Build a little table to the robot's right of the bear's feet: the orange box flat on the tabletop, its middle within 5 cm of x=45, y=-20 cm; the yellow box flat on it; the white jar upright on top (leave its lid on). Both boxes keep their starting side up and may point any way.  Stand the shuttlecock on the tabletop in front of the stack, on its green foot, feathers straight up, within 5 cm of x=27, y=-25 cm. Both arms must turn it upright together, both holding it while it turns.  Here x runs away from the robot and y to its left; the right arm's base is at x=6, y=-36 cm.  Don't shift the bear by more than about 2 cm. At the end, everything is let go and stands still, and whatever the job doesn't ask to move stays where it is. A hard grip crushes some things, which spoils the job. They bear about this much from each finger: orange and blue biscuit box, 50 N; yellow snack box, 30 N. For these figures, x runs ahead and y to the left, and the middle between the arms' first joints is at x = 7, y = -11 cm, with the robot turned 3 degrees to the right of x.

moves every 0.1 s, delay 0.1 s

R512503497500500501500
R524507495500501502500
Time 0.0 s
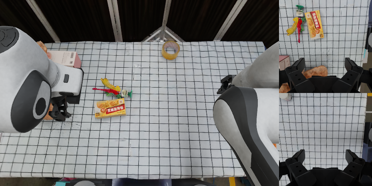C569 R568639294502600503498503400085e565556173 L442640298500600501497501400085e440556178

R537511492500501503500
R546516489500501504500
R547519488500501503500
R546522487500500503500
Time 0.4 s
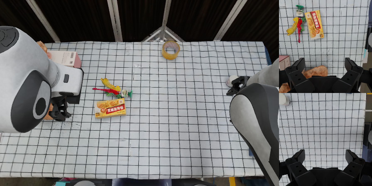C569 R578640293498600503495502400085e565556173 L442640298500600501497501400085e440556178

R544523488500500502500
R544524489499500502500
R532520492
R533522493499499502500
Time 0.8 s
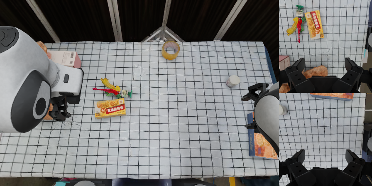C569 R591644289494600504492503400085e565556173 L442640298500600501497501400085e440556178

R535524493499499502500
R541528492498499502500
R533524493
R534526493498499502500
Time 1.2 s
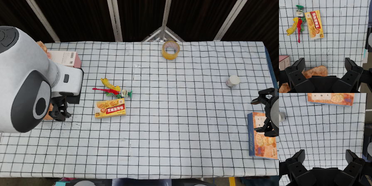C569 R603650287490599504491503400085e567555176 L442640298500600501497501400085e440556178

R536526493498499502500
R541528492498500502500
R534522494
R536523494497499501500
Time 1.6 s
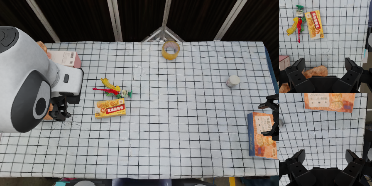C569 R612656285487599505489504401085e569553181 L442640298500600501497501400085e440556178

R538524495497499501500
R543527494498499501500
R535523495
R536525494497499501500
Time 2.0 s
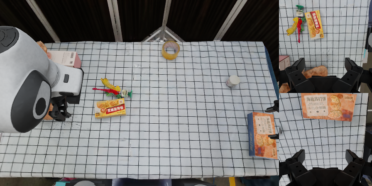C569 R621661283485599505489504401085e572551187 L442640298500600501497501400085e440556178

R537527495497500502500
R541530495498500503500
R532525497498500503500
R532527498498500503500
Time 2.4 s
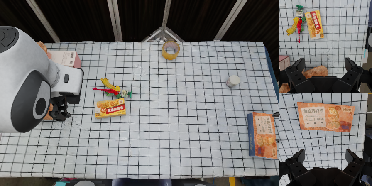C569 R632668280483598505488503401085e575549195 L442640298500600501497501400085e440556178

R533528500498500503500
R536531499499500504500
R530526500498500503500
R532529498497500502500
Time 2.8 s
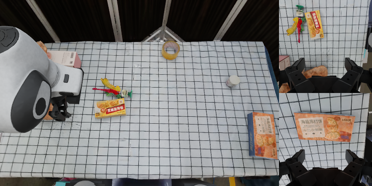C569 R640674278480598505486503401085e579549206 L442640298500600501497501400085e440556178

R534530499498500502500
R532530500498500502500
R533530498498500502500
R531529498497500502500
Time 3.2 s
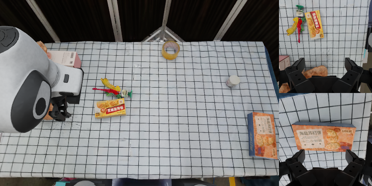C569 R648680277477597506485503401085e582550219 L442640298500600501497501400085e440556178

R528526498497499501500
R522521498497499501500
R518518497
R514515498
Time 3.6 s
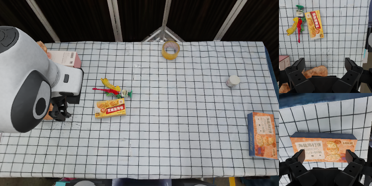C569 R654686277477597505485501401085e585552230 L442640298500600501497501400085e440556178

R512513498
R510512499500500503500
R509511499
R508511500499499503500
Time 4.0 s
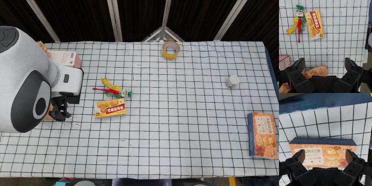C569 R658688276477597505484501401085e587554235 L442640298500600501497501400085e440556178

R508512500499499503500
R506511501
R504510501
R502508501
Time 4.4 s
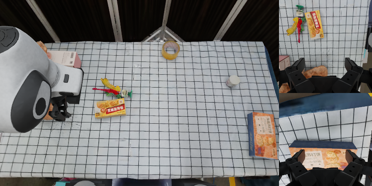C569 R660690276476597505484501401085e588555237 L442640298500600501497501400085e440556178

R501506501
R500505501
R500505501
R500505501
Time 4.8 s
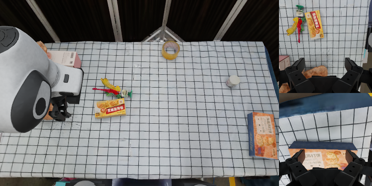C569 R660690276476597504485500401085e588555238 L442640298500600501497501400085e440556178

R500504501
R500504501
R500504501
R500504501
R500504501
R500504500
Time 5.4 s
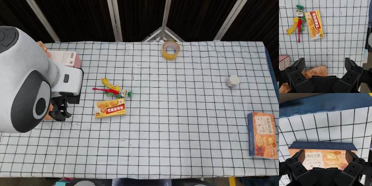C569 R660691276475597504485500401085e588556239 L442640298500600501497501400085e440556178

R501503500
R501503500
hold
hold
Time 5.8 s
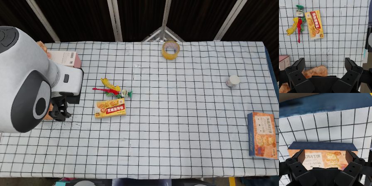C569 R660691276475597504485500401085e589556240 L442640298500600501497501400085e440556178

hold
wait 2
R500511500 L505512503500499500500
R501522500500501500500 L511524507500498500500
R501529499 L516537510499496500500
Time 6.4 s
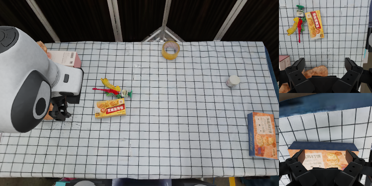C569 R660692276474596505485501401085e589557241 L442640298500600502497502400085e440555179

R504532498498502499500 L521548511498495500500
R505532498498502498500 L525554511497495499500
R506522499499501497500 L521543508497497499500
R505519500499501497500 L520542508497497498500
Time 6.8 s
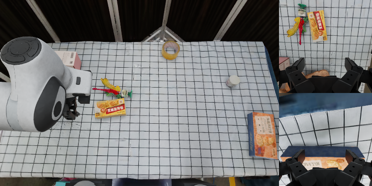C569 R659702276472596505483500401085e592561247 L447652302498600503501503400085e441553185

R504518501500501497500 L521542509498496498500
R503519502 L522546510498495498500
R503515501 L520540507498496499500
R499511501 L520543506497496499500
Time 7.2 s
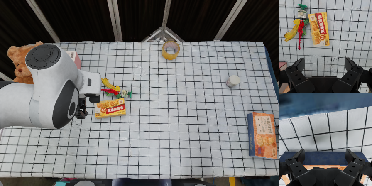C569 R658707276472596505482500402085e594564251 L450662305499600503504503400085e442550195

R496506502 L521545507497496498500
R492502503 L522549508498495498500
R492500502500501497500 L519542506498496498500
R483500500500502497500 L519544506497496499500
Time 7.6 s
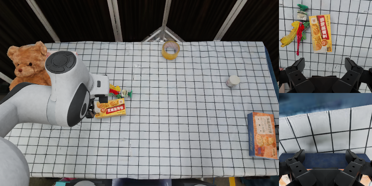C569 R657709277472596505483500402085e594565252 L454671307499600503506503400085e443548205

R474499499500504497500 L520546506497496499500
R467498499500505497500 L521546507498496499500
R456495501500507497500 L521549508498496499500
R447492503500508498500 L520550509497496499500
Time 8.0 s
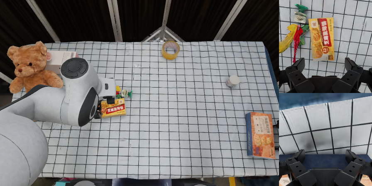C569 R653711277473596504481499402085e593564252 L458682309499600502509502400085e444547217

R452490503501507498500 L516541508497497499500
R450489505501507498500 L513536508498498500500
R449489506502508498500 L512532508
R456490504502507498500 L510525506499499500500
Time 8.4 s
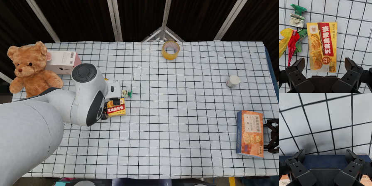C569 R641711279473596504476498403085e588561249 L462693311501600501513501401085e445549230

R453490506502506498500 L508522505
R451491507501506498500 L507519504
R457491507501506498500 L506515503
R454491509501505498500 L505512502
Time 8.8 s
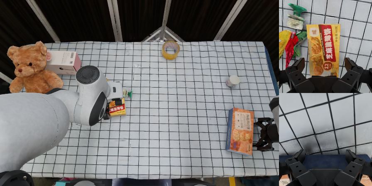C569 R630711281473596506472498404085e584558246 L463698312501600501513501401085e446550236

R452491510502505498500 L505509502
R459491508502505498500 L504507502
R456491509502504498500 L504507502
R454491511501504498500 L504507502
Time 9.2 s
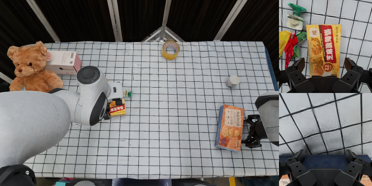C569 R618711285473596507470498405085e580556244 L463699312501600501513501401085e446551237

R460491509501503498500 L504507501
R457491511501502497500 L504507501
R455491512502502497500 L504507501
R462491509502502498500 L504507501
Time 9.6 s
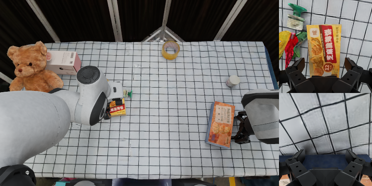C569 R608711289474596506469498405085e577555243 L463699312501600501513501401085e446551237

R459491510502501498500 L504507501
R458491511 L504507501
R465491509501501497500 L503506501
R461491510501500497500 L502504501
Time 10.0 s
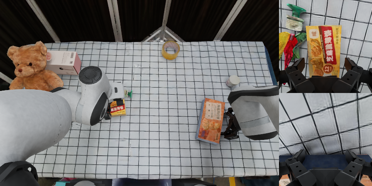C569 R596711294473596507470498405085e573555243 L464700312501600500513500401085e446551238

R459491511501499497500 L500502501
R465490508
R462490510502499498500
R461490512502498498500
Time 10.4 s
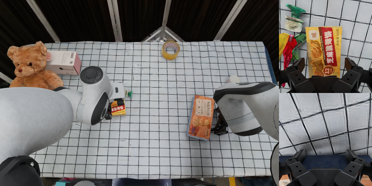C569 R585711298473596505473498404085e570555244 L464701312501600500513500401085e446551239

R467490510502499498500
R465490513502498498500
R462490516502497497500
R469491514502498497500
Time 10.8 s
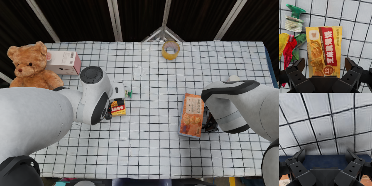C569 R575711301473596504477497403085e567555244 L464701312501600500513500401085e446551239

R465491515502497497500
R463493515502495497500
R470494513502496497500
R467495514502495497500
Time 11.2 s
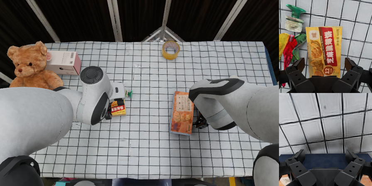C569 R565710305472596503482498402085e564555244 L464701312501600500513500401085e446551239

R464496514502494497500
R470498512501495497500
R470499511501495496500
R473500510501495496500
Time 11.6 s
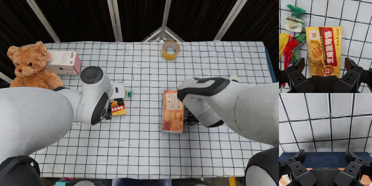C569 R553709308471596502490499401085e561555245 L464701312501600500513500401085e446551239

R476500509501495496500
R482500507501496496500
R486500506501497496500
R489500505501497495500
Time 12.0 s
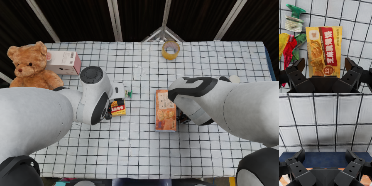C569 R545709310470596501495499400085e558556246 L464701312501600500513500401085e446551239

R490500505501498495500
R490500504501498495500
R491499504501498495500
R495499504501498495500
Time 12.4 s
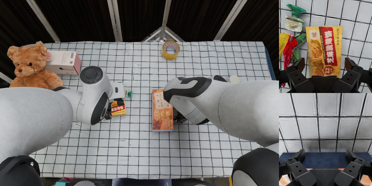C569 R542709310471596500497499400085e557556246 L464701312501600500513500401085e446551239

R495499504501498496500
R495499504501498496500
R495499504501499496500
R496499503501499496500
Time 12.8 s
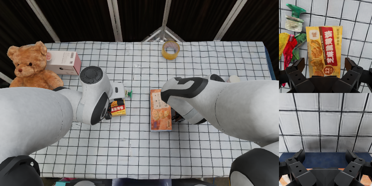C569 R540709311471596500499499400085e557556247 L464701312501600500513500401085e446551239

R498499503501499496500
R499499502501500496500
R500499502501500496500
R501499502501500496500
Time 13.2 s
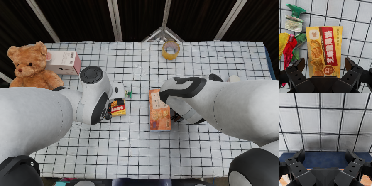C569 R539709311471596499499499400085e556556247 L464701312501600500513500401085e446551239

R501499502501500496500
R501499502501500496500
R501499502501500496500
R501499502501500496500
R501499502501500496500
R501499501501500497500
hold
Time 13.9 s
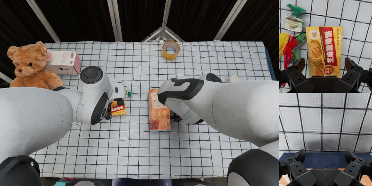C569 R539709312473596500500500400085e556556247 L464701312501600500513500401085e446551239

R503500499
R503500499
R504500499
R504500499
R504500499
R504500499
R504500499
R503500498
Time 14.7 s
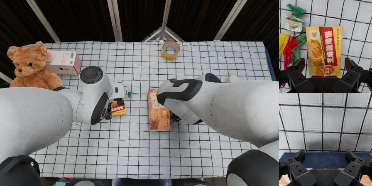C569 R539709312474597500500500400085e555556247 L464701312501600500513500401085e446551239

R503499498
R502499498
R502499498
R501499498
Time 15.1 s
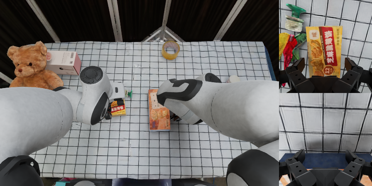C569 R539709312474597500500500400085e556556247 L464701312501600500513500401085e446551239

R501499498
R501499497 L500503500500499500500
R501499497 L500505500
R501499497 L500507500
R501499497 L500510500
R501499497 L500513499
R501499497 L500514499
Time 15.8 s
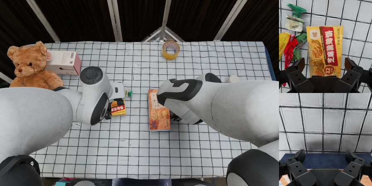C569 R539709312474597500500500400085e556556247 L464701312500600501513501401085e446552240

R501499498 L500515499
L501515500
L501514500
L501514500
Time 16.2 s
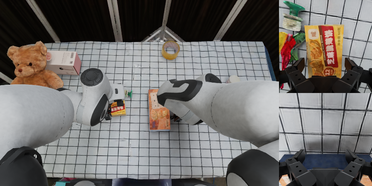C569 R539709312474597500500500400085e555556247 L463704312500600501513501401085e446552242

L502515501
L502514501
L502514501
L502515501
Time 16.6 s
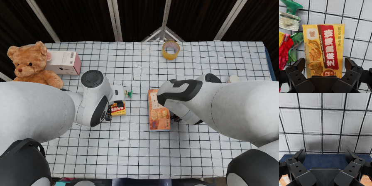C569 R539709312475597500500500400085e555556247 L463706312500600501513501401085e446553245

L502514502
L503514502
L503514502
L504512503
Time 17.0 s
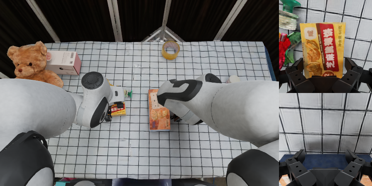C569 R539709312475597500500500400085e556556247 L463708312501600501513501401085e446554247

L504510503
L504508503
L504506503
L504506503
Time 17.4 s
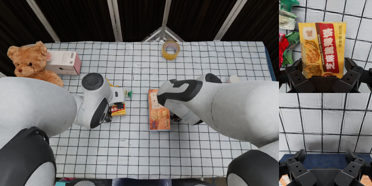C569 R539709312474597500500500400085e556556246 L463709312501600501514501401085e446555248

L504506503
L503505503
L503505503
L502504503
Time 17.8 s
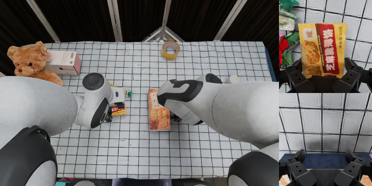C569 R539709312474597501500500400085e556556246 L463710312501600501514501401085e446555249

L502504503
L502504503
L502504503
L502504503
L502504503
L502503503
L501502502
hold
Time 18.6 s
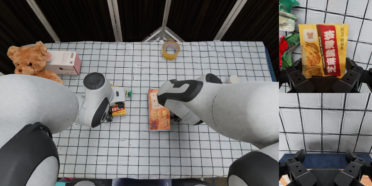C569 R539709312474597501500500400085e556556246 L464711312501600500514500401085e446556250

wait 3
L501491501
L501483501
L500477500
L500472498
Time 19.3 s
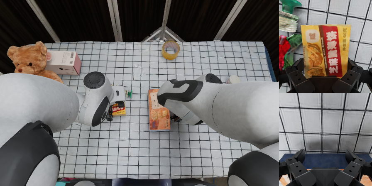C569 R539709312474597501500500400085e556556246 L464710313501600500514500401085e446555249

L500471496
L500472494
L501478493
L501484492
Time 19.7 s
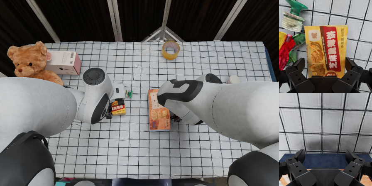C569 R539709312474597501500500400085e556556246 L463705315499600501514501401085e446554246

L501488491
L501490490
L501491490
L501491490
L501491490
L501491490
L501491490
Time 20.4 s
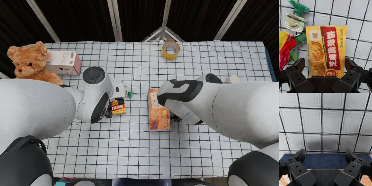C569 R539709312474597501500500400085e556556246 L464705315499600501514501401085e446553245

L500491491
L498492493
L496494495
L497497497
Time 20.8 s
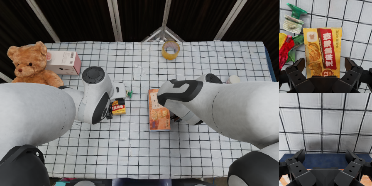C569 R539709312474597501500500400085e556556246 L464702313501600500514500401085e446552242

L498500499
L500502500
L501503501
L502503501
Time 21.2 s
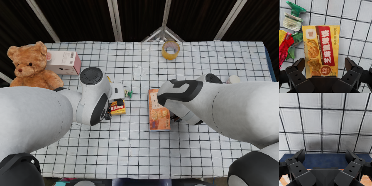C569 R539709312474597500500500400085e556556246 L463701312500600500514500401085e446552240

L502503501
L501503502
L501503502
L501503502
L501503502
L501503502
L501503502
L501503502
L501505504
L500506507
L500506508
L500509508
L500512509
L501512509
L501514510
L501515510
L500514509
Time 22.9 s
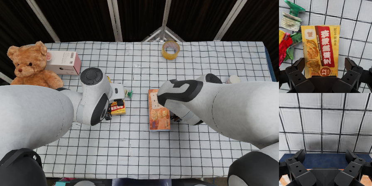C569 R539709312474597500500500400085e556556246 L464703312501600500514500401085e446552242

L500515509
L499516509
L499514509
L499515510
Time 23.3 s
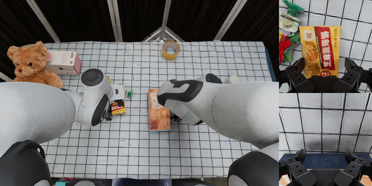C569 R539709312474597500500500400085e556556246 L464705312501600500514499401085e446553244

L499516509
L499516509
L499518508
L499519507
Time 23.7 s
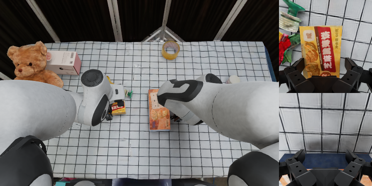C569 R539709312474597500500500400085e556556246 L464706313502600500515500401085e446554246

L499518507
L499516506
L499514506
L499512505
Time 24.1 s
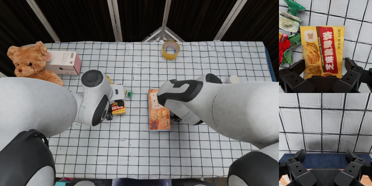C569 R539709312474597500500500400085e556556246 L464708313502600500515500401085e446554247

L499512505
L499511504
L499511504
L499511504
L499511504
L499511504
L499511504
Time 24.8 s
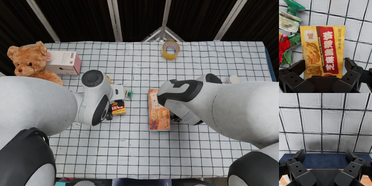C569 R539709312474597500500500400085e556556246 L464709313502600501514500401085e446555249

L499509503
L500506502
L500502501
hold
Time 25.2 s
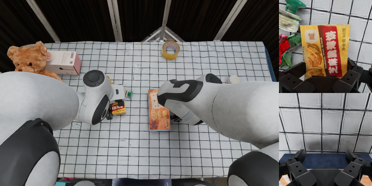C569 R539709312474597500500500400085e556556246 L463711315501600500514500401085e446556251

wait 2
L501492499
L501484499
L501478499
L501472499
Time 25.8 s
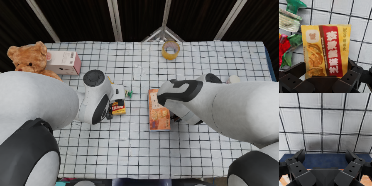C569 R539709312474597500500500400085e556556246 L463710315501600500514500401085e446556250

L501470498
L501470498
L502475497
L503479496
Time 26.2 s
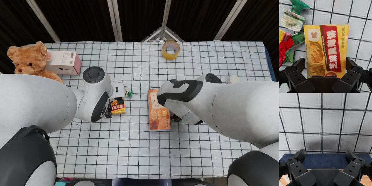C569 R539709312474597500500500400085e556556246 L463707315500600499514499401085e446555248

L503483496
L503484495
L503485495
L503485495
L503485495
L503485495
L503485495
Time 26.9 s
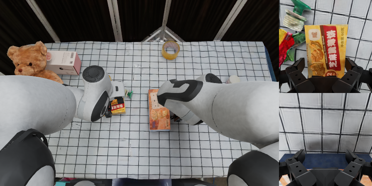C569 R539709312474597500500500400085e556556246 L463706315500600499514500401085e446554247

L502485496
L500487496
L498491497
L497495497
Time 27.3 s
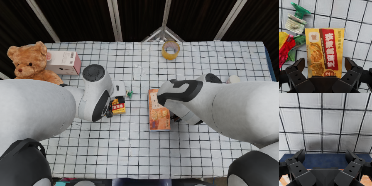C569 R539709312474597500500500400085e556556246 L464703315500600500514500401085e446553244

L497498498
L497499499
L498499499
L498499500
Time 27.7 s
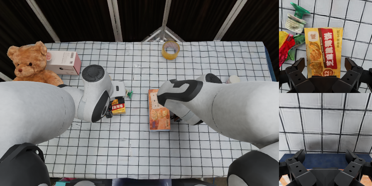C569 R539709312474597500500500400085e556556246 L464703314500600500514500401085e446553243

L498499500
L498499500
L498499500
L498499500
L498499500
L498499500
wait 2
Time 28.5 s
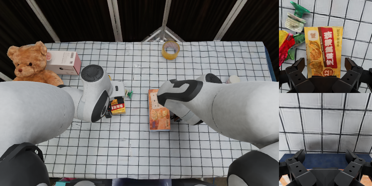C569 R539709312474597500500500400085e556556246 L464703314501600500514500401085e446553243

hold
hold
hold
hold
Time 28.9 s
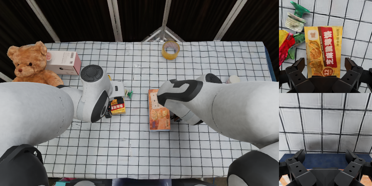C569 R539709312474597500500500400085e556556246 L464702314501600500514500401085e446552242

hold
L500503501
L499506502
L499507502
L499510502
L499513502
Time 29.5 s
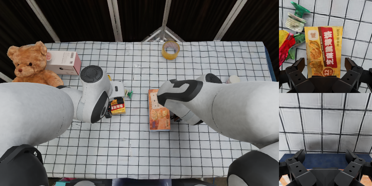C569 R539709312474597500500500400085e556556246 L464702314501600501514501401085e446552242

L499514502
L499516502
L499519503
L499519504
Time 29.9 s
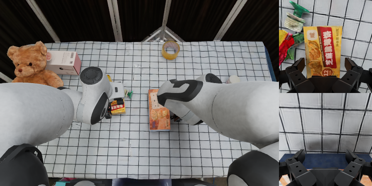C569 R539709312474597500500500400085e556556246 L464703314501600501514501401085e446553243

L499520504
L499521504
L498520505
L498520505
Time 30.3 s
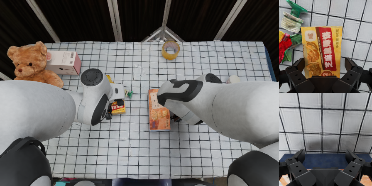C569 R539709312474597500500500400085e556556246 L464705313502600501514501401085e446553245

L498521505
L498519505
L498517505
L498515505
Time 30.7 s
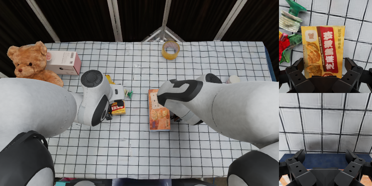C569 R539709312474597500500500400085e556556246 L464707313502600501515501401085e446554247

L499513506
L499512506
L499512506
L499512506
L499512506
L499512506
L499511506
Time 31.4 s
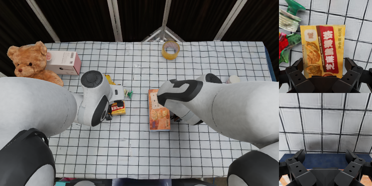C569 R539709312474597500500500400085e556556246 L463709313502600501514501401085e446555248

L501509506
L502505505
L502502504
L502500503
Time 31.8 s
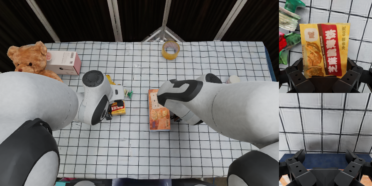C569 R539709312474597500500500400085e556556246 L463711314501600500514500401085e446556251

L502499502
L501499502
L501499502
L501499502
L501499502
L501499502
L501499502
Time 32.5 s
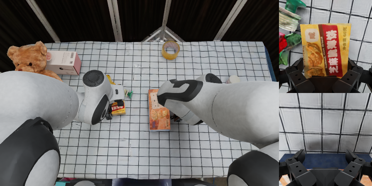C569 R539709312474597500500500400085e556556246 L463711314501600500514500401085e446556251

hold
hold
hold
hold
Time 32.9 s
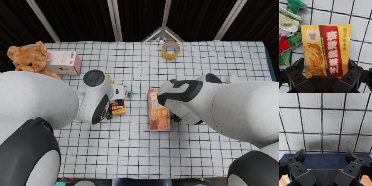C569 R539709312474597500500500400085e556556246 L463711315501600500514500401085e446556251

L500492499
L500484499
L500478499
L500472498
L500471497
L501472495
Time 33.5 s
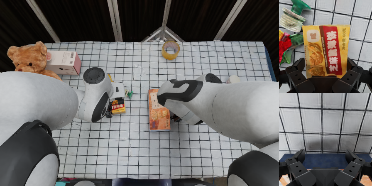C569 R539709312474597500500500400085e556556246 L463709316500600500514500401085e446556250

L501478493
L501484492
L501488491
L501491490
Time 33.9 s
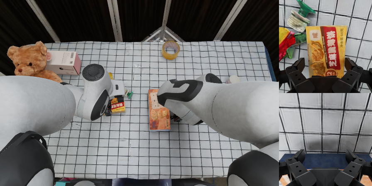C569 R539709312474597500500500400085e556556246 L463705317499600501514501401085e446554246

L501491490
L501491490
L501491490
L501491490
L501491490
L501491491
L499493492
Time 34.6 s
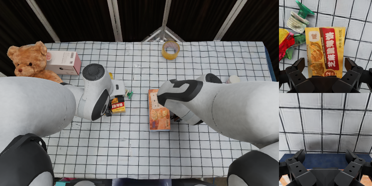C569 R539709312474597500500500400085e556556246 L464703316500600500514500401085e446553245

L497495494
L497498496
L497500497
L498500498
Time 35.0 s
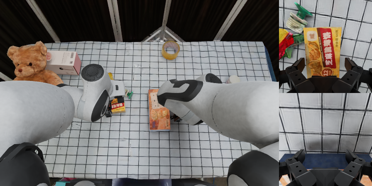C569 R539709312474597500500500400085e556556246 L464702315500600500514500401085e446553243

L498500498
L499500498
L499500498
L499500498
L498500498
L498500498
L498500499
hold
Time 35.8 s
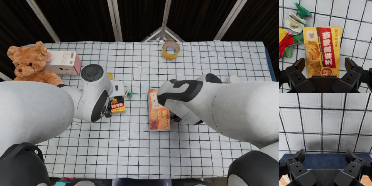C569 R539709312474597500500500400085e556556246 L464702315500600500514500401085e446553243

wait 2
L499502501
L498504503
L498505504
L498508504
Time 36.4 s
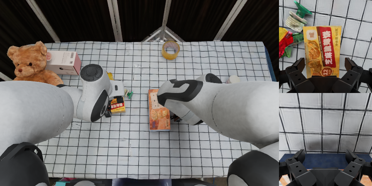C569 R539709312474597500500500400085e556556246 L463702315500600500514500401085e446553243

L499511504
L500513504
L500516504
L500519504
L500520504
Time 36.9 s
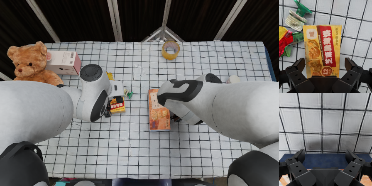C569 R539709312474597500500500400085e556556246 L463703315501600500514500401085e446553244

L500521504
L499521505
L499520505
L499521506
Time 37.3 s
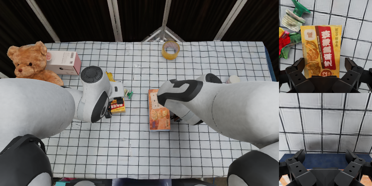C569 R539709312474597500500500400085e556556246 L463705315501600500514500401085e446554246

L499522506
L499521505
L499520504
L499519504
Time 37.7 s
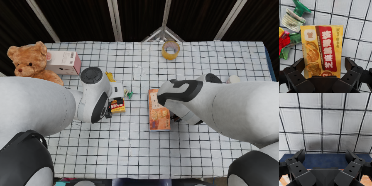C569 R539709312474597500500500400085e556556246 L463706315502600501515500401085e446554247

L499517504
L499517504
L499517504
L499517504
L499517504
L499517504
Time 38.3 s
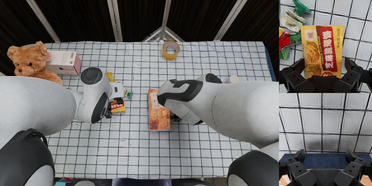C569 R539709312474597500500500400085e556556246 L463707315502600501514501401085e446555248

L499516503
L499514502
L500510501
L500506499
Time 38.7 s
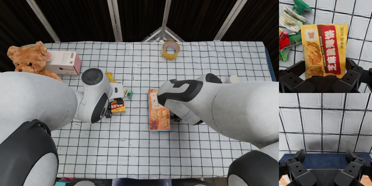C569 R539709312474597500500500400085e556556246 L463710316501600501514501401085e446556251

L501503498
L501501498
L501501498
L501501498
L501501498
L501501498
L501501498
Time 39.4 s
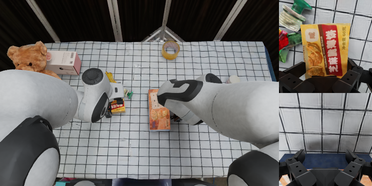C569 R539709312474597500500500400085e556556246 L462711316501600501514501401085e446557252

L501501498
L501501498
L501501498
L501501498
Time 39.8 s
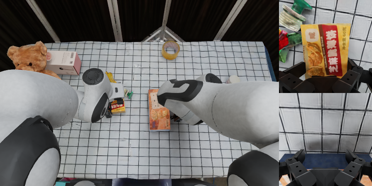C569 R539709312474597500500500400085e556556246 L463711316501600501514501401085e446557252

hold
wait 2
L500492499
L500485499
L500478499
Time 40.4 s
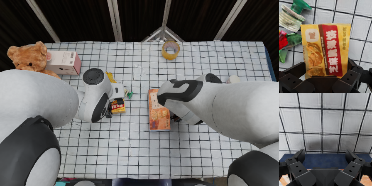C569 R539709312474597500500500400085e556556246 L463711316501600500514500401085e446557252

L500472499
L500471499
L500471500
L501476500
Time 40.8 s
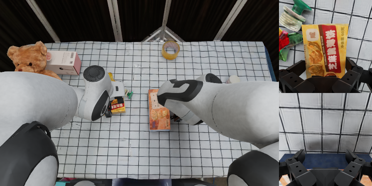C569 R539709312474597500500500400085e556556246 L463707316499600498514498401085e446555249

L501480499
L501484499
L501485499
L501485499
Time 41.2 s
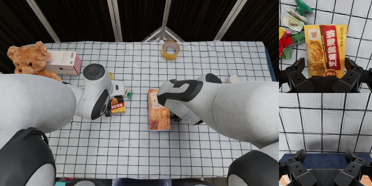C569 R539709312474597500500500400085e556556246 L463706316499600498514499401085e446554247

L501485499
L501485499
L501485499
L500486499
L498489498
L496493497
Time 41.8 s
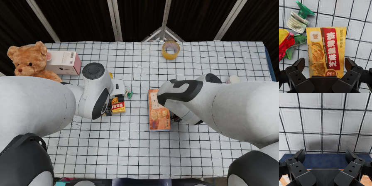C569 R539709312474597500500500400085e556556246 L464703317500600500514500401085e446553245

L497498497
L498501498
L500503500
L501503501
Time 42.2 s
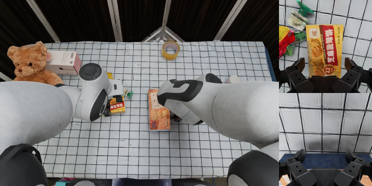C569 R539709312474597500500500400085e556556246 L462701316500600500514500401085e446552242

L502503502
L502503502
L501503502
L501503502
L501503502
L501503502
L501503502
L501503502
L501503502
L501503502
L501506502500499500500
L501509502
L501510502
L501513502
L501516503
L501515503
L501516503
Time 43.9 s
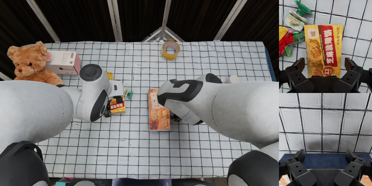C569 R539709312474597500500500400085e556556246 L463703315501600500514500401085e446553244

L500516504
L500515504
L500515505
L499516505
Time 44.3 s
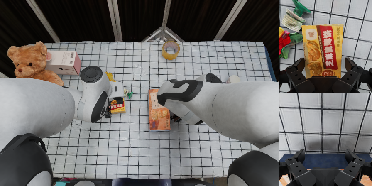C569 R539709312474597500500500400085e556556246 L463706315501600500514500401085e446554246

L499516505
L499516505
L498517505
L498514506
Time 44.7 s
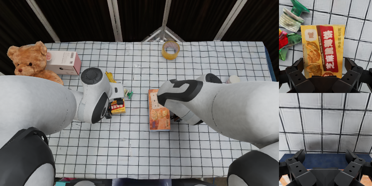C569 R539709312474597500500500400085e556556246 L463708314502600500514500401085e446555248

L499512506
L499509506
L499508507
L499507507
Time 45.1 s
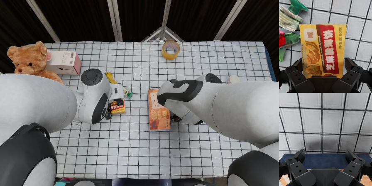C569 R539709312474597500500500400085e556556246 L463709314502600500515499401085e446555250

L499507507
L499507507
L499507507
L499507507
L500507507
L501506505
L502504503
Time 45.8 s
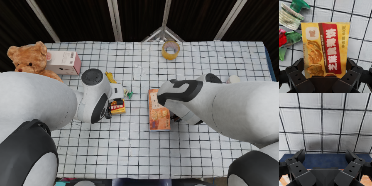C569 R539709312474597500500500400085e556556246 L462710315501600500515500401085e446556251

L502502502
hold
hold
hold
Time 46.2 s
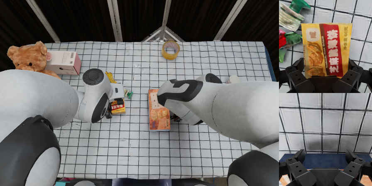C569 R539709312474597500500500400085e556556246 L463711316501600500515500401085e446557252

hold
hold
hold
hold
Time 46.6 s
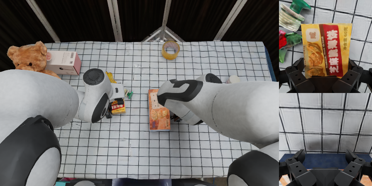C569 R539709312474597500500500400085e556556246 L463711316500600500515500401085e446557252

hold
hold
L499499500500500500490
L499499500500500500490
L500499500500500500492
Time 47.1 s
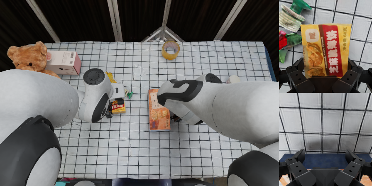C569 R539709312474597500500500400085e556556246 L463711316500600500515500401076e446557252

L500500499
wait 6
R508491499 L500487497
R517482499 L500474496
R518466499 L504456494499497500500
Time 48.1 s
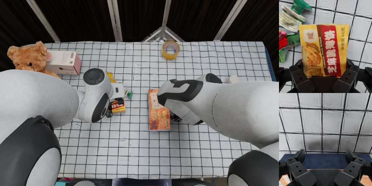C569 R540709312474597500500500400085e556556245 L463711316500600500515500401076e446556251

R515451498 L509440492499494500500
R518446501500502500500 L518442491500488500500
R522448503501502499500 L524451490501484499500
R523458503 L524466488501485499500
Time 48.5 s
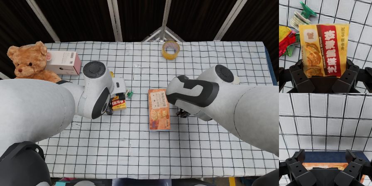C569 R546696315475597500500500400085e561552237 L466698317499600500524501403076e446552242

R531472506500501497500 L524480487499485498500
R536483509499501496500 L523489487499485498500
R541488514499501495500 L522492488498484498500
R530492513499501496500 L517492490498488498500
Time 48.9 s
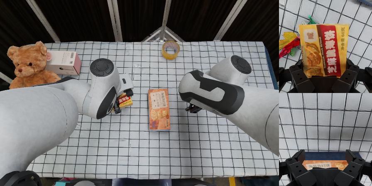C569 R555689317477597501500501400085e565550230 L472694316499600501536502407076e447551237

R531493517499501496500 L518491492498488498500
R533495520499500496500 L520490494499486498500
R539496523499500495500 L523489495499485498500
R532499520498500496500 L520490495499488498500
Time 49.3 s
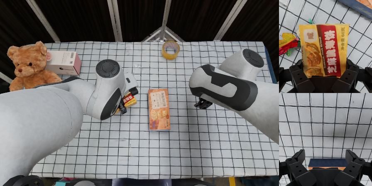C569 R564686321480598502499501400085e567550231 L476694315499600501548502412076e448551236

R534502522498500495500 L521490494498488498500
R537505523498499495500 L521490495498487498500
R542505526498498494500 L523491495498485498500
R534506521498498495500 L519492495498489498500
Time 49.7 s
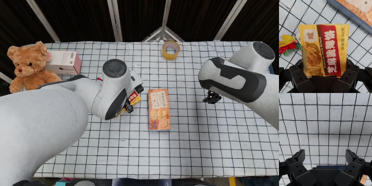C569 R576685327484599502497501400085e568551235 L482692315499600502560502420076e449551236

R536507522498498495500 L520493494498489499500
R538508523499498495500 L521493494498487499500
R543508526499497495500 L524493494498485499500
R535507521498497496500 L520494494498489499500
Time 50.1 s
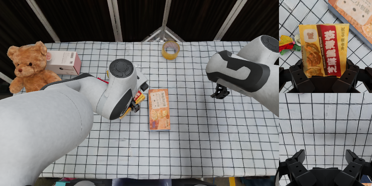C569 R586685332487599502497502400085e569553240 L488691314499600502570502428076e450551236

R537509522498497495500 L520495495498489499500
R538511523498498495500 L520496495497488499500
R543512526498498494500 L523497495497486499500
R534511521498498495500 L519498496497489499500
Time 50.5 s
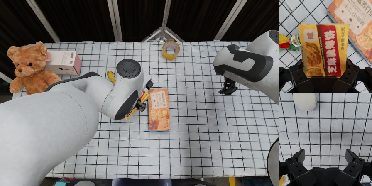C569 R596687337490599502497501400085e570556246 L493690313499600502578502437076e451551235

R536512522498497495500 L522499495498488499500
R538514523498497495500 L524499495498486499500
R538513523498497495500 L524499495498486499500
R541515524498498494500 L528500495498484499500
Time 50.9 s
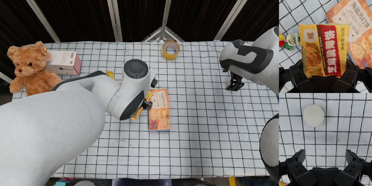C569 R605689343493600501497501400085e572559253 L499690313500600502586501449076e453551237

R543517525498498494500 L532500495498481499500
R539517523498498495500 L535502495497479500500
R535516522498497495500 L536503495497478500500
R527513518499497496500 L536504496498479500500
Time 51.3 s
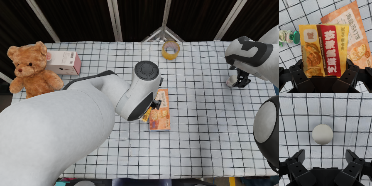C569 R616693348497600501497501400085e574564259 L508690311500600502595500469076e455552239

R520510515499497497500 L534505496498480500500
R513507511499498497500 L524504497498486501500
R508504509499498498500 L521504498498487501500
R505502507 L517503499498488501500
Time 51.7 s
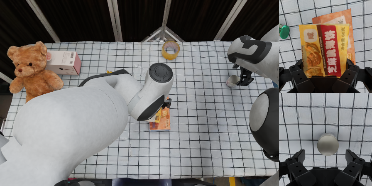C569 R620695350499600501498501400085e575567263 L516692310500600501599500487076e458554242

R505502506 L515502500499490501500
R504502505 L513503499499492501500
R504502505 L511504499499494500500
R504502504 L509504500499495500500
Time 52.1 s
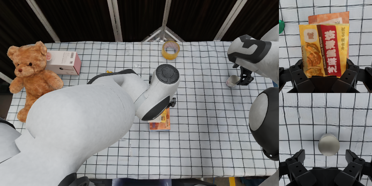C569 R620695350499600501498501400085e575567263 L521693310500600501600500497076e460555244

R504502504 L508504501499496500500
R504502504 L507505502499496500500
R504502504 L506506502499497500500
R504502504 L505505502
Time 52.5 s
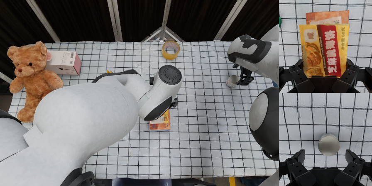C569 R620695350499600501498501400085e575567263 L522695309500600500600500501076e461556246

R504502504 L504503502
R504502503 L504501503
R503502502 L503499503
R502501501 L503498503
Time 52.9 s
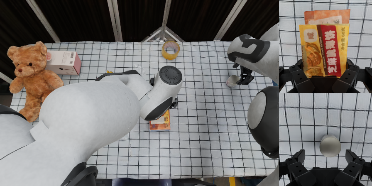C569 R621696351500600500499500400085e575568264 L522697309500600499600500502076e462557247

L502498502
L502498502
R498499499 L502498502
R498498499 L502498502
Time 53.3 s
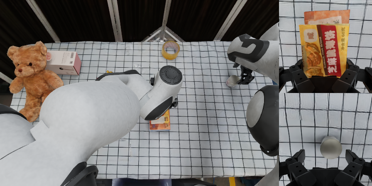C569 R622696352500600500499500400085e575569265 L523696310500600500600500502076e462557247

R498499499 L502498502
R498499499 L502498502
R498499499 L501499501
R498499499
R498499499
R498499499
R498499499
R498499499
R499499499
R499499499
R500499499
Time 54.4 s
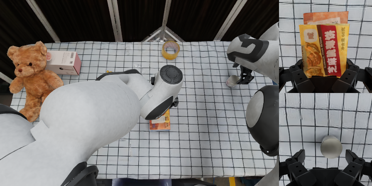C569 R621696352500600500500500400085e575569265 L523696310500600500600500502076e462557247

R500499498
R500499498
R500499499
R500499499
R500499499
R500499499
R500499499 L500503500
R499499499 L500506500
R499499499 L500509499
R499499499 L501511500
R499499499 L502511500
R499499499 L503510501
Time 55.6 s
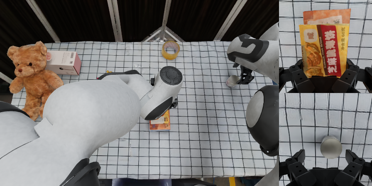C569 R621696352500600500500500400085e575569265 L522698309499600499600501501076e462558248

R499499499 L503507502
R499499499 L503504502
R499499499 L503503502
L503503502
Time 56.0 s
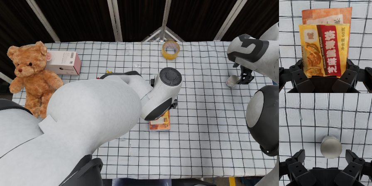C569 R621696352500600500500500400085e575569265 L522700309499600499600501501076e463558249

R499499499 L503503502501499499509
L503503501501499499509
L502503501501499500508
L501502500
hold
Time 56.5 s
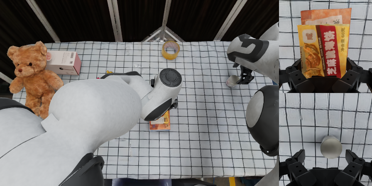C569 R621696352500600500500500400085e575569265 L523701310499600500600501502085e463559250

hold
hold
hold
hold
hold
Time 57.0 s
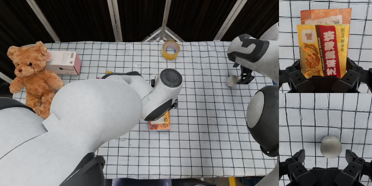C569 R621696352500600500500500400085e575568265 L523701310499600500600501502085e463559250

L500487500
L500476500
L500464499
L498454497
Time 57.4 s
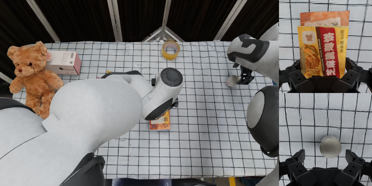C569 R621696351500600500500500400085e575568264 L524699311500600501600500502085e463558248

L495446495498498500500
L492443494497496499500
L482453497494490498477
L473465502492484498477
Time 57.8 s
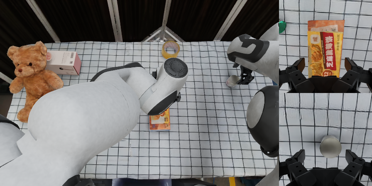C569 R621696351500600500499500400085e575568264 L523685313499600501600501507083e460555243

L465479507490480497480
L462488511489477496495
L464493511489475496500
L467494510489474495500
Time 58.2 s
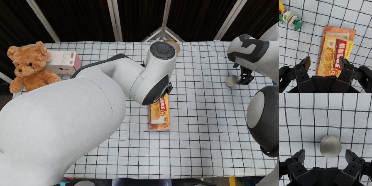C569 R621696351500600500499500400085e575568264 L512681318501600494596501528062e456553240

L470495510489474494500
L472496510489474493500
L473499511489474493500
L473502512490474492500
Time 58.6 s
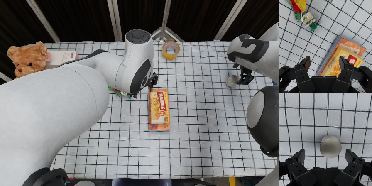C569 R621696351500600500499500400085e575568264 L502681323506599488587501550062e453553242

L475506513490474491500
L475509514490474491500
L477510514491475491500
L479511514492477490500
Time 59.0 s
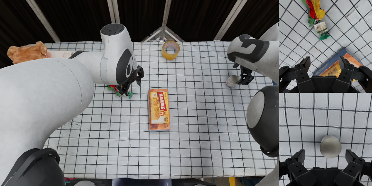C569 R621696351500600500499500400085e575568264 L492682328516597484570500571062e451554245

L489507509494484492500
L492507508495486492500
L496506507496487492500
L499504506496489493500
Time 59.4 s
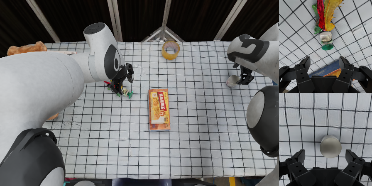C569 R621696351500600500499500400085e575568264 L484686331523596483557501582062e449555249

L500506505497491494500
L502507504498493494500
L503508503499494494500
L504508503499495494500
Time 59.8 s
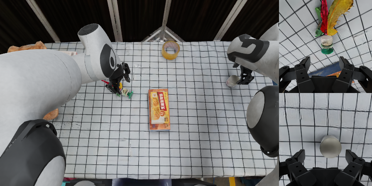C569 R621696351500600500499500400085e575568264 L482688332527595482550502586062e448556251

L503507502499496495500
L504507502499497495500
L505507502500497495500
L506505502500498495500
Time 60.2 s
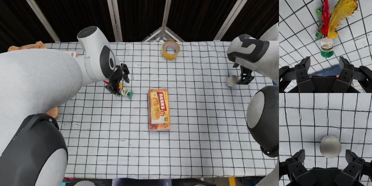C569 R621696351500600500499500400085e575568264 L482691333528595482548502588062e448557253

L506503502500498495500
L506500501500499495500
L506499501500499495500
L506498501500499495500
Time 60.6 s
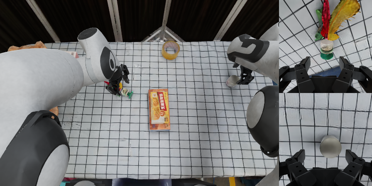C569 R621696351500600500499500400085e575568264 L481693333528594483547503588062e448558254

L506498501500499495500
L506498501500499495500
L506498501500499495500
L505498501500500495500
L504499500500500497500
L503499500
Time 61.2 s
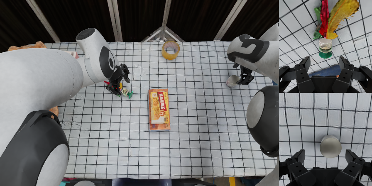C569 R621696351500600500499500400085e575568264 L482693333531594483546501589062e448558254

L504499499
L504499499
L504499499
L504499499
L504499499
L503499499
L501499499
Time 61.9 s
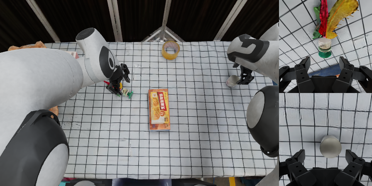C569 R621696351500600500499500400085e575568264 L483692334531593483546500589062e448558254

L500500499
hold
hold
hold
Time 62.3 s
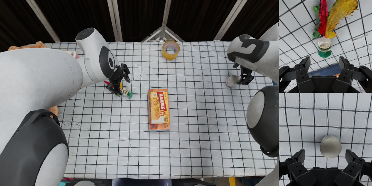C569 R621696352500600500499500400085e575568265 L483693333532593483546500589062e448559255

hold
R500508494 L500509499
R501516488 L500519500
R500526487 L500528500
R500534489 L499534502501501500500
R500536493 L499536503
R500536498 L499535504
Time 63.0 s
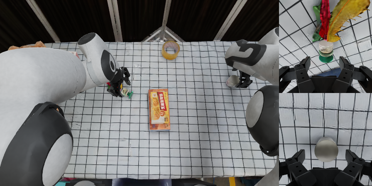C569 R621701348501600500499500400085e575569265 L483699332532593482547501588062e449561258

R500530500 L499527505
R500524502 L500520505
R500516503 L500511505
R500510504501499503500 L500504505
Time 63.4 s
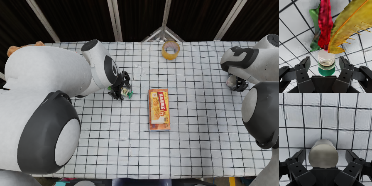C569 R621708347502600499499499400085e575572268 L483708332532593481547501588062e449565264

R500506504502499503500 L500500505
R501505504502499503500 L499499504
R501505504502499503460 L499499503502500501460
R500506504501499503460 L499500502501500501460
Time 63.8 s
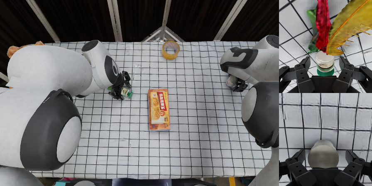C569 R621709347502600499499499400084e575572269 L483709333533593481547501588060e449565265

R500506504501499503460 L499500502501500501460
R499506504501499503460 L499500502501500501460
R499506504501499503460 L499500502501500501469
R500506504501499503460 L499500502502500501470
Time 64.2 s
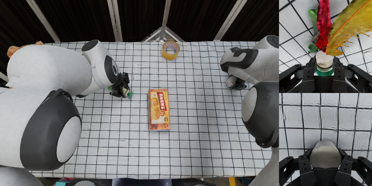C569 R621709347502600499499499400048e576572269 L483708333533593481547501588031e449565265

R500505504501499503460 L499500502502500501470
R500505504501499503460 L499500502
R500505504501499503490 L499500502
R500505504501499503490 L499500502
R500505504501499503490
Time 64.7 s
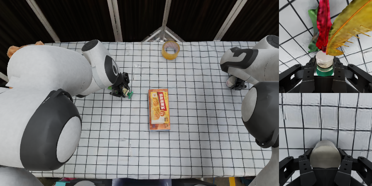C569 R621709347502600499499499400048e576572269 L483708334533593482547500588031e449565265

R501505503
R501505503 L499501497
R501504503 L499501496
R499491502 L499490496
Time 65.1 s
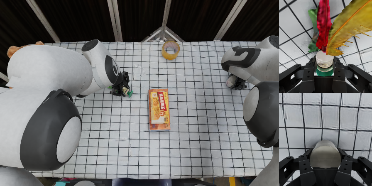C569 R621709348500600500499500400048e576572268 L483708335532593484547499588031e449565264

R498477501 L499479496
R482464494500505500490 L499465496
R465452486499510500490 L499451495
R453453478499513500490 L497449494
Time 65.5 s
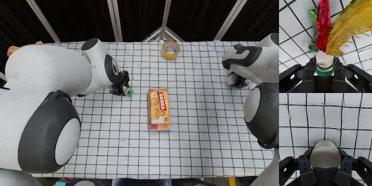C569 R620704350500600502496502400048e575570266 L484704335533593484547498588031e449563262

R447460471498514500490 L495453492
R447469465498514499490 L491461490498500502490
R461479466497511499490 L490473488497500503490
R464483467497511499490 L490479487497500504490
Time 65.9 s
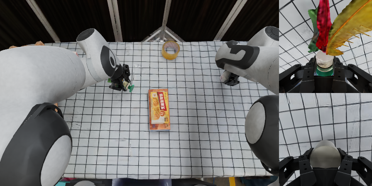C569 R606695347499600502484502401048e570563259 L485694336535592485547496588031e448560257

R465483469498512499490 L490481487497500504490
R461482469498514498490 L490481487497499504490
R467484472498511498490 L491482488498499503490
R464483472499511498490 L490483488498500503490
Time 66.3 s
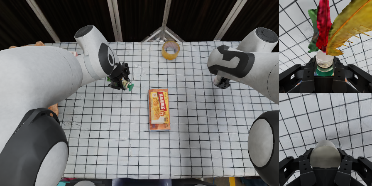C569 R595691342499600501473500404048e567559252 L484690336535592484547497588031e448558254

R462484471499512499490 L490485487498500503490
R459483469499514499490 L491485487498500503490
R466486472499511499490 L491487487498500504490
R464486472500511499490 L491489488497500504490
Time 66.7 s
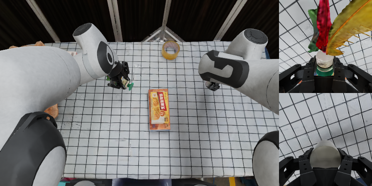C569 R584688338499600500461500408048e565555245 L484688336535592485547497588031e448557253

R463487471500512498490 L491490488497500504490
R459487470499514498490 L491491488497500503490
R464489473500511499490 L491492489498499503490
R463490473500511499490 L491492489498499503490
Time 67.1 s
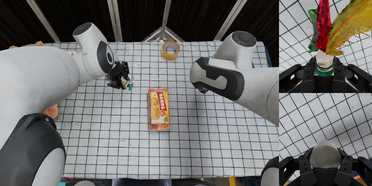C569 R573685333499600500450500413048e565553239 L484687336535592484548497588031e448557252

R462490472500512499490 L491492489498499503490
R459491471500513498490 L492491489498500503490
R465492474500510499490 L492491489498500503490
R464492473500511499490 L492491489498500503490
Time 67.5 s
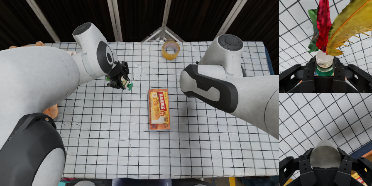C569 R560684328499600500439499421048e564551234 L484687336535592484547497588031e448557252

R464493473500512499490 L492491489498500503490
R461493471500514498490 L492491489498500503490
R467494474500511498490 L493492491498499503490
R466495474500511498490 L495494493
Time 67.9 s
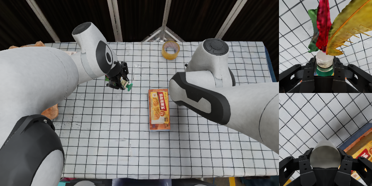C569 R548683323499600499430499429048e563550231 L482686334533593483547499588031e447556251

R465496473500512498490 L498497496
R463497473500513498490 L500500497
R463498473501512498490 L501502498
R467498474501511498490 L501502499
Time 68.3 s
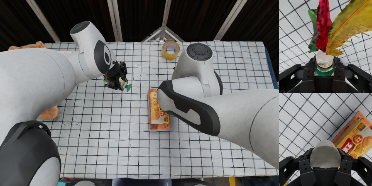C569 R538683319498600499422498437048e562549229 L482685333533593483547500588031e447556249

R474498477501510498490 L500502499
R483498482501507498490
R488499484502506498490
R491501486502505498490
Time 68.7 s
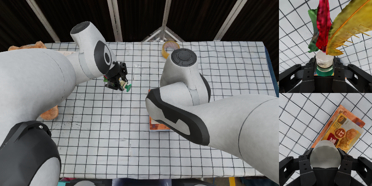C569 R528683315499600498417498444048e560549228 L482685333533593483547500588031e447556249

R492502486502505498490
R492502487502504498490
R493502488502504498490
R496501489502503498490
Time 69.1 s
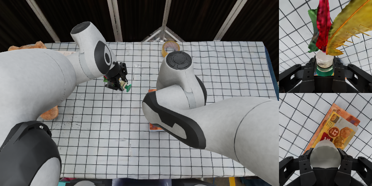C569 R525684313499600498415498448048e560549228 L482685333532593482547500588031e447556249

R497503490501503498490
R497505490501502498490
R497507491501502498490
R498506491
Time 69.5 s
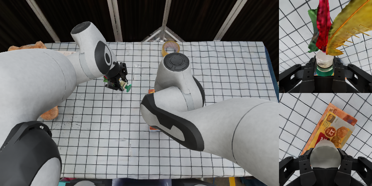C569 R524684312499600498414498449048e559549228 L482685333532593482547501588031e447556249

R499506492
R500505493
R500505494
R500504494
R500504494
R500504494
R500504494
R500504494
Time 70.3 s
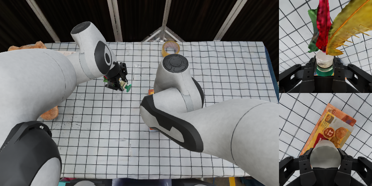C569 R523685312499600499413498450048e559549227 L482685333532593482547501588031e447556249

R500504495
R501503496
R502501499
R502499500
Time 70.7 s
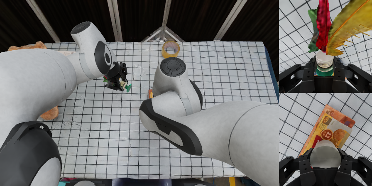C569 R523686310500600499413499450048e559549227 L482685333532593482547501588031e447556249

R503499501
R503499501
R503499501
R503499501
R503499501
R502499501
R502499501
hold
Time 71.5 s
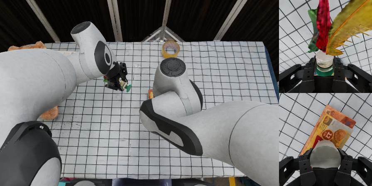C569 R523686310500600499413500450048e559549227 L482685333532593482547501588031e447556249

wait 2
R500502501
R500506501
R499509502
R499513502
R499514502
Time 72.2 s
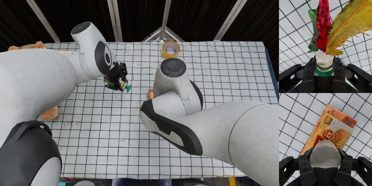C569 R523687311500600500413500450048e559550228 L482685333532593482547501588031e447556250

R499513502
R498510502
R498507502
R498505502
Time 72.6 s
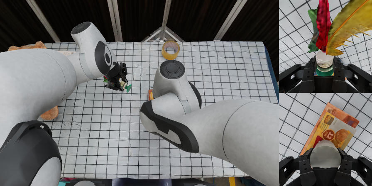C569 R523689311501600500413501450048e558550230 L482685333532593482547501588031e447556250

R498505502
R498505502500500500536
R498505502500500500536
R498505501500500500536
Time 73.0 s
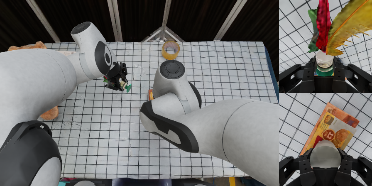C569 R523689311501600500413501450052e558550230 L482685333532593482547501588031e447556250

R499505501499500500530
R499504500499500500518
R499504500499500500506
R499503501
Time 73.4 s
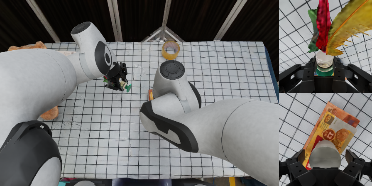C569 R523689311501600500413501450085e557550230 L482685333532593482547501588031e447556250

R499503501
R499503501
R499503501
R499503501
R499503501
R498503501
R498488502
R498474502
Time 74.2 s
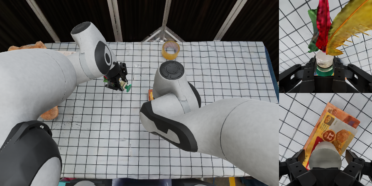C569 R523690311501600500413501450085e558550230 L482685333532593483547500588031e447556250

R498458502
R500446499499500501500
R501447497
R507452494497502508490
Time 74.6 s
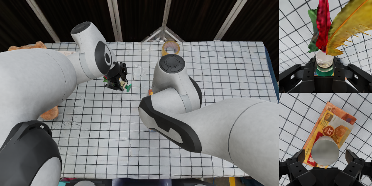C569 R522681313500600499413500450085e560549226 L482685333532593483547500588031e447556250

R513460491493504514490
R518469489490505521490
R519474489489504524500
R517476490489504526500
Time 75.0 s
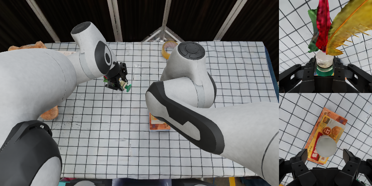C569 R526673311488599494411486456074e565548220 L482685333532593482547501588031e447556250

R513477490489504526500
R509476491490504527500
R506476492491503527500
R505476493492503528500
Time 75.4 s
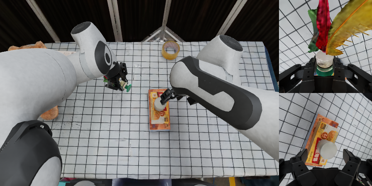C569 R532669309461590483416457466074e569548220 L482685333532593482547501588031e447556250

R504476494493504528500
R504477496493504529500
R504479497493504529500
R503481499494504529500 L506491497501505500490
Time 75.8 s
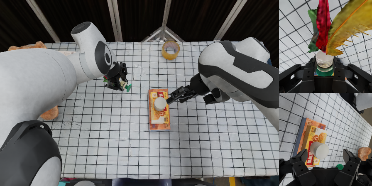C569 R535663306438575478429434476074e572548221 L482685333532593482547501588031e447556250

R503483501495504528500 L511483494502509500490
R502484502496504527500 L519472489503515499490
R501485503496504527500 L523462483504518498490
R499486504498503522500 L519462483503516499490
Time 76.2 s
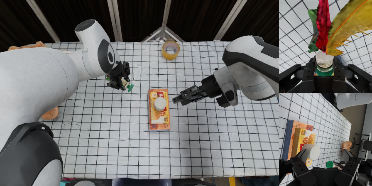C569 R537660304420555478446417486074e572549227 L486682332530593481556499583031e448555248

R499486504499503522500 L519459480504517499490
R498485504499503523500 L519457478504519498490
R498485504500503520500 L516464480503517498490
R500485505501503522500 L518463479504518498490
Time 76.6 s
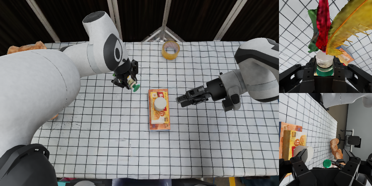C569 R538658303410539478462408493074e571551234 L493672329528593479570495572031e449553242

R500484505501504524500 L519462478504520498490
R500484505501504521500 L516468480503517499490
R501486506501505522500 L518466479503518498490
R500484506501505524500 L520465478504521498490
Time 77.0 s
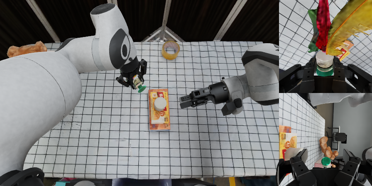C569 R538656302405523481477403497074e570553240 L499664325526594477580492560031e449551238

R499485506502504520500 L515471481503517498490
R500486506503505522500 L518469480503518498490
R499485506503506525500 L520468478504521497490
R499485506503505521500 L514474481503517498490
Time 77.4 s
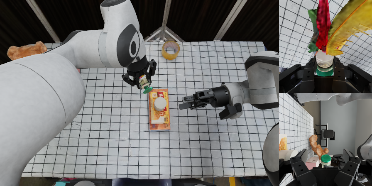C569 R538654301401505484495400500074e570556248 L506656321524594475589489544031e449550235

R499487506503506522500 L517472480503518498490
R499485506503506524500 L519471478503520498490
R499485507504505520500 L514476482502517498490
R499487506504506521500 L515476481502517498490
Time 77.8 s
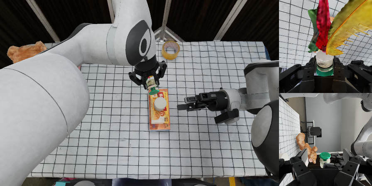C569 R538651300402486489513401503074e570561256 L512650318522594473595485527031e450550232

R499487507505506520500 L513478482502516497490
R500486507505506519500 L511481483502515498490
R500487507505506518500 L510482484502514498490
R501487508505506516500 L508483485502512498490
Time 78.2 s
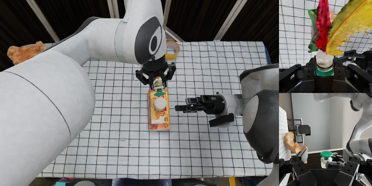C569 R537650299404472492528404503074e571566262 L518645315520594472598483513031e451550231

R501487508505506515500 L507485485502511498490
R501487509505505513500 L504487487501509499490
R502488509505505512500 L503488487501508499490
R502488509505505511500 L502488488501508499490
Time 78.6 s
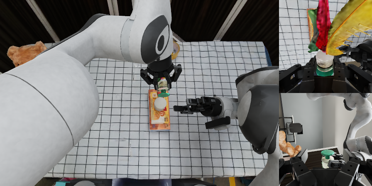C569 R536649299408462494538407503074e571569266 L521643313520594471598481504031e451550231

R502488509505505511500 L503488488501508499490
R502488508505505510500 L502489489501507500490
R502489508505505510500 L501490489501506500490
R503489508505505510500 L501490489501506500490
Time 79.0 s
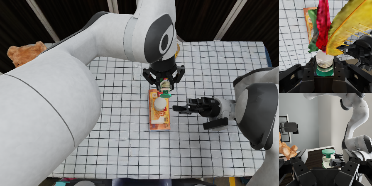C569 R536649299410457495543410502074e572571268 L523641311519594470598480498031e452550231

R503489509505505509500 L500492490501505500490
R503490509505505507500 L498493491501504500490
R504490509505505506500 L497494492
R504489509505505506500 L497494493
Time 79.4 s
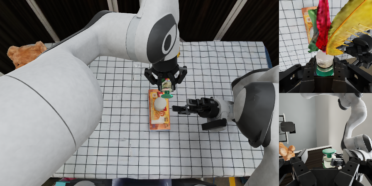C569 R536649299411454496545411502074e572572269 L524640311518594470598480495031e452550231

R504489509505505506500 L496494493
R503489509505504506500 L497494493
R503490509505504505500 L497494493
R503490509505504505500 L497494493
R503490509505504505500 L497494492
R503490509505504505500 L496494492
R503490509505504505500 L497494493
R502492507504504505500 L497495494
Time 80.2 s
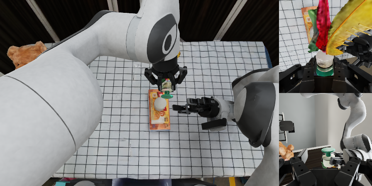C569 R536647300412453497547412500074e572572269 L524640310518594470598480495031e452550231

R502495504503502503500 L497495494
R501498502 L497495494
L497495494
L497495494
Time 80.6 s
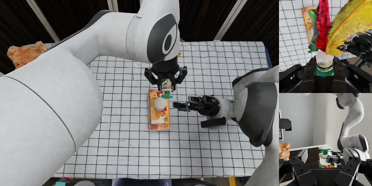C569 R536646301413451497549413497074e573572269 L524640310518594470598480494031e452550230

L497496494
L497497496
L497500497
L497502498
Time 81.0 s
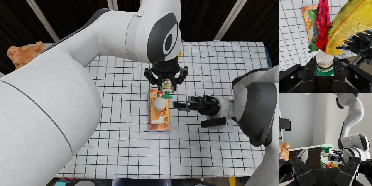C569 R537646301413451497549413497074e573573269 L524638309517594471598480493031e451549229

L498503498
L498503498
L498503498
L498503498
L498503498
R490493501 L498503498
R480486502 L498503498
R470479501 L498502499
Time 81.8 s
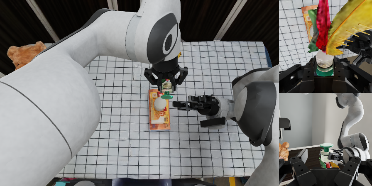C569 R536646302413450498550414496074e572572269 L523638309517594470598480493031e451549229

R462473499
R462471496
R464473493498499497500
R473478492498500497500
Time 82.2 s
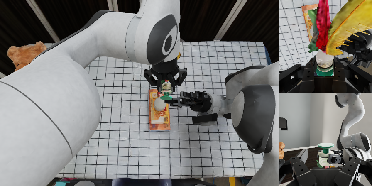C569 R527641304415448496553415495074e569570267 L523639309517594470598480493031e451549229

R480483492497501496500
R487489493497501496500
R492493494496501496500
R494495494496501497500
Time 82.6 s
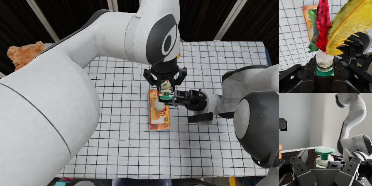C569 R523637303415448495552415494074e568566263 L523639309517594470598480493031e451549229

R494496495496501497500
R494496495497500497500
R494496495497500497500
R494496495497500497460
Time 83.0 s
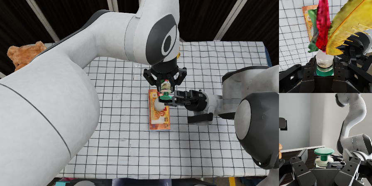C569 R523637303415448496553415494074e568566262 L523639309517594470598480493031e451549229

R494496495497500497460
R494496495497500497460
R494496495497500497460
R495495495498500497460
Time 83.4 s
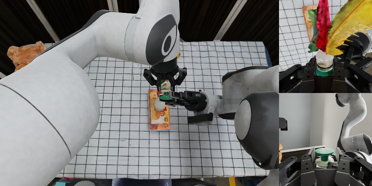C569 R522637303414448497552415495039e568566262 L523639309517594471598480493031e451549228

R496493495499500498465
R497494495499499498465 L501502500
R497495495500499499465 L502503500
R497496495 L502504500
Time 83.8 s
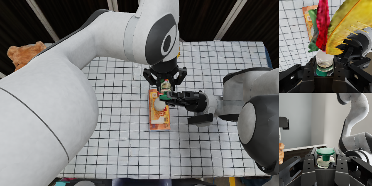C569 R522637303414450499550414496034e568564260 L523638309517594471598480492031e451549228

R497496495 L502504500
R497496495 L502504500
R497496496 L502504501
R498496496 L502503501
R498496496 L502503501
R498496496 L502503501
R498496496 L502503501
R498496496 L502503501
R498496496 L502503501
R498496496 L502504501
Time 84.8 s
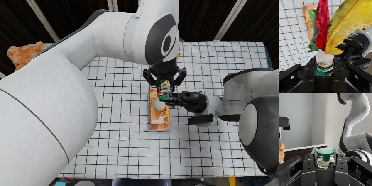C569 R521637302413450499550413496034e568564260 L522638308517594471598480492031e451549228

R498497497 L503504502
R499497497 L503505502
R499497497 L503505502
R499497497 L503505502
R502500496502501497490 L507507501501501497490
R506503496504503494490 L512509501503504493490
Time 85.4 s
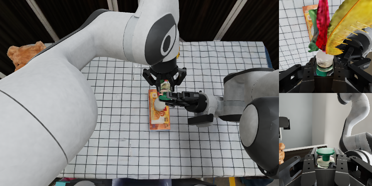C569 R521637302413451499549413496034e568563258 L522638308517594471598480492031e451549227

R512507494508507489490 L519512499506507488490
R516510492511510485490 L525513497509509484490
R519512490513511483490 L528514494510511482490
R520512488514511482490 L529513492511512481490
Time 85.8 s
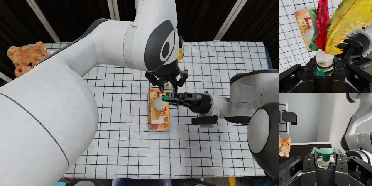C569 R525639303408460504539409488034e569560254 L526640309525594475594471482031e450549226

R520512488514512481490 L529513492511512481490
R520513488515512481490 L530513492511512480490
R520513488515512481490 L530513491511512480490
R520513488515511481490 L530512491511512480490
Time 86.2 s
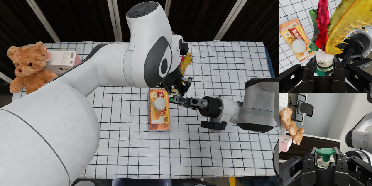C569 R531644302403478513518406472034e573554243 L533643308539590482583457465031e450548223

R520513488515511481490 L530511491512512480490
R521512488515511481490 L531511491512512481490
R521513488516511481490 L531510490512512481490
R522513489516511482490 L531510490512512481490
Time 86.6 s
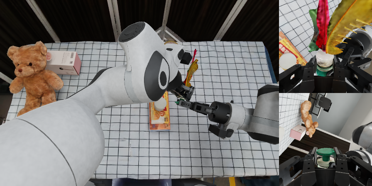C569 R537649301403495525495409460034e576550229 L540647306554583486567448448031e450548221

R523514489517510482490 L532510490513511481490
R524515490517510482490 L533511491513511482490
R526516491517510481490 L535512491513512482490
R527517492518511481490 L537513491513512482490
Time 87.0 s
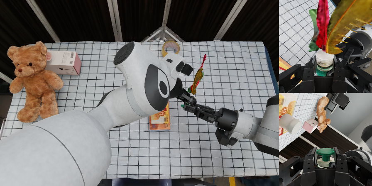C569 R544654298408508539471420447034e578548215 L547650303568573492548447430031e450548222

R529519492518511481490 L538514491514512482490
R531520493519510482490 L539514491515512483490
R532520493520510482490 L540515491516511483490
R532521494520510483490 L540515492516511484490
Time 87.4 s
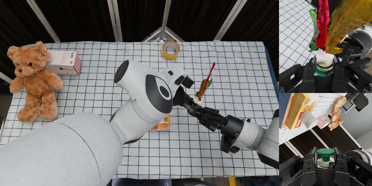C569 R552659296415515551452437439034e578548206 L554654299579561494530454416031e453549225

R533522495521509483490 L540516492517510484490
R533522496522509483490 L541516493517509484490
R534523497522508484490 L541517493518509484490
R535525497522508484490 L542519493518508484490
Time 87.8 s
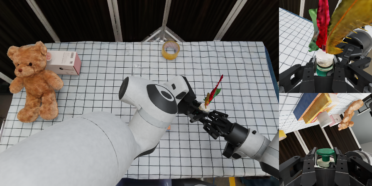C569 R560664294423516562438459433034e579548207 L562658296586550498515470406031e456550229

R535526498521507485490 L542520494516508485490
R535526499520507486490 L542520494515508485490
R533525500518506487490 L540519496513507486490
R532523501516505488490 L539517497512506487490
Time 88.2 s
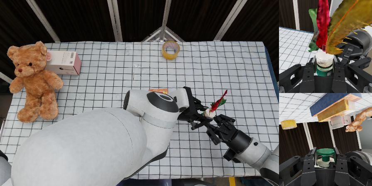C569 R566669293431513571428481433034e581549216 L568663293592540499504488401031e460552234

R529520502514503489490 L536514499509504488490
R527518502512502491490 L533512499508503490490
R523515503509501493490 L530509500505502491490
R519512503507501494490 L527507501503502493490
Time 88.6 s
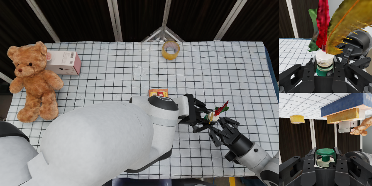C569 R571673292434510575425494435034e584551228 L572667291594533499499498400031e464555239

R516510503505500495490 L524504502501501494490
R514508504504500496490 L521502502500501495490
R512506504504499497490 L520501503499500495490
R511506503503499497490 L519500503499500495490
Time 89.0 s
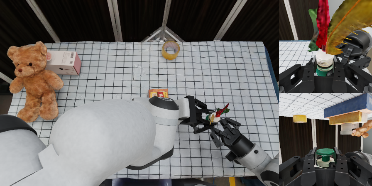C569 R572674292435510576424497435034e584552231 L573668291595532498498500400031e465555241

R511506503503499498540 L519501502499500495490
R511506503503499498540 L519501502499500495490
R511506503503499498540 L519501502499500495490
R511508502502499497533 L519500503499500495490
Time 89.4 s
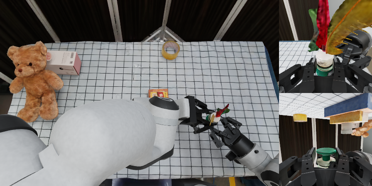C569 R572673292435508576424498435054e584552231 L574668291595532497497500400031e465556241

R512510502501499497521 L518500505499499496490
R512511501501500497509 L515499507499499496490
R512511501501500497500 L512497508499498497490
R512512501501500497500 L511496507499498497490
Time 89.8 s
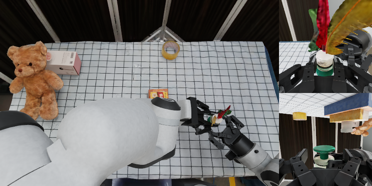C569 R572672293435508576424498435075e584552231 L576669290595531496496500400031e466557243

R512512501501500497500 L510496507499498497490
R512512501500500497500 L510496507499498497490
R512512501500500497500 L510496507499498497490
R512512501500500497500 L510496507499498497490
R512512501500500497500 L510496507499498497490
R520511491500500497500 L508497505
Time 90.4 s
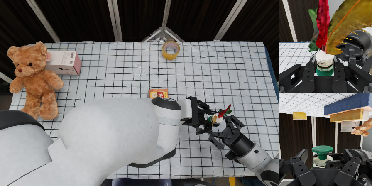C569 R572672293435507576424498435075e585552231 L577668291595530497498499400031e466557243

R529510482500500497500 L506499504
R538508471 L502500503
R544506463 L500499502
R541505465 L499498502
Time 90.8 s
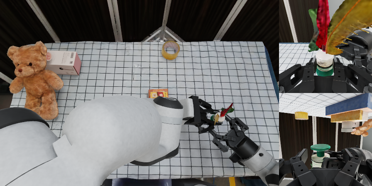C569 R578671288436507576424500436075e586552230 L578668292596529498498499400031e467557244

R541499472 L490503495
R541494480499498499500 L481508487
R536492487498497499500 L470513479
R532491492497497500500 L461517472
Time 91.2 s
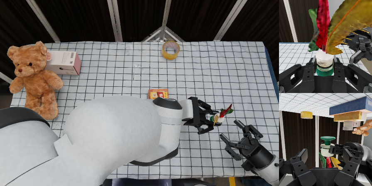C569 R587669283437507577423502437075e588552228 L577670290596529498498499400031e467558244

R526492494497497500500 L457516471500501499490
R520492495498497500500 L455513470
R516493494 L454510471
R515494493 L453507471
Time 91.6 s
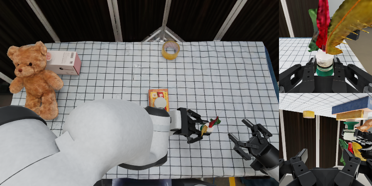C569 R593666283436508576424502436075e588552226 L567679281596529496496498400031e466557245

R513497493 L463500478
R511498492 L462500478
R510500492 L461501477
R509500491 L457505473
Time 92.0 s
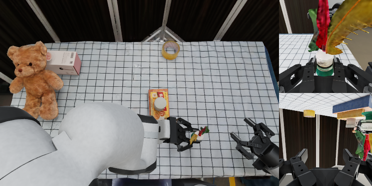C569 R594665284436507576424502435075e588552225 L560683275596529496496498400031e465557245

R509500491 L455511472
R509500492 L455515472501500499490
R509500492 L462513477
R509500492 L469517482
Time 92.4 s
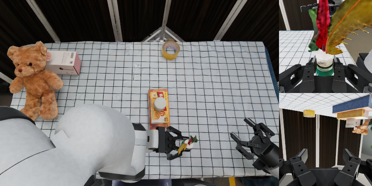C569 R594665284436507576424502435075e588552225 L548689267596529496496500400031e464557246

R509500492 L476519486
R509500492 L481521488
R509500493 L485518491
R507500495 L487516492
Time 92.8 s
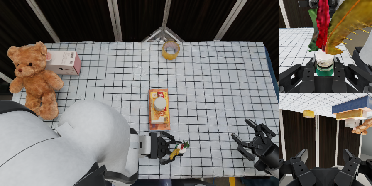C569 R596665282435508576424501435075e588552225 L544694264596529497496500400031e465559249

R503501498 L489513494
L490511495
R499502499 L491509496
R499502499 L492508496
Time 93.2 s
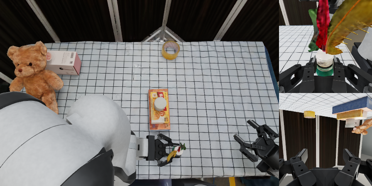C569 R597665282435508576424501435075e589552224 L542698262596529497497500400031e466562253

R499502499 L493508496
R499502499 L493508496
R499502499 L494507497
L494505498
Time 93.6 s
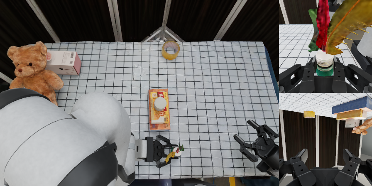C569 R596665282435509576424501435075e589552224 L541701261596529497497500400031e467564256

L495502499
L495500499
L496499499
L496499498
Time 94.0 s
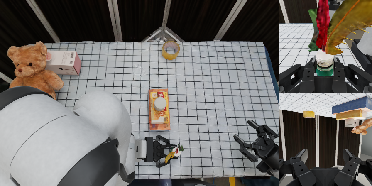C569 R596665282435509575424501435075e589552224 L541701261596529498497500400031e467564257

L496499498
L495499498
L495499498
L495499498
L495499498
L495499498
L496499497
L496499497
L498499498
L499499497
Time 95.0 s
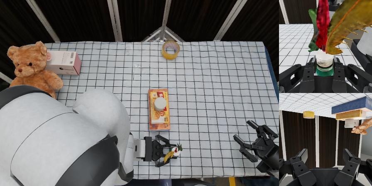C569 R596666281435509575424500435075e589552225 L540701262596528497497500400031e467565258

L499499497
L499499497
L499499497
L499499497
L499499498
L499499499
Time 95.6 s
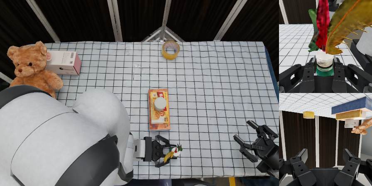C569 R596666281435509575425500434075e589552225 L540701261596528496496500400031e467565258

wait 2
L499502499
L499505499
L499507499500500499490
L500509499500500498490
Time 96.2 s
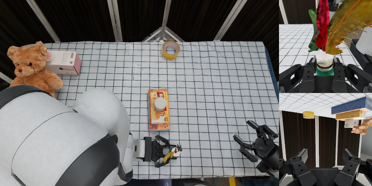C569 R596666281435509575425500434075e589552225 L540702261596528496496499400031e467566259

L500510500
L501511501
L503510503
L504509504
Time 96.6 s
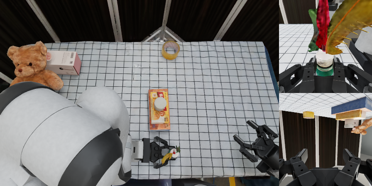C569 R596666281435509575425500434075e589552225 L539704260596526496496499400031e468568261

L504508504
L504508503
L500500500
L500500500500500500490
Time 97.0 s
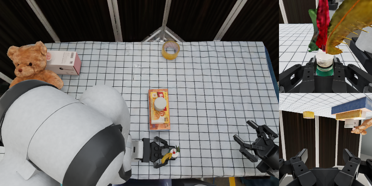C569 R596666281435509575425500434075e589552225 L539705260597526496496499400031e468569262

hold
hold
L500500500500500500540
L500500500500500500540
L500500500500500500540
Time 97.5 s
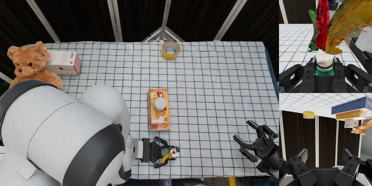C569 R596666281435509575425501434075e589552225 L539705260597526496496499400040e468569263

L500500500500500500535
L500500500500500500523
L501500499500500500511
hold
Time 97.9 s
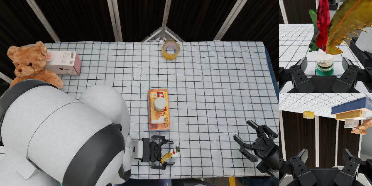C569 R596666281435509575425501434075e589552225 L539705260597526496496499400075e468569263

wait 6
L491498500
L482495500
L471491501
L463487504
L469487505
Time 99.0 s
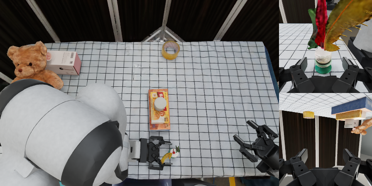C569 R596666281435509575425501434075e589552225 L534705260597525495495497400075e466569264

L470479505
L471473504
L472469503
L473467504
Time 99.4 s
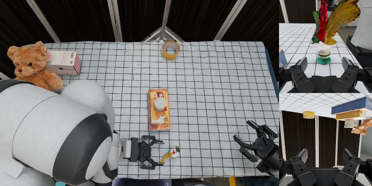C569 R596666281435509575425501434075e589552225 L527703260597525495495498400075e462567263

L478470504
L483474503
L489480502
L493485501
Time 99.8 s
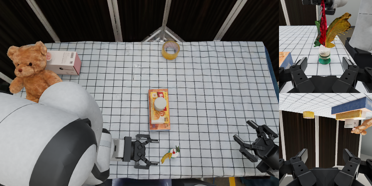C569 R596666281435509575425501434075e589552225 L521698261597525496496499400075e457562259

L495489501
L496491501
L496492502
L497493502
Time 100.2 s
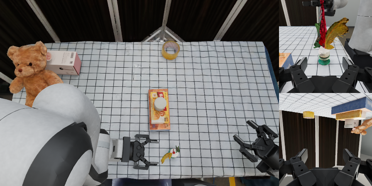C569 R596666281435509575425501434075e589552225 L520696260597525496496499400075e456561256

L497493503
L498493503
L498493503
L498493503
L498493503
L498493503
L498494502
L498496501
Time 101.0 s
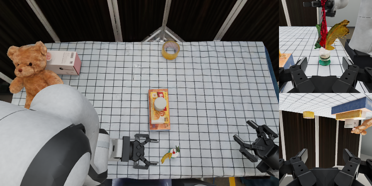C569 R596666281435509575425501434075e589552225 L520695261597525496497499400075e456560255

L498498499
hold
L499502498
L500503499
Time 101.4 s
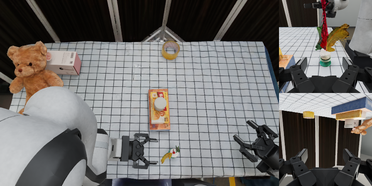C569 R596666281435509575425501434075e589552225 L520694261597525497497499400075e455559253

L500503499
L500503499
L500503499
L500503499
L500503499
L500502499
L501502499
hold
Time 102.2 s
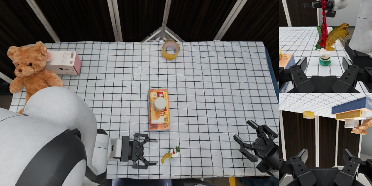C569 R596666281435509575425501434075e589552225 L520694261597526496496499400075e455559253

hold
hold
hold
hold
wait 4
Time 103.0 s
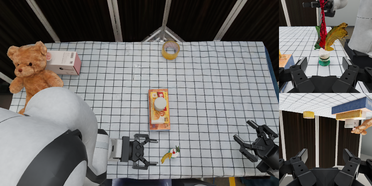C569 R596666281435509575425501434075e589552225 L520694261597526496496499400075e455559253

hold
hold
hold
hold
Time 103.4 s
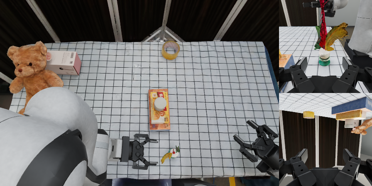C569 R596666281435509575425501434075e589552225 L520694261597526496496499400075e455559253

done
